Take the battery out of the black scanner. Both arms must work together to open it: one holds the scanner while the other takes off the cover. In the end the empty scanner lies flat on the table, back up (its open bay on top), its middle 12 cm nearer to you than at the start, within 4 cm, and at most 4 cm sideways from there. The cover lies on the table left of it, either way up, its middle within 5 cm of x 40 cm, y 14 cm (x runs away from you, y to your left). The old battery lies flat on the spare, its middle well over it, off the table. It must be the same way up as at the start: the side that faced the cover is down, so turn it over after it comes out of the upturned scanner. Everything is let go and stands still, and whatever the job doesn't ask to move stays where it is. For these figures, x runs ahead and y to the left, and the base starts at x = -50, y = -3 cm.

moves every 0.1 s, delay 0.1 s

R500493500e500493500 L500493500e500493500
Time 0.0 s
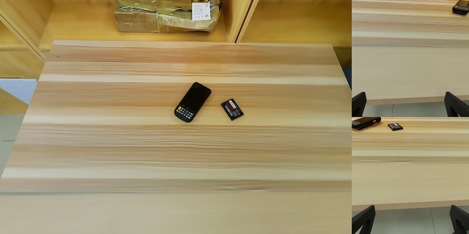C567 R569629211501535594600500499089e563620052 L449630209502535594600499498089e452619049 E500544

R501486500e502486500 L500486500e501486500
R501480500e502480500 L500481500e501481500
R501477500e501478500 L500479500e500479500
R500477500e501478500 L500478500e500478500
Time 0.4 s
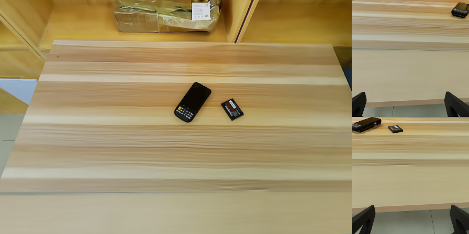C567 R569625211501535594600500499089e563616052 L449626209502535594600499498089e452615049 E500544

R500477500e501478500 L500478500e500478500
R501477500e501478499 L499478500e500478500
R501477499e502478499 L499478500e501478500
R500477499e502477499 L500478500e501478500
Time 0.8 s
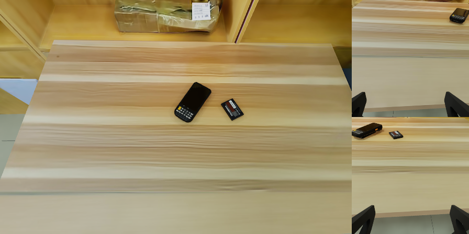C567 R569619211501535594600500499089e563609052 L448619209502535594600499498089e452608049 E500544

R501477500e501477500 L501478500e500478500
R501476500e501478500 L501477500e500478500
R501477500e502478500 L500477500e500478500
R501477500e501478500 L500478500e501478500
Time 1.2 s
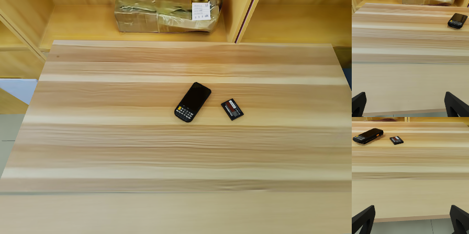C567 R569612211501535594600500499089e563602052 L448612209502535594600499498089e452601049 E500544

R501477500e501477500 L500478500e500478500
R500477500e501477500 L500478500e500478500
R500477500e501478500 L500478500e500478500
R501477500e501478500 L500478500e501478500
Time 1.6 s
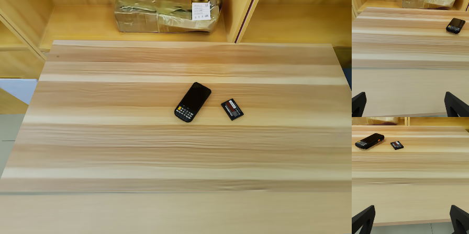C567 R569605211501535594600500499089e563595052 L448605209502535594600499498089e452594049 E500544

R501477500e502478500 L500478500e501478500
R501477500e502477500 L500478500e500478500
R500477500e501477500 L500478500e500478500
R500477500e501477499 L500478500e500478500
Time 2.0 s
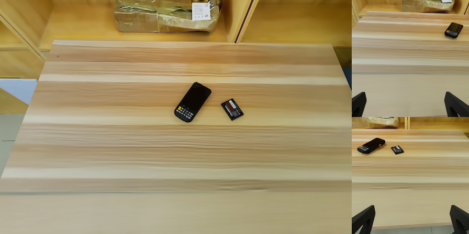C567 R569598211501535594600500499089e563588052 L448598209502535594600499498089e452588049 E500544

R500477499e501478499 L500478500e500478500
R501477499e501478499 L500478500e500478500
R501477500e501478500 L500478500e500478500
R500484500e501485500 L500485500e500485500
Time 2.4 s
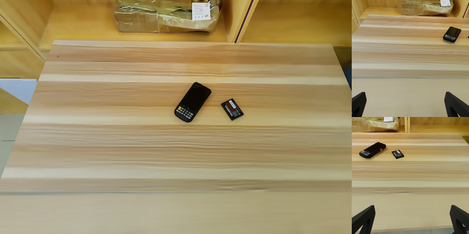C567 R569591211501535594600500499089e563582052 L448591209502535594600499498089e452581049 E500544

R500490500e501491500 L501491500e500492500
R501496500e501497500 L500497500e500497500
R501498500e501498500 Le500499500
Re501499500 Le500499500
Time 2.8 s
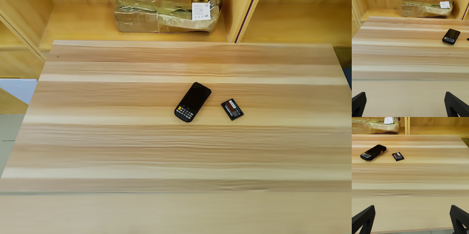C567 R569588211501535594600500499089e563578052 L448588209502535594600499498089e452578050 E500544

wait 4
B505500500
B510500500
B515500500
B518500500
B519500500
B519500500
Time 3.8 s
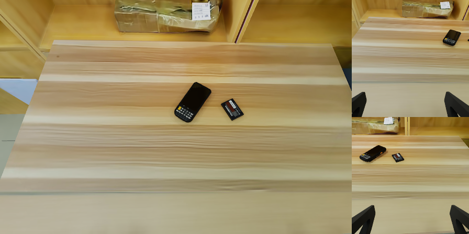C567 R569588214501535594600500499089e563578055 L448588212502535594600499498089e452578053 E500544

B519500500
B519500500
B519500500
B519500500
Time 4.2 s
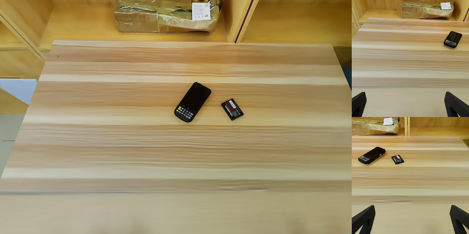C567 R569588219501535594600500499089e563578060 L448588217502535594600499498089e452578058 E500544

B519500500
B520500500
B520500500
B520500500
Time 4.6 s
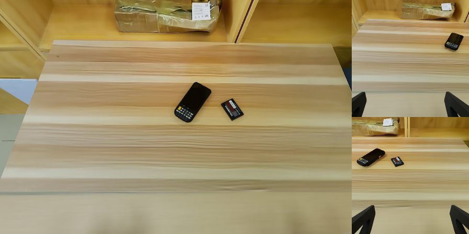C567 R569588224501535594600500499089e563578065 L448588222502535594600499498089e452578062 E500544

B519500500
B519500500
B519500500
B519500500
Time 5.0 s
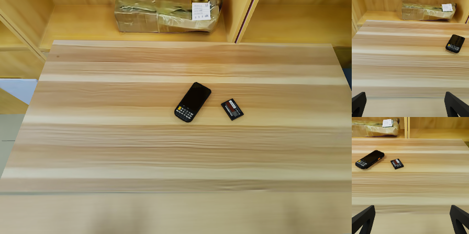C567 R569588229501535594600500499089e563578070 L448588227502535594600499498089e452578068 E500544

B519500500
B519500500
B519500500
B519500500
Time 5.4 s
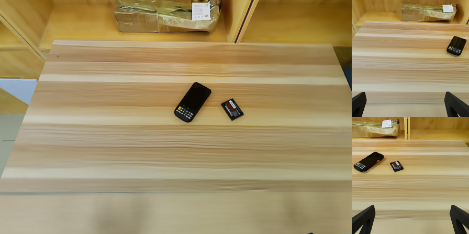C567 R569588234501535594600500499089e563578075 L448588232502535594600499498089e452578072 E500544

B520500500
B520500500
B520500500
B519500500
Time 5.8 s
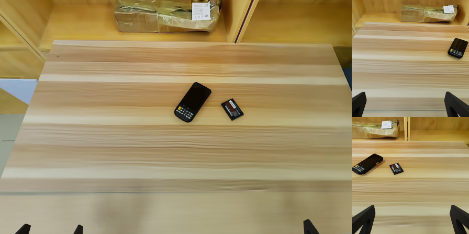C567 R569588239501535594600500499089e562578080 L448588237502535594600499498089e452578077 E500544

B519500500
B519500500
B519500500
B519500500
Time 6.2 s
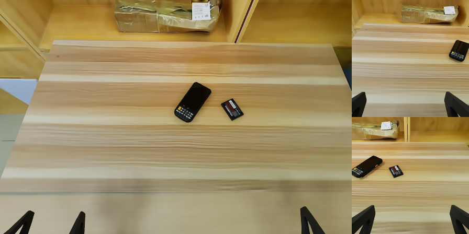C567 R569588244501535594600500499089e562578084 L448588242502535594600499498089e452578082 E500544

B519500500
B519500500
B520501500
B520501500
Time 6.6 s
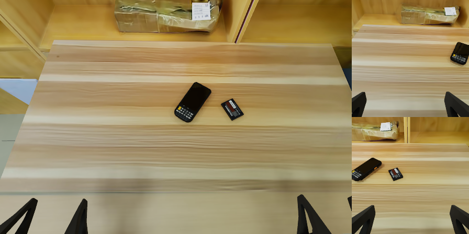C567 R569588249501535594600500499089e562578089 L448588247502535594600499498089e452578087 E500544

B520501500
B519501500
B519500500
B519500500
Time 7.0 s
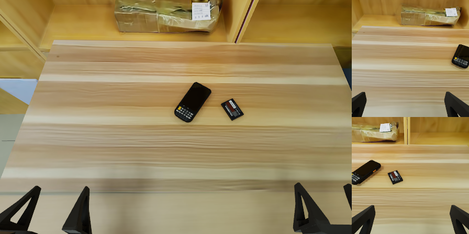C567 R569588254501535594600500499089e562578094 L448588252502535594600499498089e452578092 E500544

B519501500
B519501500
B519501500
B519501500
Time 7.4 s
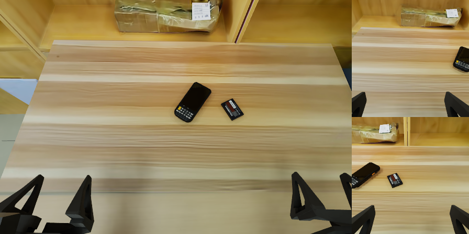C567 R569588259501535594600500499089e562578099 L448588257502535594600499498089e452578097 E500544

B520501500
B520501500
B520500500
B519500500
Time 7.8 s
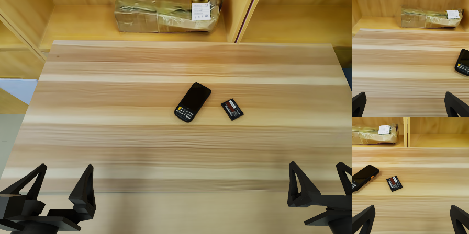C567 R569588264501535594600500499089e562578104 L448588262502535594600499498089e452578102 E500544

B519501500
B519501500
B519501500
B519501500
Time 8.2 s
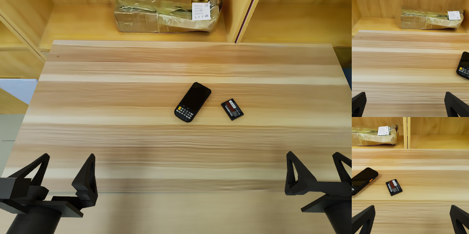C567 R569588268501535594600500499089e562578109 L448588267502535594600499498089e452578107 E500544

B515500500
B510500500
B505501500
hold
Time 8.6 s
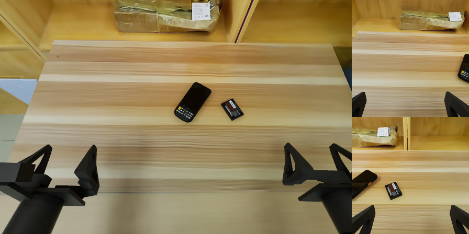C567 R569588272501535594600500499089e562578113 L448588271502535594600499498089e452578111 E500544

hold
hold
L512504509497503501500
L523509517495505502500
L528509523495507502500
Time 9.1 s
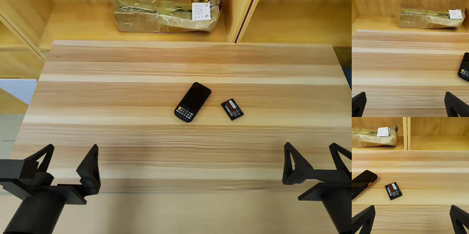C567 R569588273501535594600500499089e562578113 L450590272503537593600499497089e451579113 E500544

L526508524495507503500
L524510524494506503500
L525510524494506503500
L527509524495507503500
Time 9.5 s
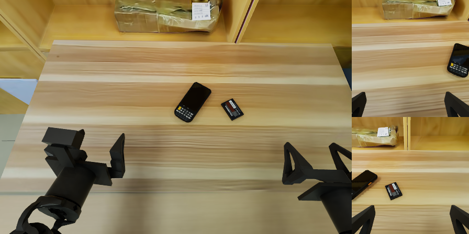C567 R568588273501535594600500499089e562578113 L461595281511546588599501488089e450583125 E500544

L527509523495507503500
L524510523494506503500
L524509524494506503500
L526509524495507503500
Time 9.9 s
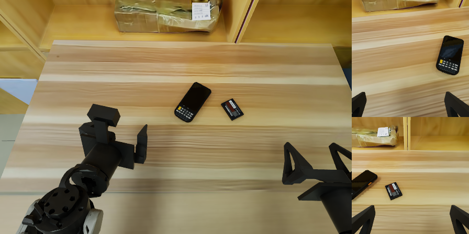C567 R568588273501535594600500499089e562578113 L473600289518554582598502478089e449586137 E500544

L525509524495507503500
L524510524494506503500
L525509524494506503500
L526508524495507503500
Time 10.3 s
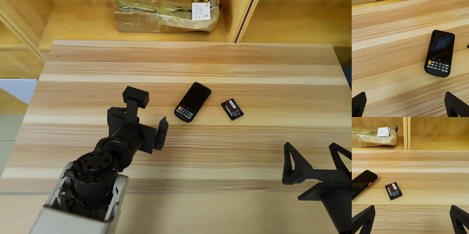C567 R568588273501535594600500499089e562578113 L484605297523562575595502468089e449587151 E500544

L526508524495507503500
L525509524495506503500
L524509524495506503500
L525509524494506503500
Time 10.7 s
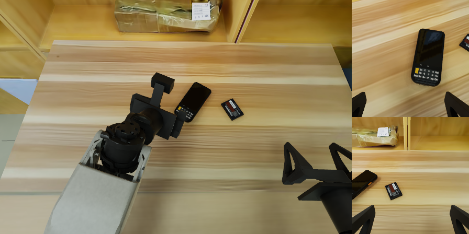C567 R569588273501535594600500499089e562578113 L494610305528568567591502459089e450587165 E500544

L525509525494506503500
L526507525495506502500
L526509524495506502500
L523511522495506502500
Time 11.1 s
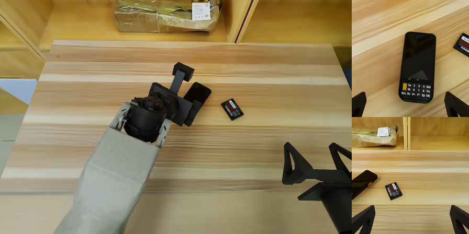C567 R568588273501535594600500499089e562578113 L505616314532575558587501451089e452585180 E500544

L519510519496505502500
L511505514498502502500
L506507510
L505510506
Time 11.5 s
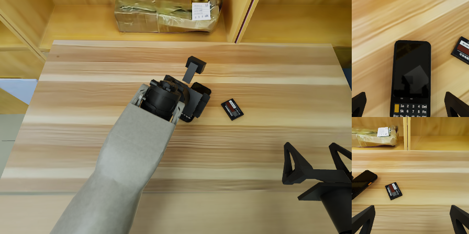C567 R568588273501535594600500499089e562578113 L511620320533578553584500446089e454582190 E500544

L504512504
L503511503
L503508503500501501500
L503506503
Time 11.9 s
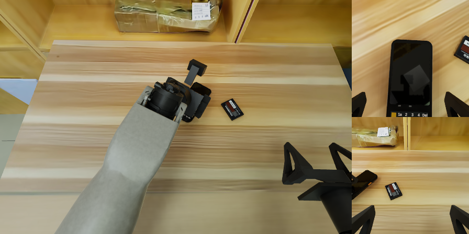C567 R568588273501535594600500499089e562578113 L512625321533579552584499446089e456581192 E500544

L502504504
L502504504
L503505503
L502503502
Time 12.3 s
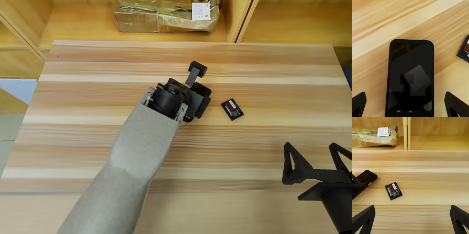C567 R568588273501535594600500499089e562578113 L513628322533579551584500446089e457581193 E500544

L501499501
L501498501
L501498501
L500498501
L501498501
L501498501
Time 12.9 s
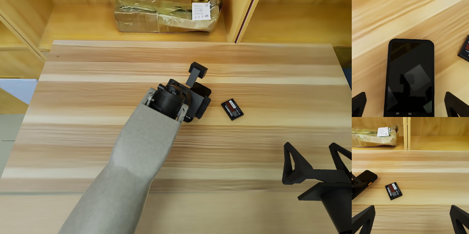C567 R568588273501535594600500499089e562578113 L513628322533579551584500446089e457581193 E500544

hold
hold
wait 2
L503508502
L506514503500501500500
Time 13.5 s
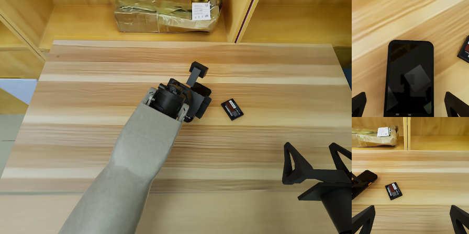C567 R568588273501535594600500499089e562578113 L514628323533579552584500446089e458581193 E500544

L507517502
L506513502
L503509503
L502507503
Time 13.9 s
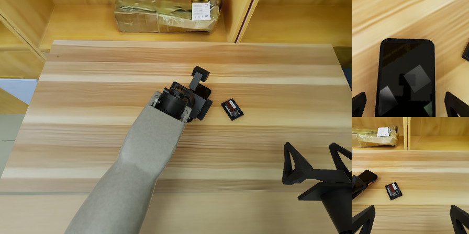C567 R568588273501535594600500499089e562578113 L516634324534579551583500445089e459580195 E500544

L501507502
L501507502e497497506
L501507501e496497506
L501506502
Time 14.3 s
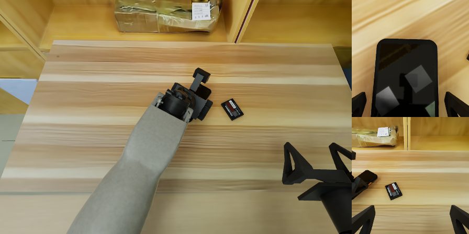C567 R568588273501535594600500499089e562578113 L518637325533579552583501445089e460579196 E500544

L498504502
L498503500499500500469
L499500500499501500469
L500500500499501499482
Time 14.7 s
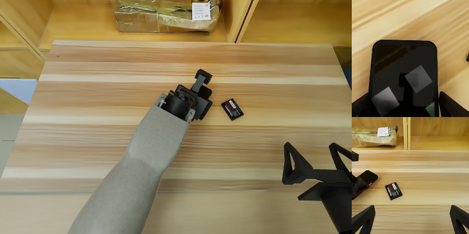C567 R568588273501535594600500499089e562578113 L518638325533579552583501444074e460579197 E500544

L498500500500500499488
L498500500500499500488
L499500499500500500488
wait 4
R494502502500498505500 L500484500500500499490
R488504503499496511500 L499469500
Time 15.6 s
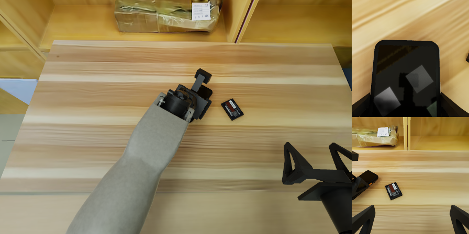C567 R568588273500535594600501499089e562578113 L518638325534579551583501444071e460579198 E500544

R487506503499495512500 L501462501501500498490
R487507505499495514500e504501506 L501465502502498491490
R483509506499493517500e506502507 L498471501501496485490
R482510506499493517500 L498480496501495482490
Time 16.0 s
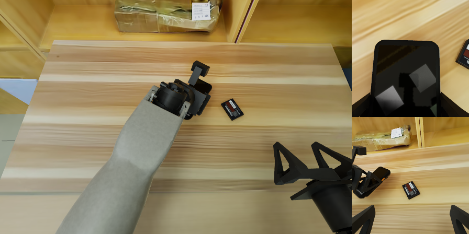C567 R562590274486534593598521507089e561579115 L516628325538577551584495446071e457580195 E500544

R483509506498493517500 L499486492500495481490
R482509506498493517500 L501487490500495480490
R481509506499493518500e504503510 L503484492501496480490e499505482
R481510506499493518500e506503511 L502481494501496481490e498504484
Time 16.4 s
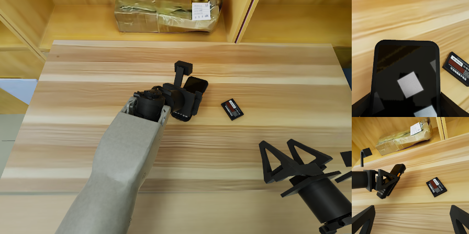C567 R554594276468530590588544516089e561581119 L513625322552566554584472453071e457583187 E500544

R483511506498493517500 L498479496501495481490
R483510506498493517500 L495481497502494481490
R481508506498493518500 L499482494501495480490
R482509506498493517500e503503514 L503482492501496480490e504502484
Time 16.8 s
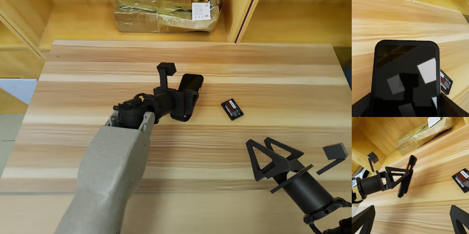C567 R546597277452521585572565524089e562582123 L510619320562550560578452460071e458584181 E500544

R482510507499493518500e505503515 L503480493501496480490e503502486
R483510507499493517500 L499480495501496480490
R482510506498493517500 L497480495501495480490
R480508506498492518500 L497480496502494480490
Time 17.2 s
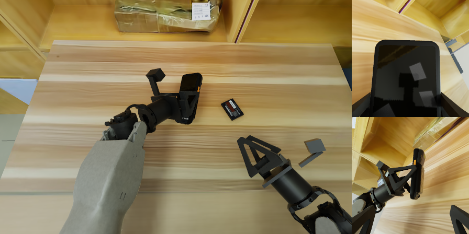C567 R540601280440509580550582529089e562584129 L509615317569533564565433464071e460586175 E500544

R481509507498493518500e503503519 L502479493502495480490e506501487
R481509507498493518500e504503519 L502479494501496480490e503501488
R480509506499492517500 L499480494501496480490
R483510507499493517500 L497480495502495480490
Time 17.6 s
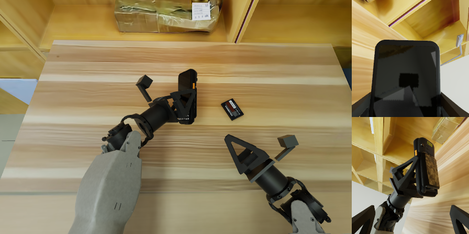C567 R530604281431493572523592531089e562585136 L508610315570514570547418469071e463586170 E500544

R484510507498493517500 L496480495502494480490
R481507509498493516500 L501480493501496480490e504500489
R479503512499495514500e502502524 L502480493501496480490e500500490
R483500509499497508500e506501516 L501485496502498488490
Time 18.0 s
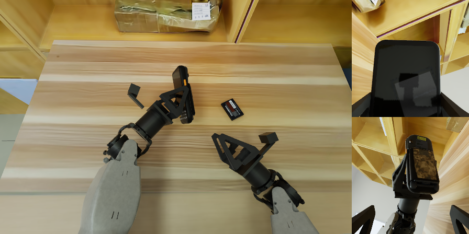C567 R525608284429478566499595530089e561587144 L506604313565495576526408472071e467586166 E500544

R489498509 L497490498502498493490
R497496511 L496488499502498493490
R496496511 L498487499502499492490e489500498
R493497508500500501500 L502488499502499493490e486501499
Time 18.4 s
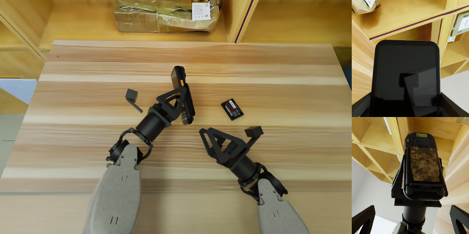C567 R518607287428474564493595530089e561587149 L504603313561488578517405472071e466587164 E500544

R494496508e505500508 L502489498502500496490
R493497507e507499507 L497491500502499497490
R493498505 L496489501502499495490
R498499506 L501487500502500494490e490500500
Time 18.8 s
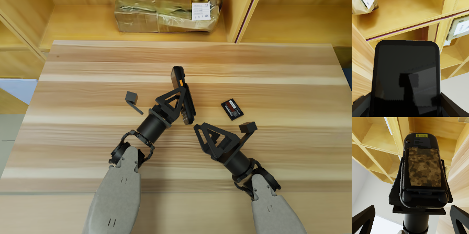C567 R514605289428473564491595530089e561587151 L504602312560486579514405472071e463587163 E500544

R499499507 L502488499502500494490e488500500
R498499504 L503491499
R500499502 L499492501
L498490502
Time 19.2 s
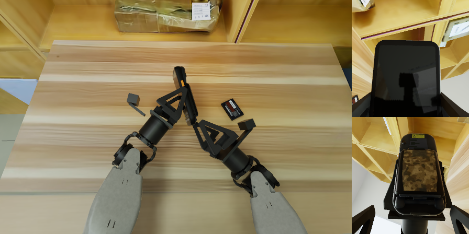C567 R514605291428474564492595530089e561587153 L505601311560483578509404472071e461587163 E500544

L500489502
L501489501
L501491501
L501493501
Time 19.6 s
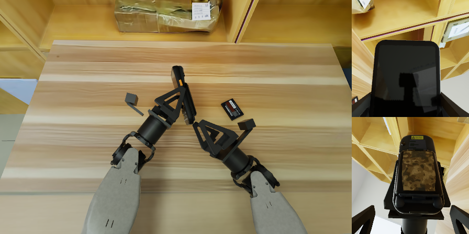C567 R514605291428474564492595530089e561587153 L504600311559482578509405471071e460587163 E500544

L501496501
L500497500
L500498500
hold
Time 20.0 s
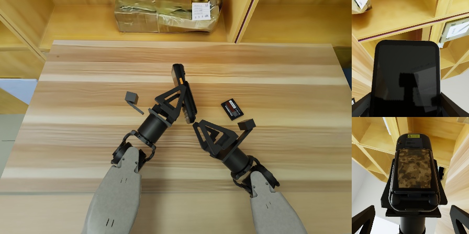C567 R514605291428474564492595530089e561587153 L504599311559481578508405470071e460587163 E500544

hold
hold
R495498506
R492496511501502500500
R491494513
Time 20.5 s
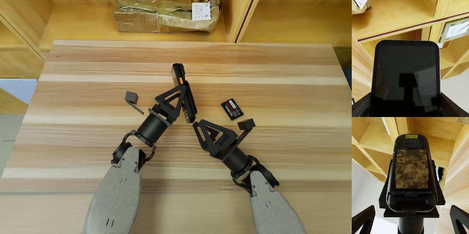C567 R514606292428474565493595530089e561587153 L504599311559481578508405470071e460587163 E500544

R491493510
R493495507
R494497506e504499505
R493496505e505499505
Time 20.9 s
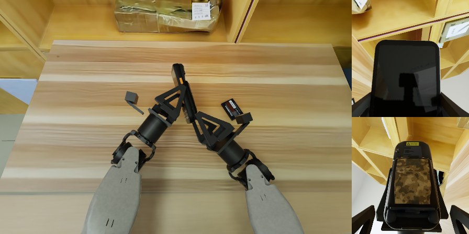C567 R512604296430473566493595531089e559588156 L504599311559481578508405470071e460587163 E500544

R492496505
R496496506
R499497505
R499497502500501499466
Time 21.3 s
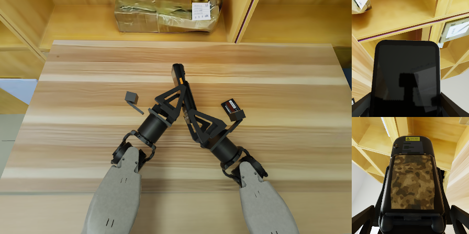C567 R507603297429473565492595531089e559588158 L504599311559481578508405470071e460587163 E500544

R500499501500501499466
R501498500501500500480e505499501
R500497501501500500485e505499501
R502497501500501500485
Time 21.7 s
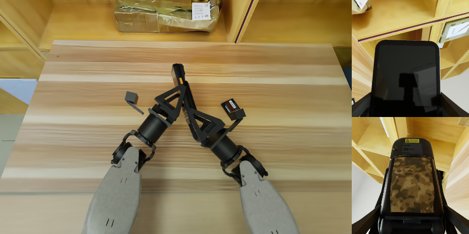C567 R508603298429474565493595531071e559587159 L504599311559481578508405470071e460587163 E500544

R501498501500500500485
hold
hold
R501498500
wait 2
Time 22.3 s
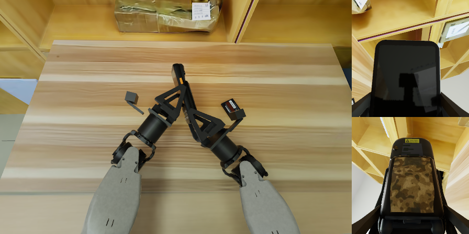C567 R508603298429474566493595531071e560588159 L504599311559481578508405470071e460587163 E500544

hold
L500499500500500500520
L500499500500500500520
L500500500499500501515
R500497499
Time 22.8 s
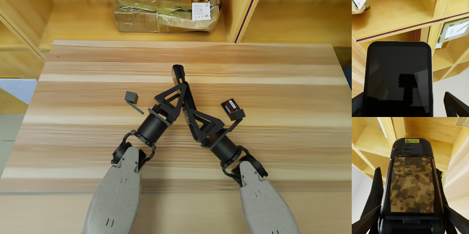C567 R508604298429476566494595529071e560588159 L504598311559480578507405470088e460587163 E500544

R499496500
R499497500
R499497500
R509499501502499498490 L486504496501501502500
R518500503504498496490 L472507492502502503500
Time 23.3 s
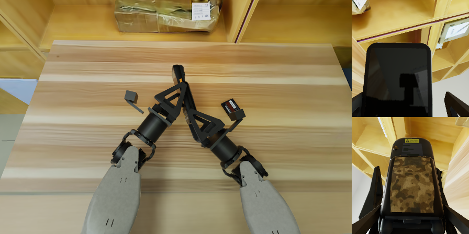C567 R508604298429475566494595530071e561588159 L504598312559480578508405470089e459587163 E500544

R518501504504498495490 L471507493502502503500
R516506504505498491490 L474506496505505508500
R509507499509496489490 L485505495508510511500
R508508498510495487490 L487506495509513514500
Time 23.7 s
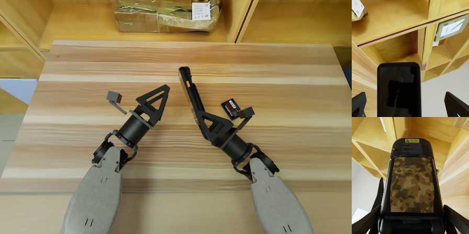C567 R514607298424478561502593536071e568587162 L494598309564477573511408462089e451587164 E500544

R508508499510495486490 L481504499509512514500
R510507500511495487490 L480503500509511514500
R510507500511495487490 L481504499509511513500
R510507500510495486490 L483504498510512513500
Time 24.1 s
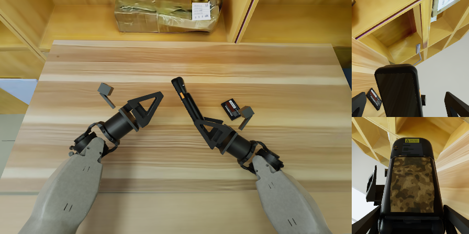C567 R514611295415485550515585550071e578586166 L489599308580481558518417447089e435585171 E500544

R511507500510495487490 L484504498510511514500
R510506500511495487490 L485504499509511514500
R510508501511495487490 L487504498509511513500
R509506500511495487490 L490505499510511513500
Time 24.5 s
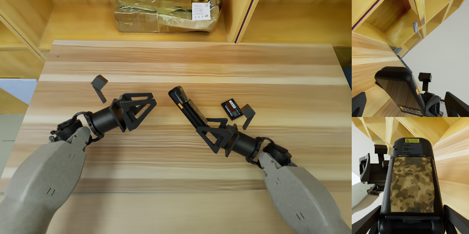C567 R517616294409496541525574563071e586584170 L485600305591489541521429433089e423580179 E500544

R510507501510495487490 L493505498510511513500
R510506501510496487490 L497506498510511513500
R509505501511495487490 L499505498510511513500
R509506501511495487490 L503506498510511513500
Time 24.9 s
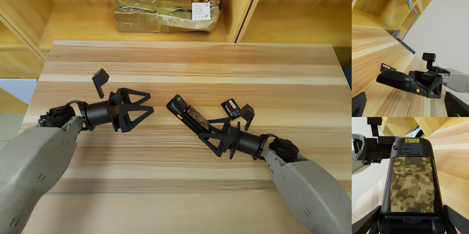C567 R519621292406508534532559574071e593582173 L484603304597501524520443420089e416575187 E500544

R509505501511495487490 L506506497510511512500
R509504501511495488490 L509507497510511512500
R509505501511495488490 L512507496510511513500
R509505502512496487490 L516508496510512513500
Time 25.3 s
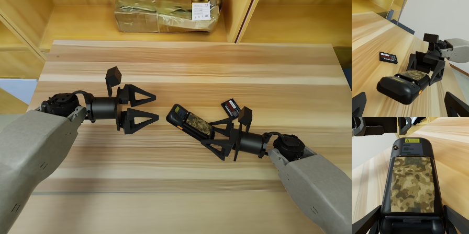C567 R522626290406522527534541585071e599579176 L488606301598516509515459410089e413572194 E500544

R509505502512496487490 L518507495510512512500
R508504502511495488490 L520507496510511512495
R508505502511495488490 L520507496510511512495
R508504504511496488490 L521507495510512511500
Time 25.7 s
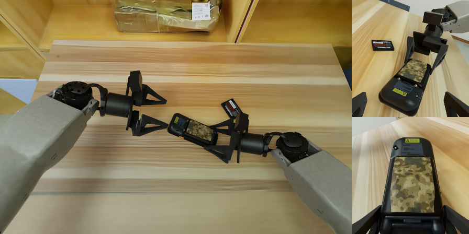C567 R525631288409536522532523592071e604577178 L495611299594533496506473404086e413569200 E500544

R507505503511496489490 L521506496511512511500
R505506504509497491490e502498502 L523506496511512512500
R502508505507498494490 L524506495511512512500
R498510505505500497490 L524506496511511511500
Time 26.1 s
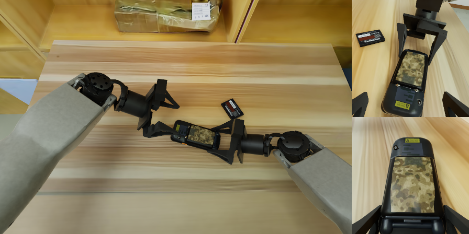C567 R528635288414547521527507596071e607575179 L503615296585551486492487401085e414566206 E500544

R494513505503501499490 L523506496510511511500
R493512506 L521509496509510510500
R493509506 L518509497507508507500
R495508504 L513507499505505504500
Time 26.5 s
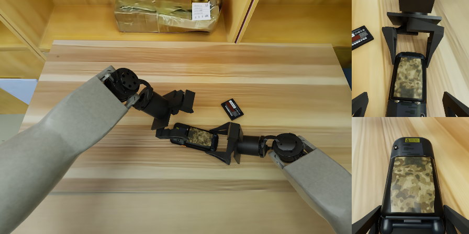C567 R527640288415548521526503597071e605576180 L512619294574565481478497403085e418564211 E500544

R498504504 L508509499502502502500
R501503503 L504511500
R501503502 L502513499
R501503502 L502511498
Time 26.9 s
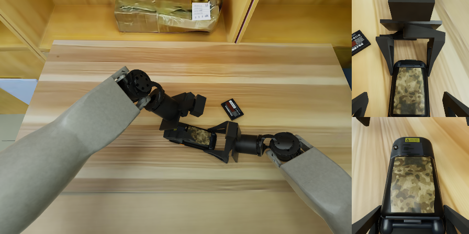C567 R526640289415547521526503597071e604576181 L516622293572567481474500403085e421564213 E500544

R501503502 L502509499
R501502502 L503509498
R501502502 L503510498
L503509498
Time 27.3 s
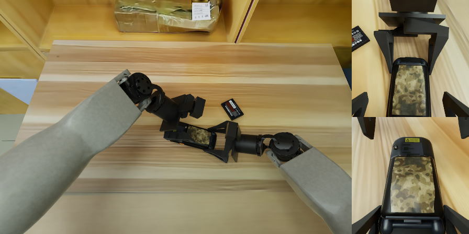C567 R526640289415547522527502596071e604576181 L516625294572567481475500403085e422565213 E500544

L501506499
L500503498
L500502499
L500502499
L499502499
L500502499
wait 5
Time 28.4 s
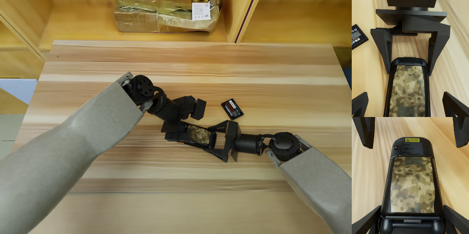C567 R526641290415547523527502596071e603576181 L516626294572567481475500403085e423565213 E500544

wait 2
L502507498500502501500
L504515497500503502500
L506517497
L507513498
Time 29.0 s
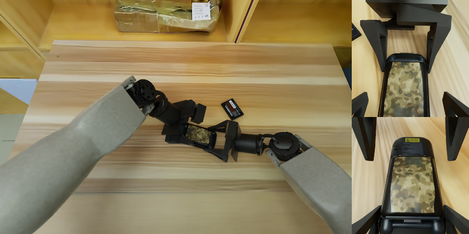C567 R526641290415547523527502596071e603576181 L517631292570569480472499404085e425566213 E500544

L506511499
L504511500
L503506500500501500466
L502501500500501500466
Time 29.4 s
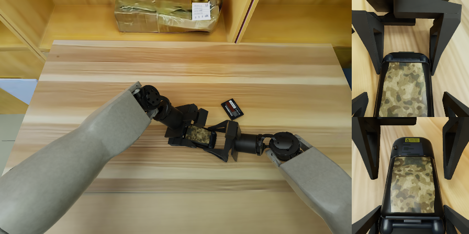C567 R526641290415547523527502596071e603576181 L519636292570569479472500404078e428566214 E500544

L501497501500500500480
L500497499500501500487
L500497499500501500487
L499498499499500500487
L499494499
L499489499
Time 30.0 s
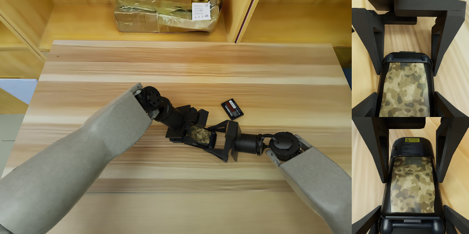C567 R526641290415547523527502596071e603576181 L519637292570569480473500404064e429566214 E500544

L500481499
L502474498
L503478498
R502502501 L505483499500502497490
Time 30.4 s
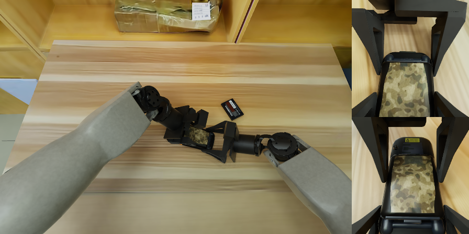C567 R524640289414546522526503597071e603576181 L517635291567571480473498404064e426566213 E500544

R505501501 L507488501501502497490
R504500500 L504495503
R503499500 L502497503
L501497504
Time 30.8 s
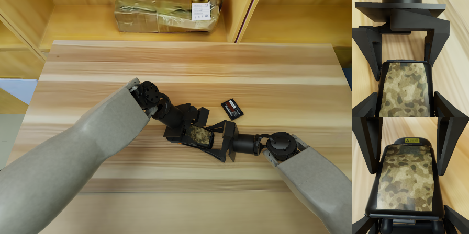C567 R524641290414547523527502596071e603576181 L518631290569569478471499404064e425566213 E500544

L501497503
L501498502
L501498501
L501498501
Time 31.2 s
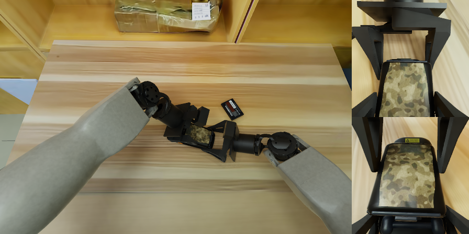C567 R524641290415547523527502596071e603576181 L518631291569569479471499404064e425566213 E500544

hold
L487495506500499500490
L474491511500498500490
L467488515500497500490
L470492514500497501490
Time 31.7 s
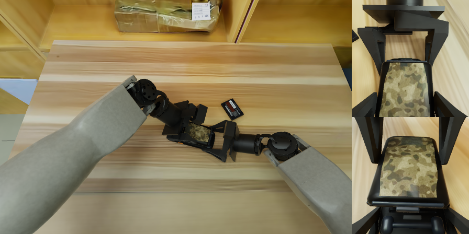C567 R524641290415547523527502596071e603576181 L515629292570568479472500404064e424565214 E500544

L471499513500496501490
L470504512500495500490
L467505513500494500490
L473505509499496501490
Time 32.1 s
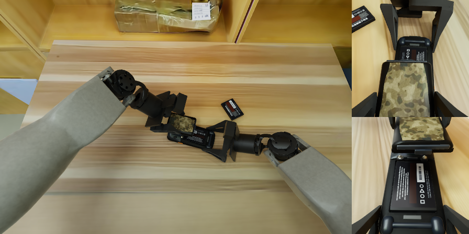C567 R524641290415547523527502596071e603576181 L504627299571568484477501403064e418563214 E500544

L470504511499495501490
L467505513500494500490
L463504515500494500490
L471504510500496501490
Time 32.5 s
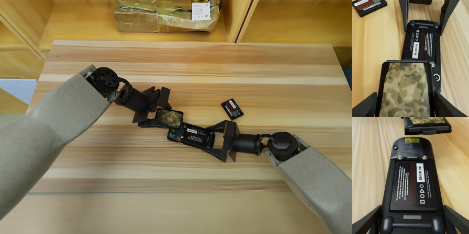C567 R524641290415547523527502596071e603576181 L493628304572568489484501401064e415562213 E500544

L470506509500495501490
L469505512500495500490
L464504515500494500490
L472505510499495501490
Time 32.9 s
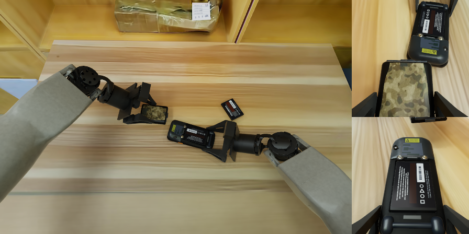C567 R524641290415547523527502596071e603576181 L482630308573568493490501400064e412560213 E500544

L472505510499495500490
L469504514500495500490
L468505515500495500490
L479503509500497500490e502499501
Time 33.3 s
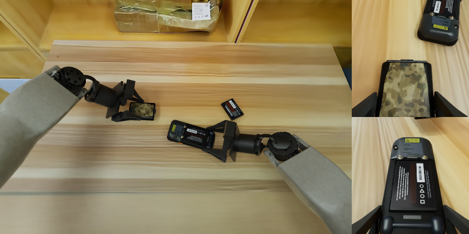C567 R524641290415547523527502596071e603576181 L471633313573568498497500400064e411559214 E500544

L485505506500498500490
L487511504
L490512503499499500490
L494510501
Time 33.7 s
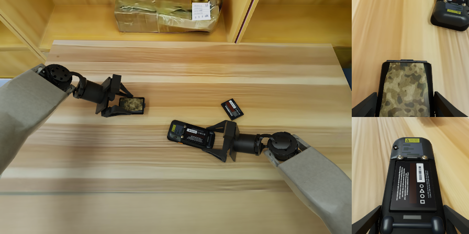C567 R524641290415547523527502596071e603576181 L463634317574567502501501400064e412559215 E500544

L495508500
L496506501
L497506501
L497508500
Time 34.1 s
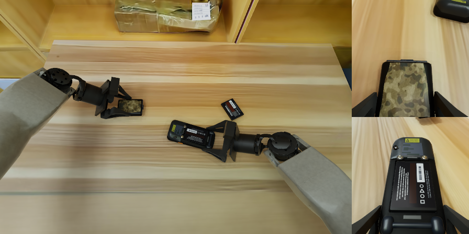C567 R524641290415547523527502596071e603576181 L461638317574567502502500400064e414559217 E500544

L497508500
L497507500
L498505499
L499502499
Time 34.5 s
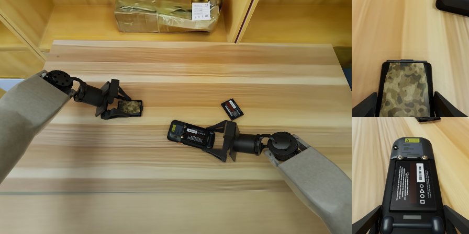C567 R524641290415547523527502596071e603576181 L460640318574567502502500400064e417559218 E500544

hold
hold
L499501499
hold
hold
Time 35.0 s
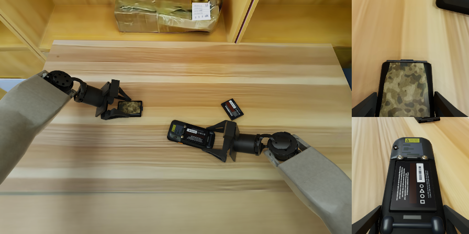C567 R524641290415547523527502596071e603576181 L460641318574567502502500400064e417558219 E500544

L500499499500500501517
L500499500500500501517
L499500499500499500513
hold
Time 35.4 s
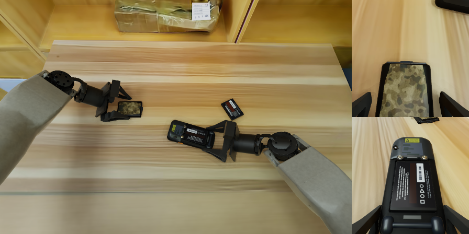C567 R524641290415547523527502596071e603576181 L460641317574568501502500400078e417558219 E500544

hold
hold
hold
L506481498500501500500
L512463495
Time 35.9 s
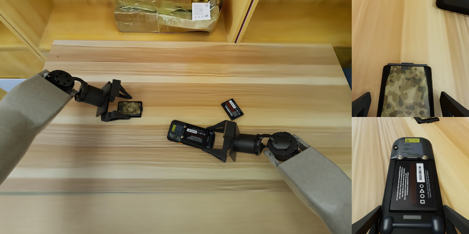C567 R524641290415547523527502596071e603576181 L461640318574568501502500400078e416558218 E500544

L520469489501504500500
L525485486501505500500
L530496483499505500500
L525500485499504499500
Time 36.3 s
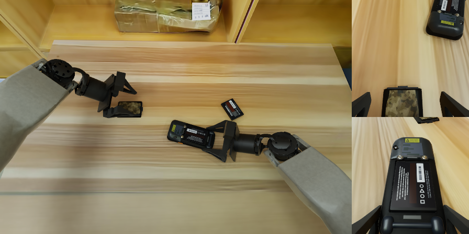C567 R524641290415547523527502596071e603576181 L468629315573568499498501400078e410559214 E500544

L527498486500505499493
L529495486500505500493
L535494484500506500500
L524496489500504500500
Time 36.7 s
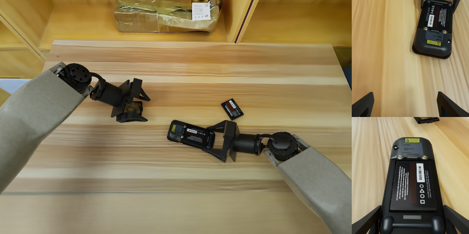C567 R524641290415547523527502596071e603576181 L479629310574567494492501400072e412561213 E500544

L525497488500504500500
L529496486499504500500
L535495483499505500500
L526496488500504500500
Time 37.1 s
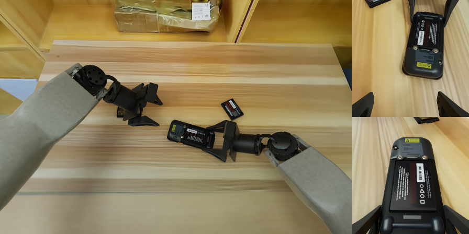C567 R524641290415547523527502596071e603576181 L490627305573568490486500401072e414562212 E500544

L527496487500505500492
L529495486500505500492
L534495484500506500500e515507498
L524495490500504499500e512505498
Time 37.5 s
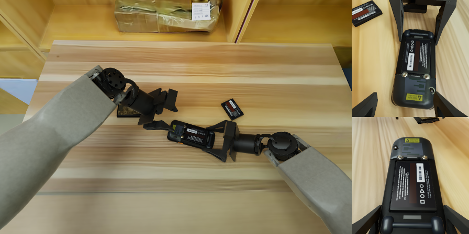C567 R524641290415547523527502596071e603576181 L501626300572568485480500402064e418563212 E500544

L528497487499503499500
L526497488500503500500
L524497489500504500500
L521498490500503500500
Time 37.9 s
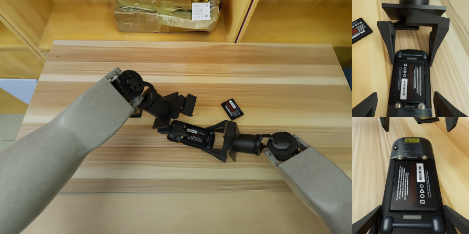C567 R524641290415547523527502596071e603576181 L511625295571567481475500403064e422565212 E500544

L513498495
L509503497
L505508498500501500500
L505509498
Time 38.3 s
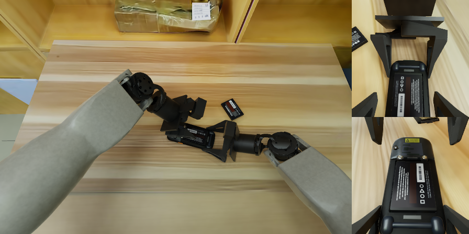C567 R524641290415547523527502596071e603576181 L516625293571567480473500404064e425566212 E500544

L504508498
L504506499
L504506498
L504508498
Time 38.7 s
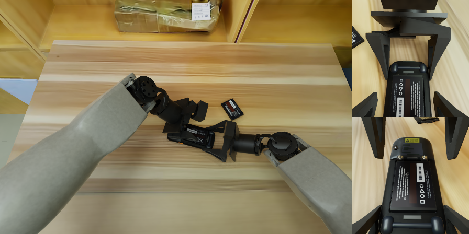C567 R524641290415547523527502596071e603576181 L518628293571567479472500404064e426567213 E500544

L504507498
L502504498
L501501498
hold
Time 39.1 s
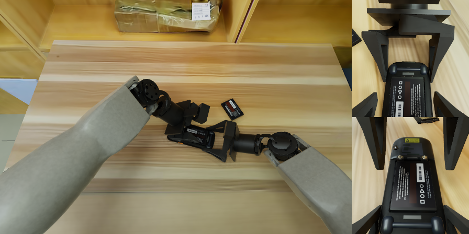C567 R524641290415547523527502596071e603576181 L519630292571567479472500404064e428567213 E500544

hold
L500507499
L500514498
L501516497
L503513496
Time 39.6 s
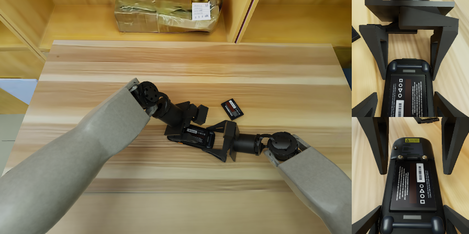C567 R524641290415547523527502596071e603576181 L519633292571568480472500404064e429567212 E500544

L505510498
L505509499
L503505500500500500472
L502501500500500500472
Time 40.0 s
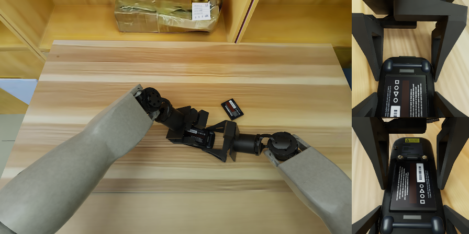C567 R524641290415547523527502596071e603576181 L520637292571567480472500404057e431568212 E500544

L500501498499500501485
L500501499499500501488
L500500499500500501488
L500500500500500500488
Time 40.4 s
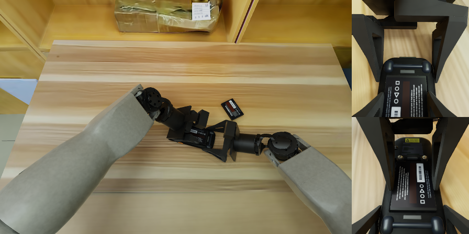C567 R525641290415547523527502596071e603576181 L520637292571567480472500404049e431568212 E500544

L500495499
L500489499
L499481500
L501474500
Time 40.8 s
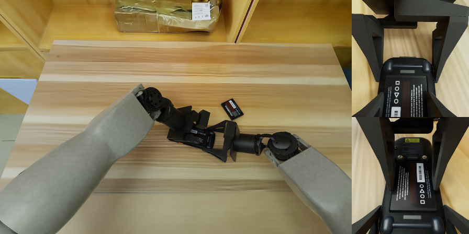C567 R525640290414547522526503596071e603576181 L520637291570569480473499404049e431568212 E500544

L501478499
R502501503 L503483499500502498490
R504503502 L503487499499502498490
R505503502 L504487499499502498490
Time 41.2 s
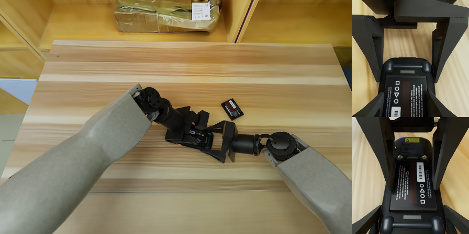C567 R523640289414546521525502597071e603576181 L519636290569570480474499404049e428568211 E500544

R503499502 L503489501
R500498499 L502492505
L501494503
L501496502
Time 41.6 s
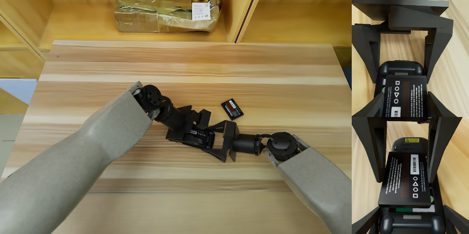C567 R524641290415547523527502596071e603576181 L519633290569569478472498404049e428568212 E500544

R498499499 L500498501
R498499499
R499499499
R499499499
R498499499
R499499499
R499499500
R499499500500500501520
R499498500500500501520
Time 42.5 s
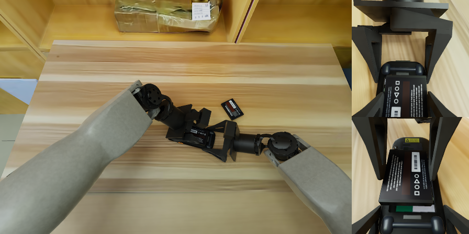C567 R525641290415547523527502596072e603576181 L519633290569569479472498404049e428568212 E500544

R499499499500499500516
R498498499
R497497499
R497497499
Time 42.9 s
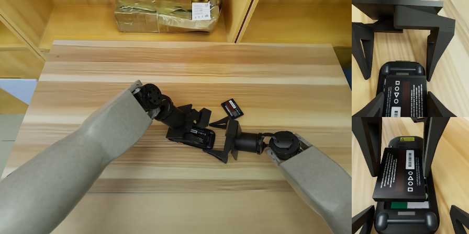C567 R526641291415547524528502596089e604576181 L520633290569569479472498404049e428568212 E500544

R498497500
R504481498500500501500 L487484504499499499490
R511464497499501502500 L474470508
R511465499497503506500 L477472510495495495490
R510477505495505508500 L480485511491490493490
R503488505492506510500 L491495506488489492490
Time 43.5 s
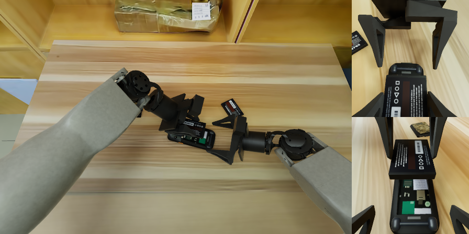C567 R528630290413543524529507595089e607575178 L514621295575563479476497403049e424566212 E500544

R497490504491507512500 L498499500487490491490
R493492503491507513500 L502500497486490491490
R493492503491506513500 L502498498486490490490
R495491504491506513500 L499496502487490490490
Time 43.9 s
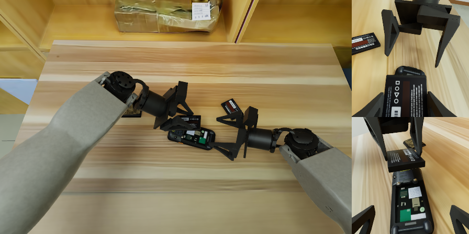C567 R528626292409532527535523591089e605577177 L512619297586548482490482402049e425568209 E500544

R497489506491507513500 L498497502487489491490
R497489507491508513500 L499497502487489491490
R496490506491507513500 L499496501487490490490
R495491504491506513496 L501497500486490490490
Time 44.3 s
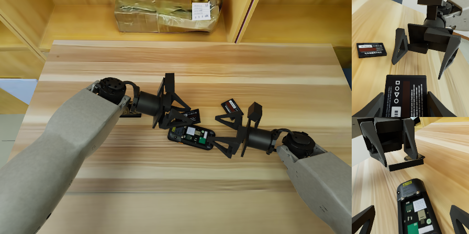C567 R527622294407519532537541583089e600579175 L511615300594533490501466406049e427571206 E500544

R495491505491507513500 L500498501486489490490
R496490506491507513500 L500498502487489490490
R496491505491507513500 L500498501487490490490
R496491505491507512500 L501497501487490490490
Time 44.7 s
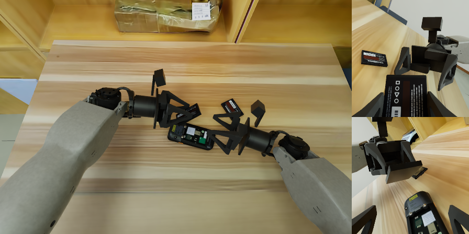C567 R525618296408506538534558574085e594581173 L511612302599517500509449414049e430574201 E500544

R496490505491507513500 L501496501487490490490
R496490505491507513500 L500497501487490490490
R495490505491507513500 L501496500487490490490
R495490505492506513500 L502494500487490490490
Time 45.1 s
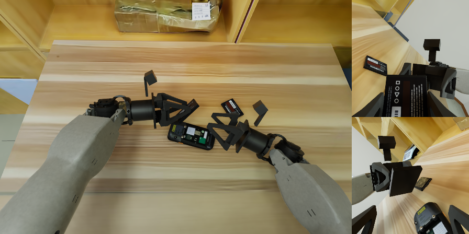C567 R525615298412496547529573562085e587584170 L509610305599504515514433427049e434578195 E500544

R495489505492506513500 L503494500487490489490
R496489505491507513495e473505490 L503495500487490489490
R496489505491507513495e471505489 L503495500488491489490
R494489504491507513500 L503494500488491489490
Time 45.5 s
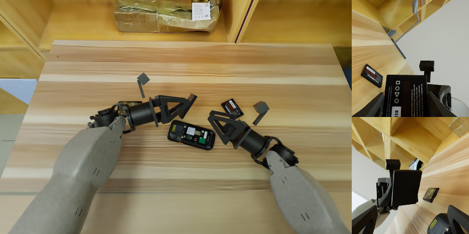C567 R524611300418487556520584550082e579586167 L508608308595494531513419442049e441582188 E500544

R494489505491507513500 L502494501487490490490
R494488504491506513500 L503493501488490489490
R494489504491506513500 L504493500488491489490
R495489507493506512500 L504494500488491489490
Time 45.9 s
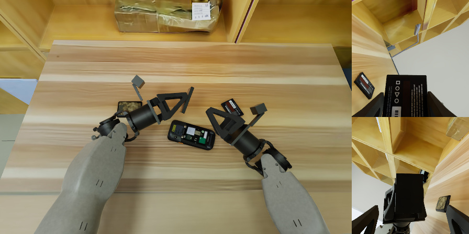C567 R522608302426481565509593537080e568587163 L507605311587487547509409459049e449584181 E500544

R493489510494506511500 L504492500489491489490
R490492511496503506500 L505495498493495493490
R489492510499501503500 L506498496498499497490
R494494509 L504499497e485500499
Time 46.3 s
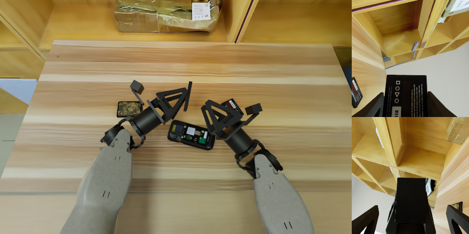C567 R518605304432478570499596530080e560587162 L508603311580483558501404471049e459586175 E500544

R497495509 Le479500501
R498496508e505499506 L495501499
R497497508e506499506 L494501500
R497497508 L503498498
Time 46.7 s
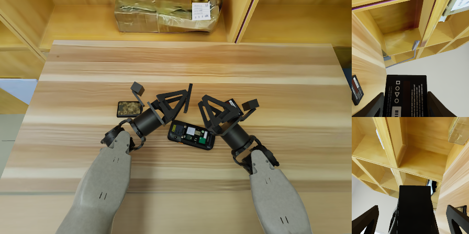C567 R516603307433477570498596529080e559587164 L506604311580484558502404471049e455586175 E500544

R500498508 L507498497
R501498505 L503499499e489499501
R502499503 Le489499501
R503499502 L497500500
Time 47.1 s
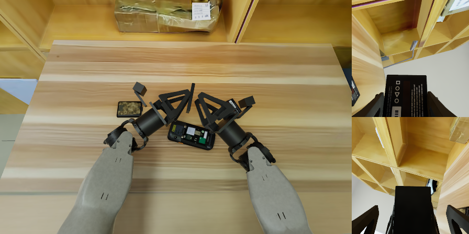C567 R515603308432477570498595530080e560587166 L509603310580483557500404471049e454586174 E500544

R503499502 L495500502
R503499502
R502499502 L502499499
hold
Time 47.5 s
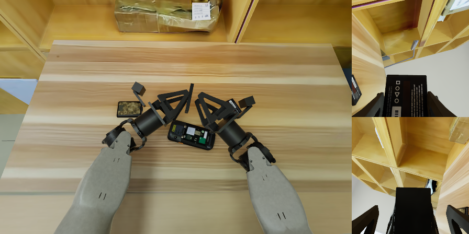C567 R515603309432477570499596529080e560587166 L508604311580483557501404471049e453586175 E500544

hold
hold
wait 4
R497498505
R494497509
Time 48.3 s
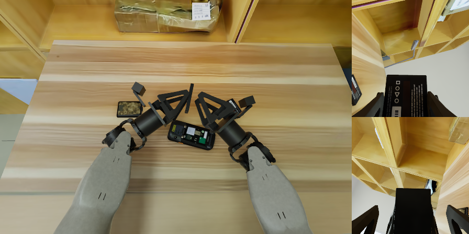C567 R515603309432478570499596529080e559587166 L508603311580483558501404471049e453586175 E500544

R493496510499500500500
R494495508
R493496506
R493497505e505498506
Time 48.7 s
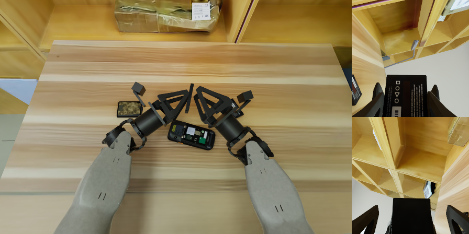C567 R514603313433479571500596529080e559587169 L508603311580483558501404471049e453586175 E500544

R493497505e506498506
R493497505
R498498504
R501499502500500500460
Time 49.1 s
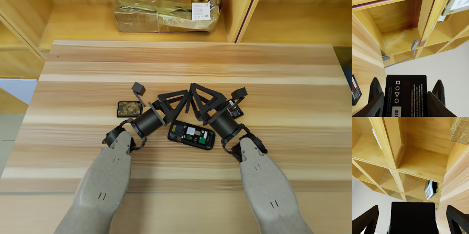C567 R510602314432478570498596528080e559586171 L508603311580483557501404471049e453586175 E500544

R501499500500500500460
R500499500500500500471
R500499500500500500488
R500499499500500500489
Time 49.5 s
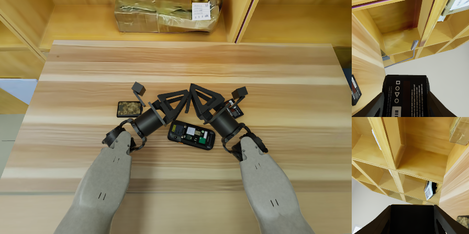C567 R510602315433478571499596528049e559586172 L508603311580483557501404471049e453586175 E500544

R500499500500500500488
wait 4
L500499501500500501527
L500499500500500500527
L500499500500500500520
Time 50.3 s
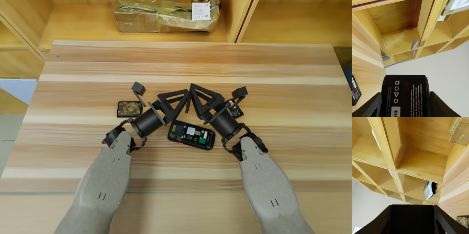C567 R510602315433479571499596528049e559586172 L508603311580483557501404471062e453586175 E500544

hold
hold
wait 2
R511501497500499495490 L487499503
R523504495500498489490 L474498505
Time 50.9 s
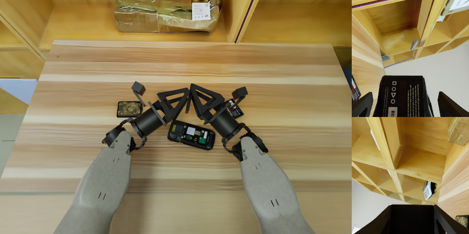C567 R511602315432480571500596528049e560586172 L508603311580483557501404471074e452586175 E500544

R528506495500497484490 L468497501
R527508497500497481490 L465496497
R521507497500497480490 L471497485e473500484
R519505497500496481490 L476496476e472500476
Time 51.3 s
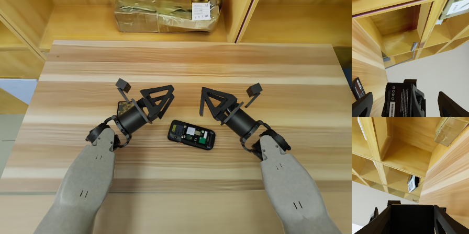C567 R521605314428496569521594528049e570586171 L497601311580482558501405470074e446586174 E500544

R517504496500496481490 L476502472
R518506496500496480490 L475503472
R519505497501496481490 L477500472
R519505497500496481490 L476497473
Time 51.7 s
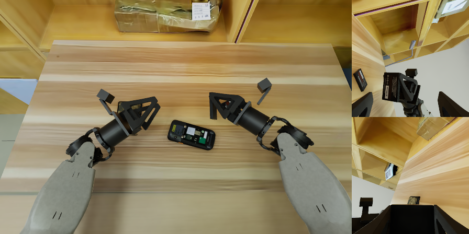C567 R527609312426516565544585530049e581585170 L487600301580483557501405470074e436586165 E500544

R520505498500497480490 L478497473e470494475
R519502499501497481490 L476499473e465492475
R519503499501496481490 L472499474
R519504498500496480490 L475500473
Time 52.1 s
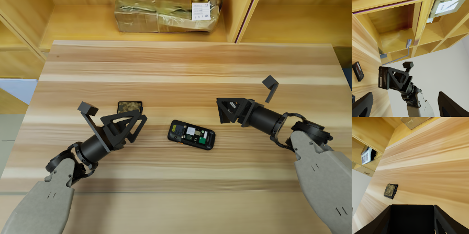C567 R534613311430536561564570532049e591583171 L478598291580482557500404470074e427584155 E500544

R520504499500497480490 L481499477
R520503500501497481490 L486499481e477491484
R519503499501496481490 L493500489e479492493
R519504498500497480490e530485509 L496500495
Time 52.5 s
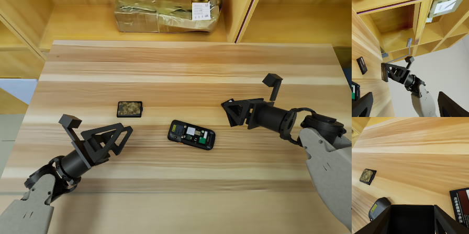C567 R541616310439554557578550536049e599579173 L472598284580482558500404471074e420582148 E500544

R520503499500497480490e530484511 L498499499
R522501500501496481490
R523502501501497481490 Le491496502
R522502501501497480490 Le489495503
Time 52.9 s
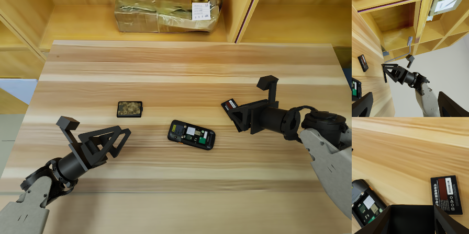C567 R547620307452569554587528541049e609575176 L470598283580483558501404471074e417580147 E500544

R519502501500497481490e522483514
R518503501500497481490e522482515 L498500501
R514499503501498489490
R507499508501500496490
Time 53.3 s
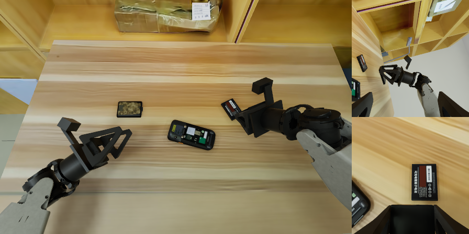C567 R552623306468580551589506546049e616570181 L471598283580483558500404471074e415580147 E500544

R502502510501500498490 Le490495503
R500505509e504493512 Le489495503
R499504509e506492512 L498499500
R499503507
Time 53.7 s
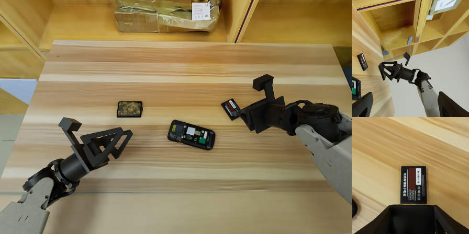C567 R554625309471580552589503545049e617568184 L471598282581484557501404471074e413579148 E500544

R503502508501501498490
R503501509
R500501507e504493510
R499500505e505493508
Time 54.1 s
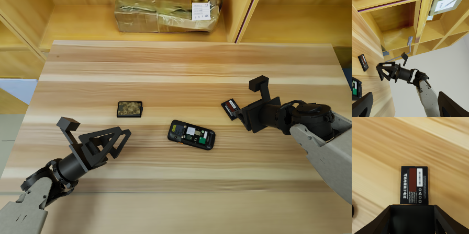C567 R554627311472581552589502545049e617567186 L471598283580483557501404471074e412579148 E500544

R500497504
R504495505
R504497503
R503498501
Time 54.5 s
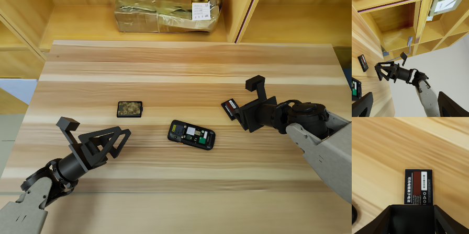C567 R552627311471581551589502546049e617566188 L470598283580483557501404471074e412579148 E500544

R502498501
R501499501
hold
hold
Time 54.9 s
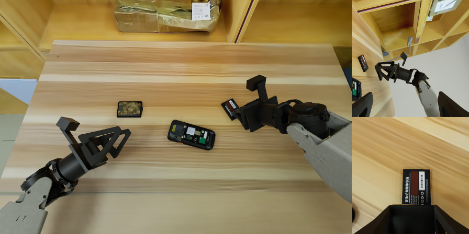C567 R553627311472581552589502546049e617566189 L470598283580483557501404471074e412579148 E500544

R495506513
R492511524
R492507523500500500490
R486502519
R488505517e492495519
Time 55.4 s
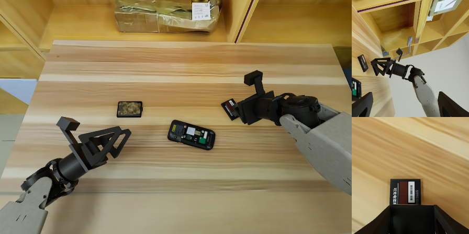C567 R553631319474581553590500544049e614566194 L471598283580483557501404471074e412579148 E500544

R492508516500499500490e493494519
R495503512
R497501510
R496502508
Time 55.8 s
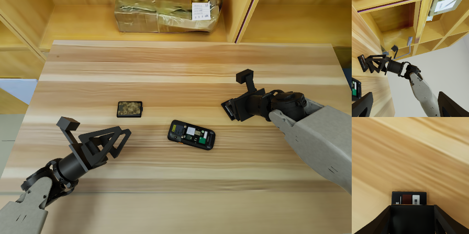C567 R551635323473581552589500546049e611566199 L471598283580483557501404471074e412579148 E500544

R494505506
R494504505
R495504503e499496507
R495505502e500496506
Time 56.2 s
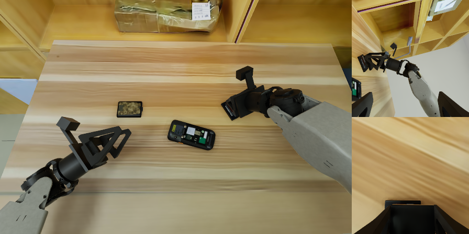C567 R550636326473581553589500545049e609565201 L471598283580483557501404471074e412579148 E500544

R498505502
R499503502
R499499502
R499498501
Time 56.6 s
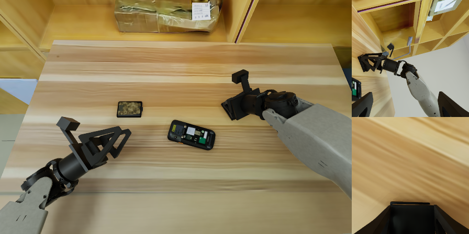C567 R549639325472581552589501546049e609565202 L471598283580483557501404471074e412579148 E500544

R499498501
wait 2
R499499500500500500525
R499499500500500500525
R499499500500500500518
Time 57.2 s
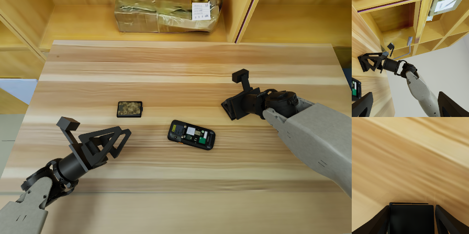C567 R549639325472581552589501546062e609565203 L471598283580483557501404471074e412579148 E500544

hold
hold
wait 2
R502480498
R505460497
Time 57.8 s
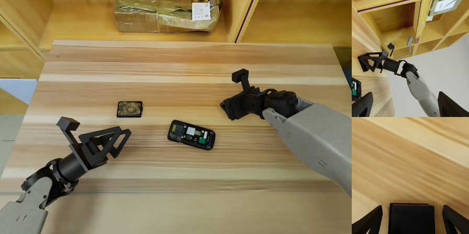C567 R548638325472581552589501546071e610564202 L471598283580483557501404471074e412579148 E500544

R516453491
R536460486
R546468479
R547475474
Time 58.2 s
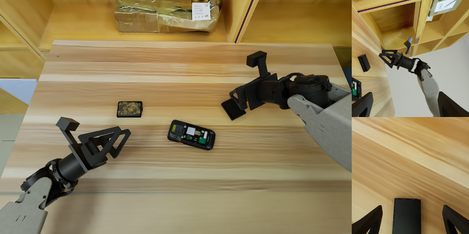C567 R554618324470579554589502546071e619560199 L470598283580483557501404471074e412579148 E500544

R542475473e546470479
R540472475e545465481
R529481484e530475487
R517489495
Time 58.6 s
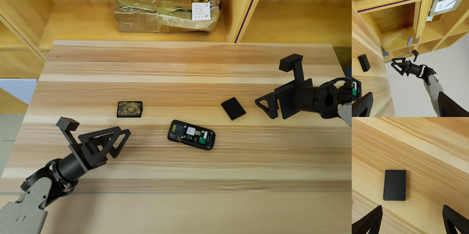C567 R568610314471581551588502547071e633552192 L470598283580483557501404471074e412579148 E500544

R506497500
R498500499
R497501498
hold
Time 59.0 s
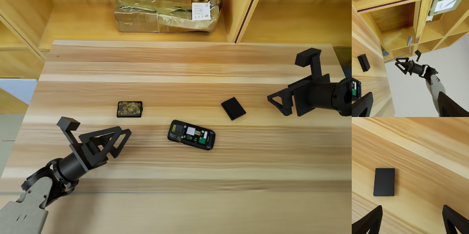C567 R573607315473580553589499545071e637549190 L471598283580483557501404471074e412579148 E500544

hold
hold
hold
hold
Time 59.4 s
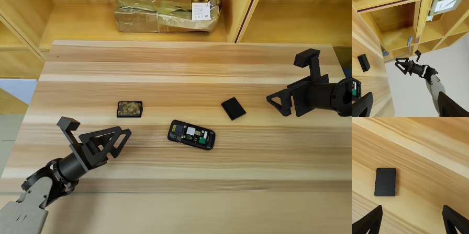C567 R573607315473580553589500545071e637549190 L471598283580483557501404471074e412579148 E500544

hold
hold
hold
hold
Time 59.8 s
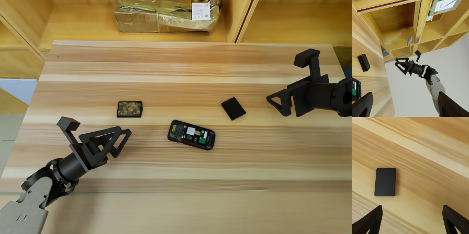C567 R573607315473580553589500545071e637549190 L471598283580483557501404471074e412579148 E500544

hold
hold
hold
hold
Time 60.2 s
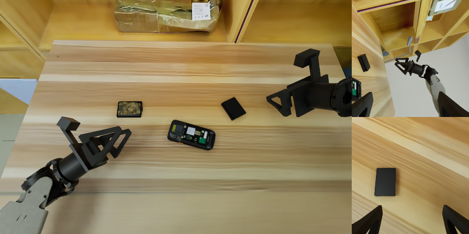C567 R573607315473580553589500545071e637549190 L471598283580483557501404471074e412579148 E500544

done
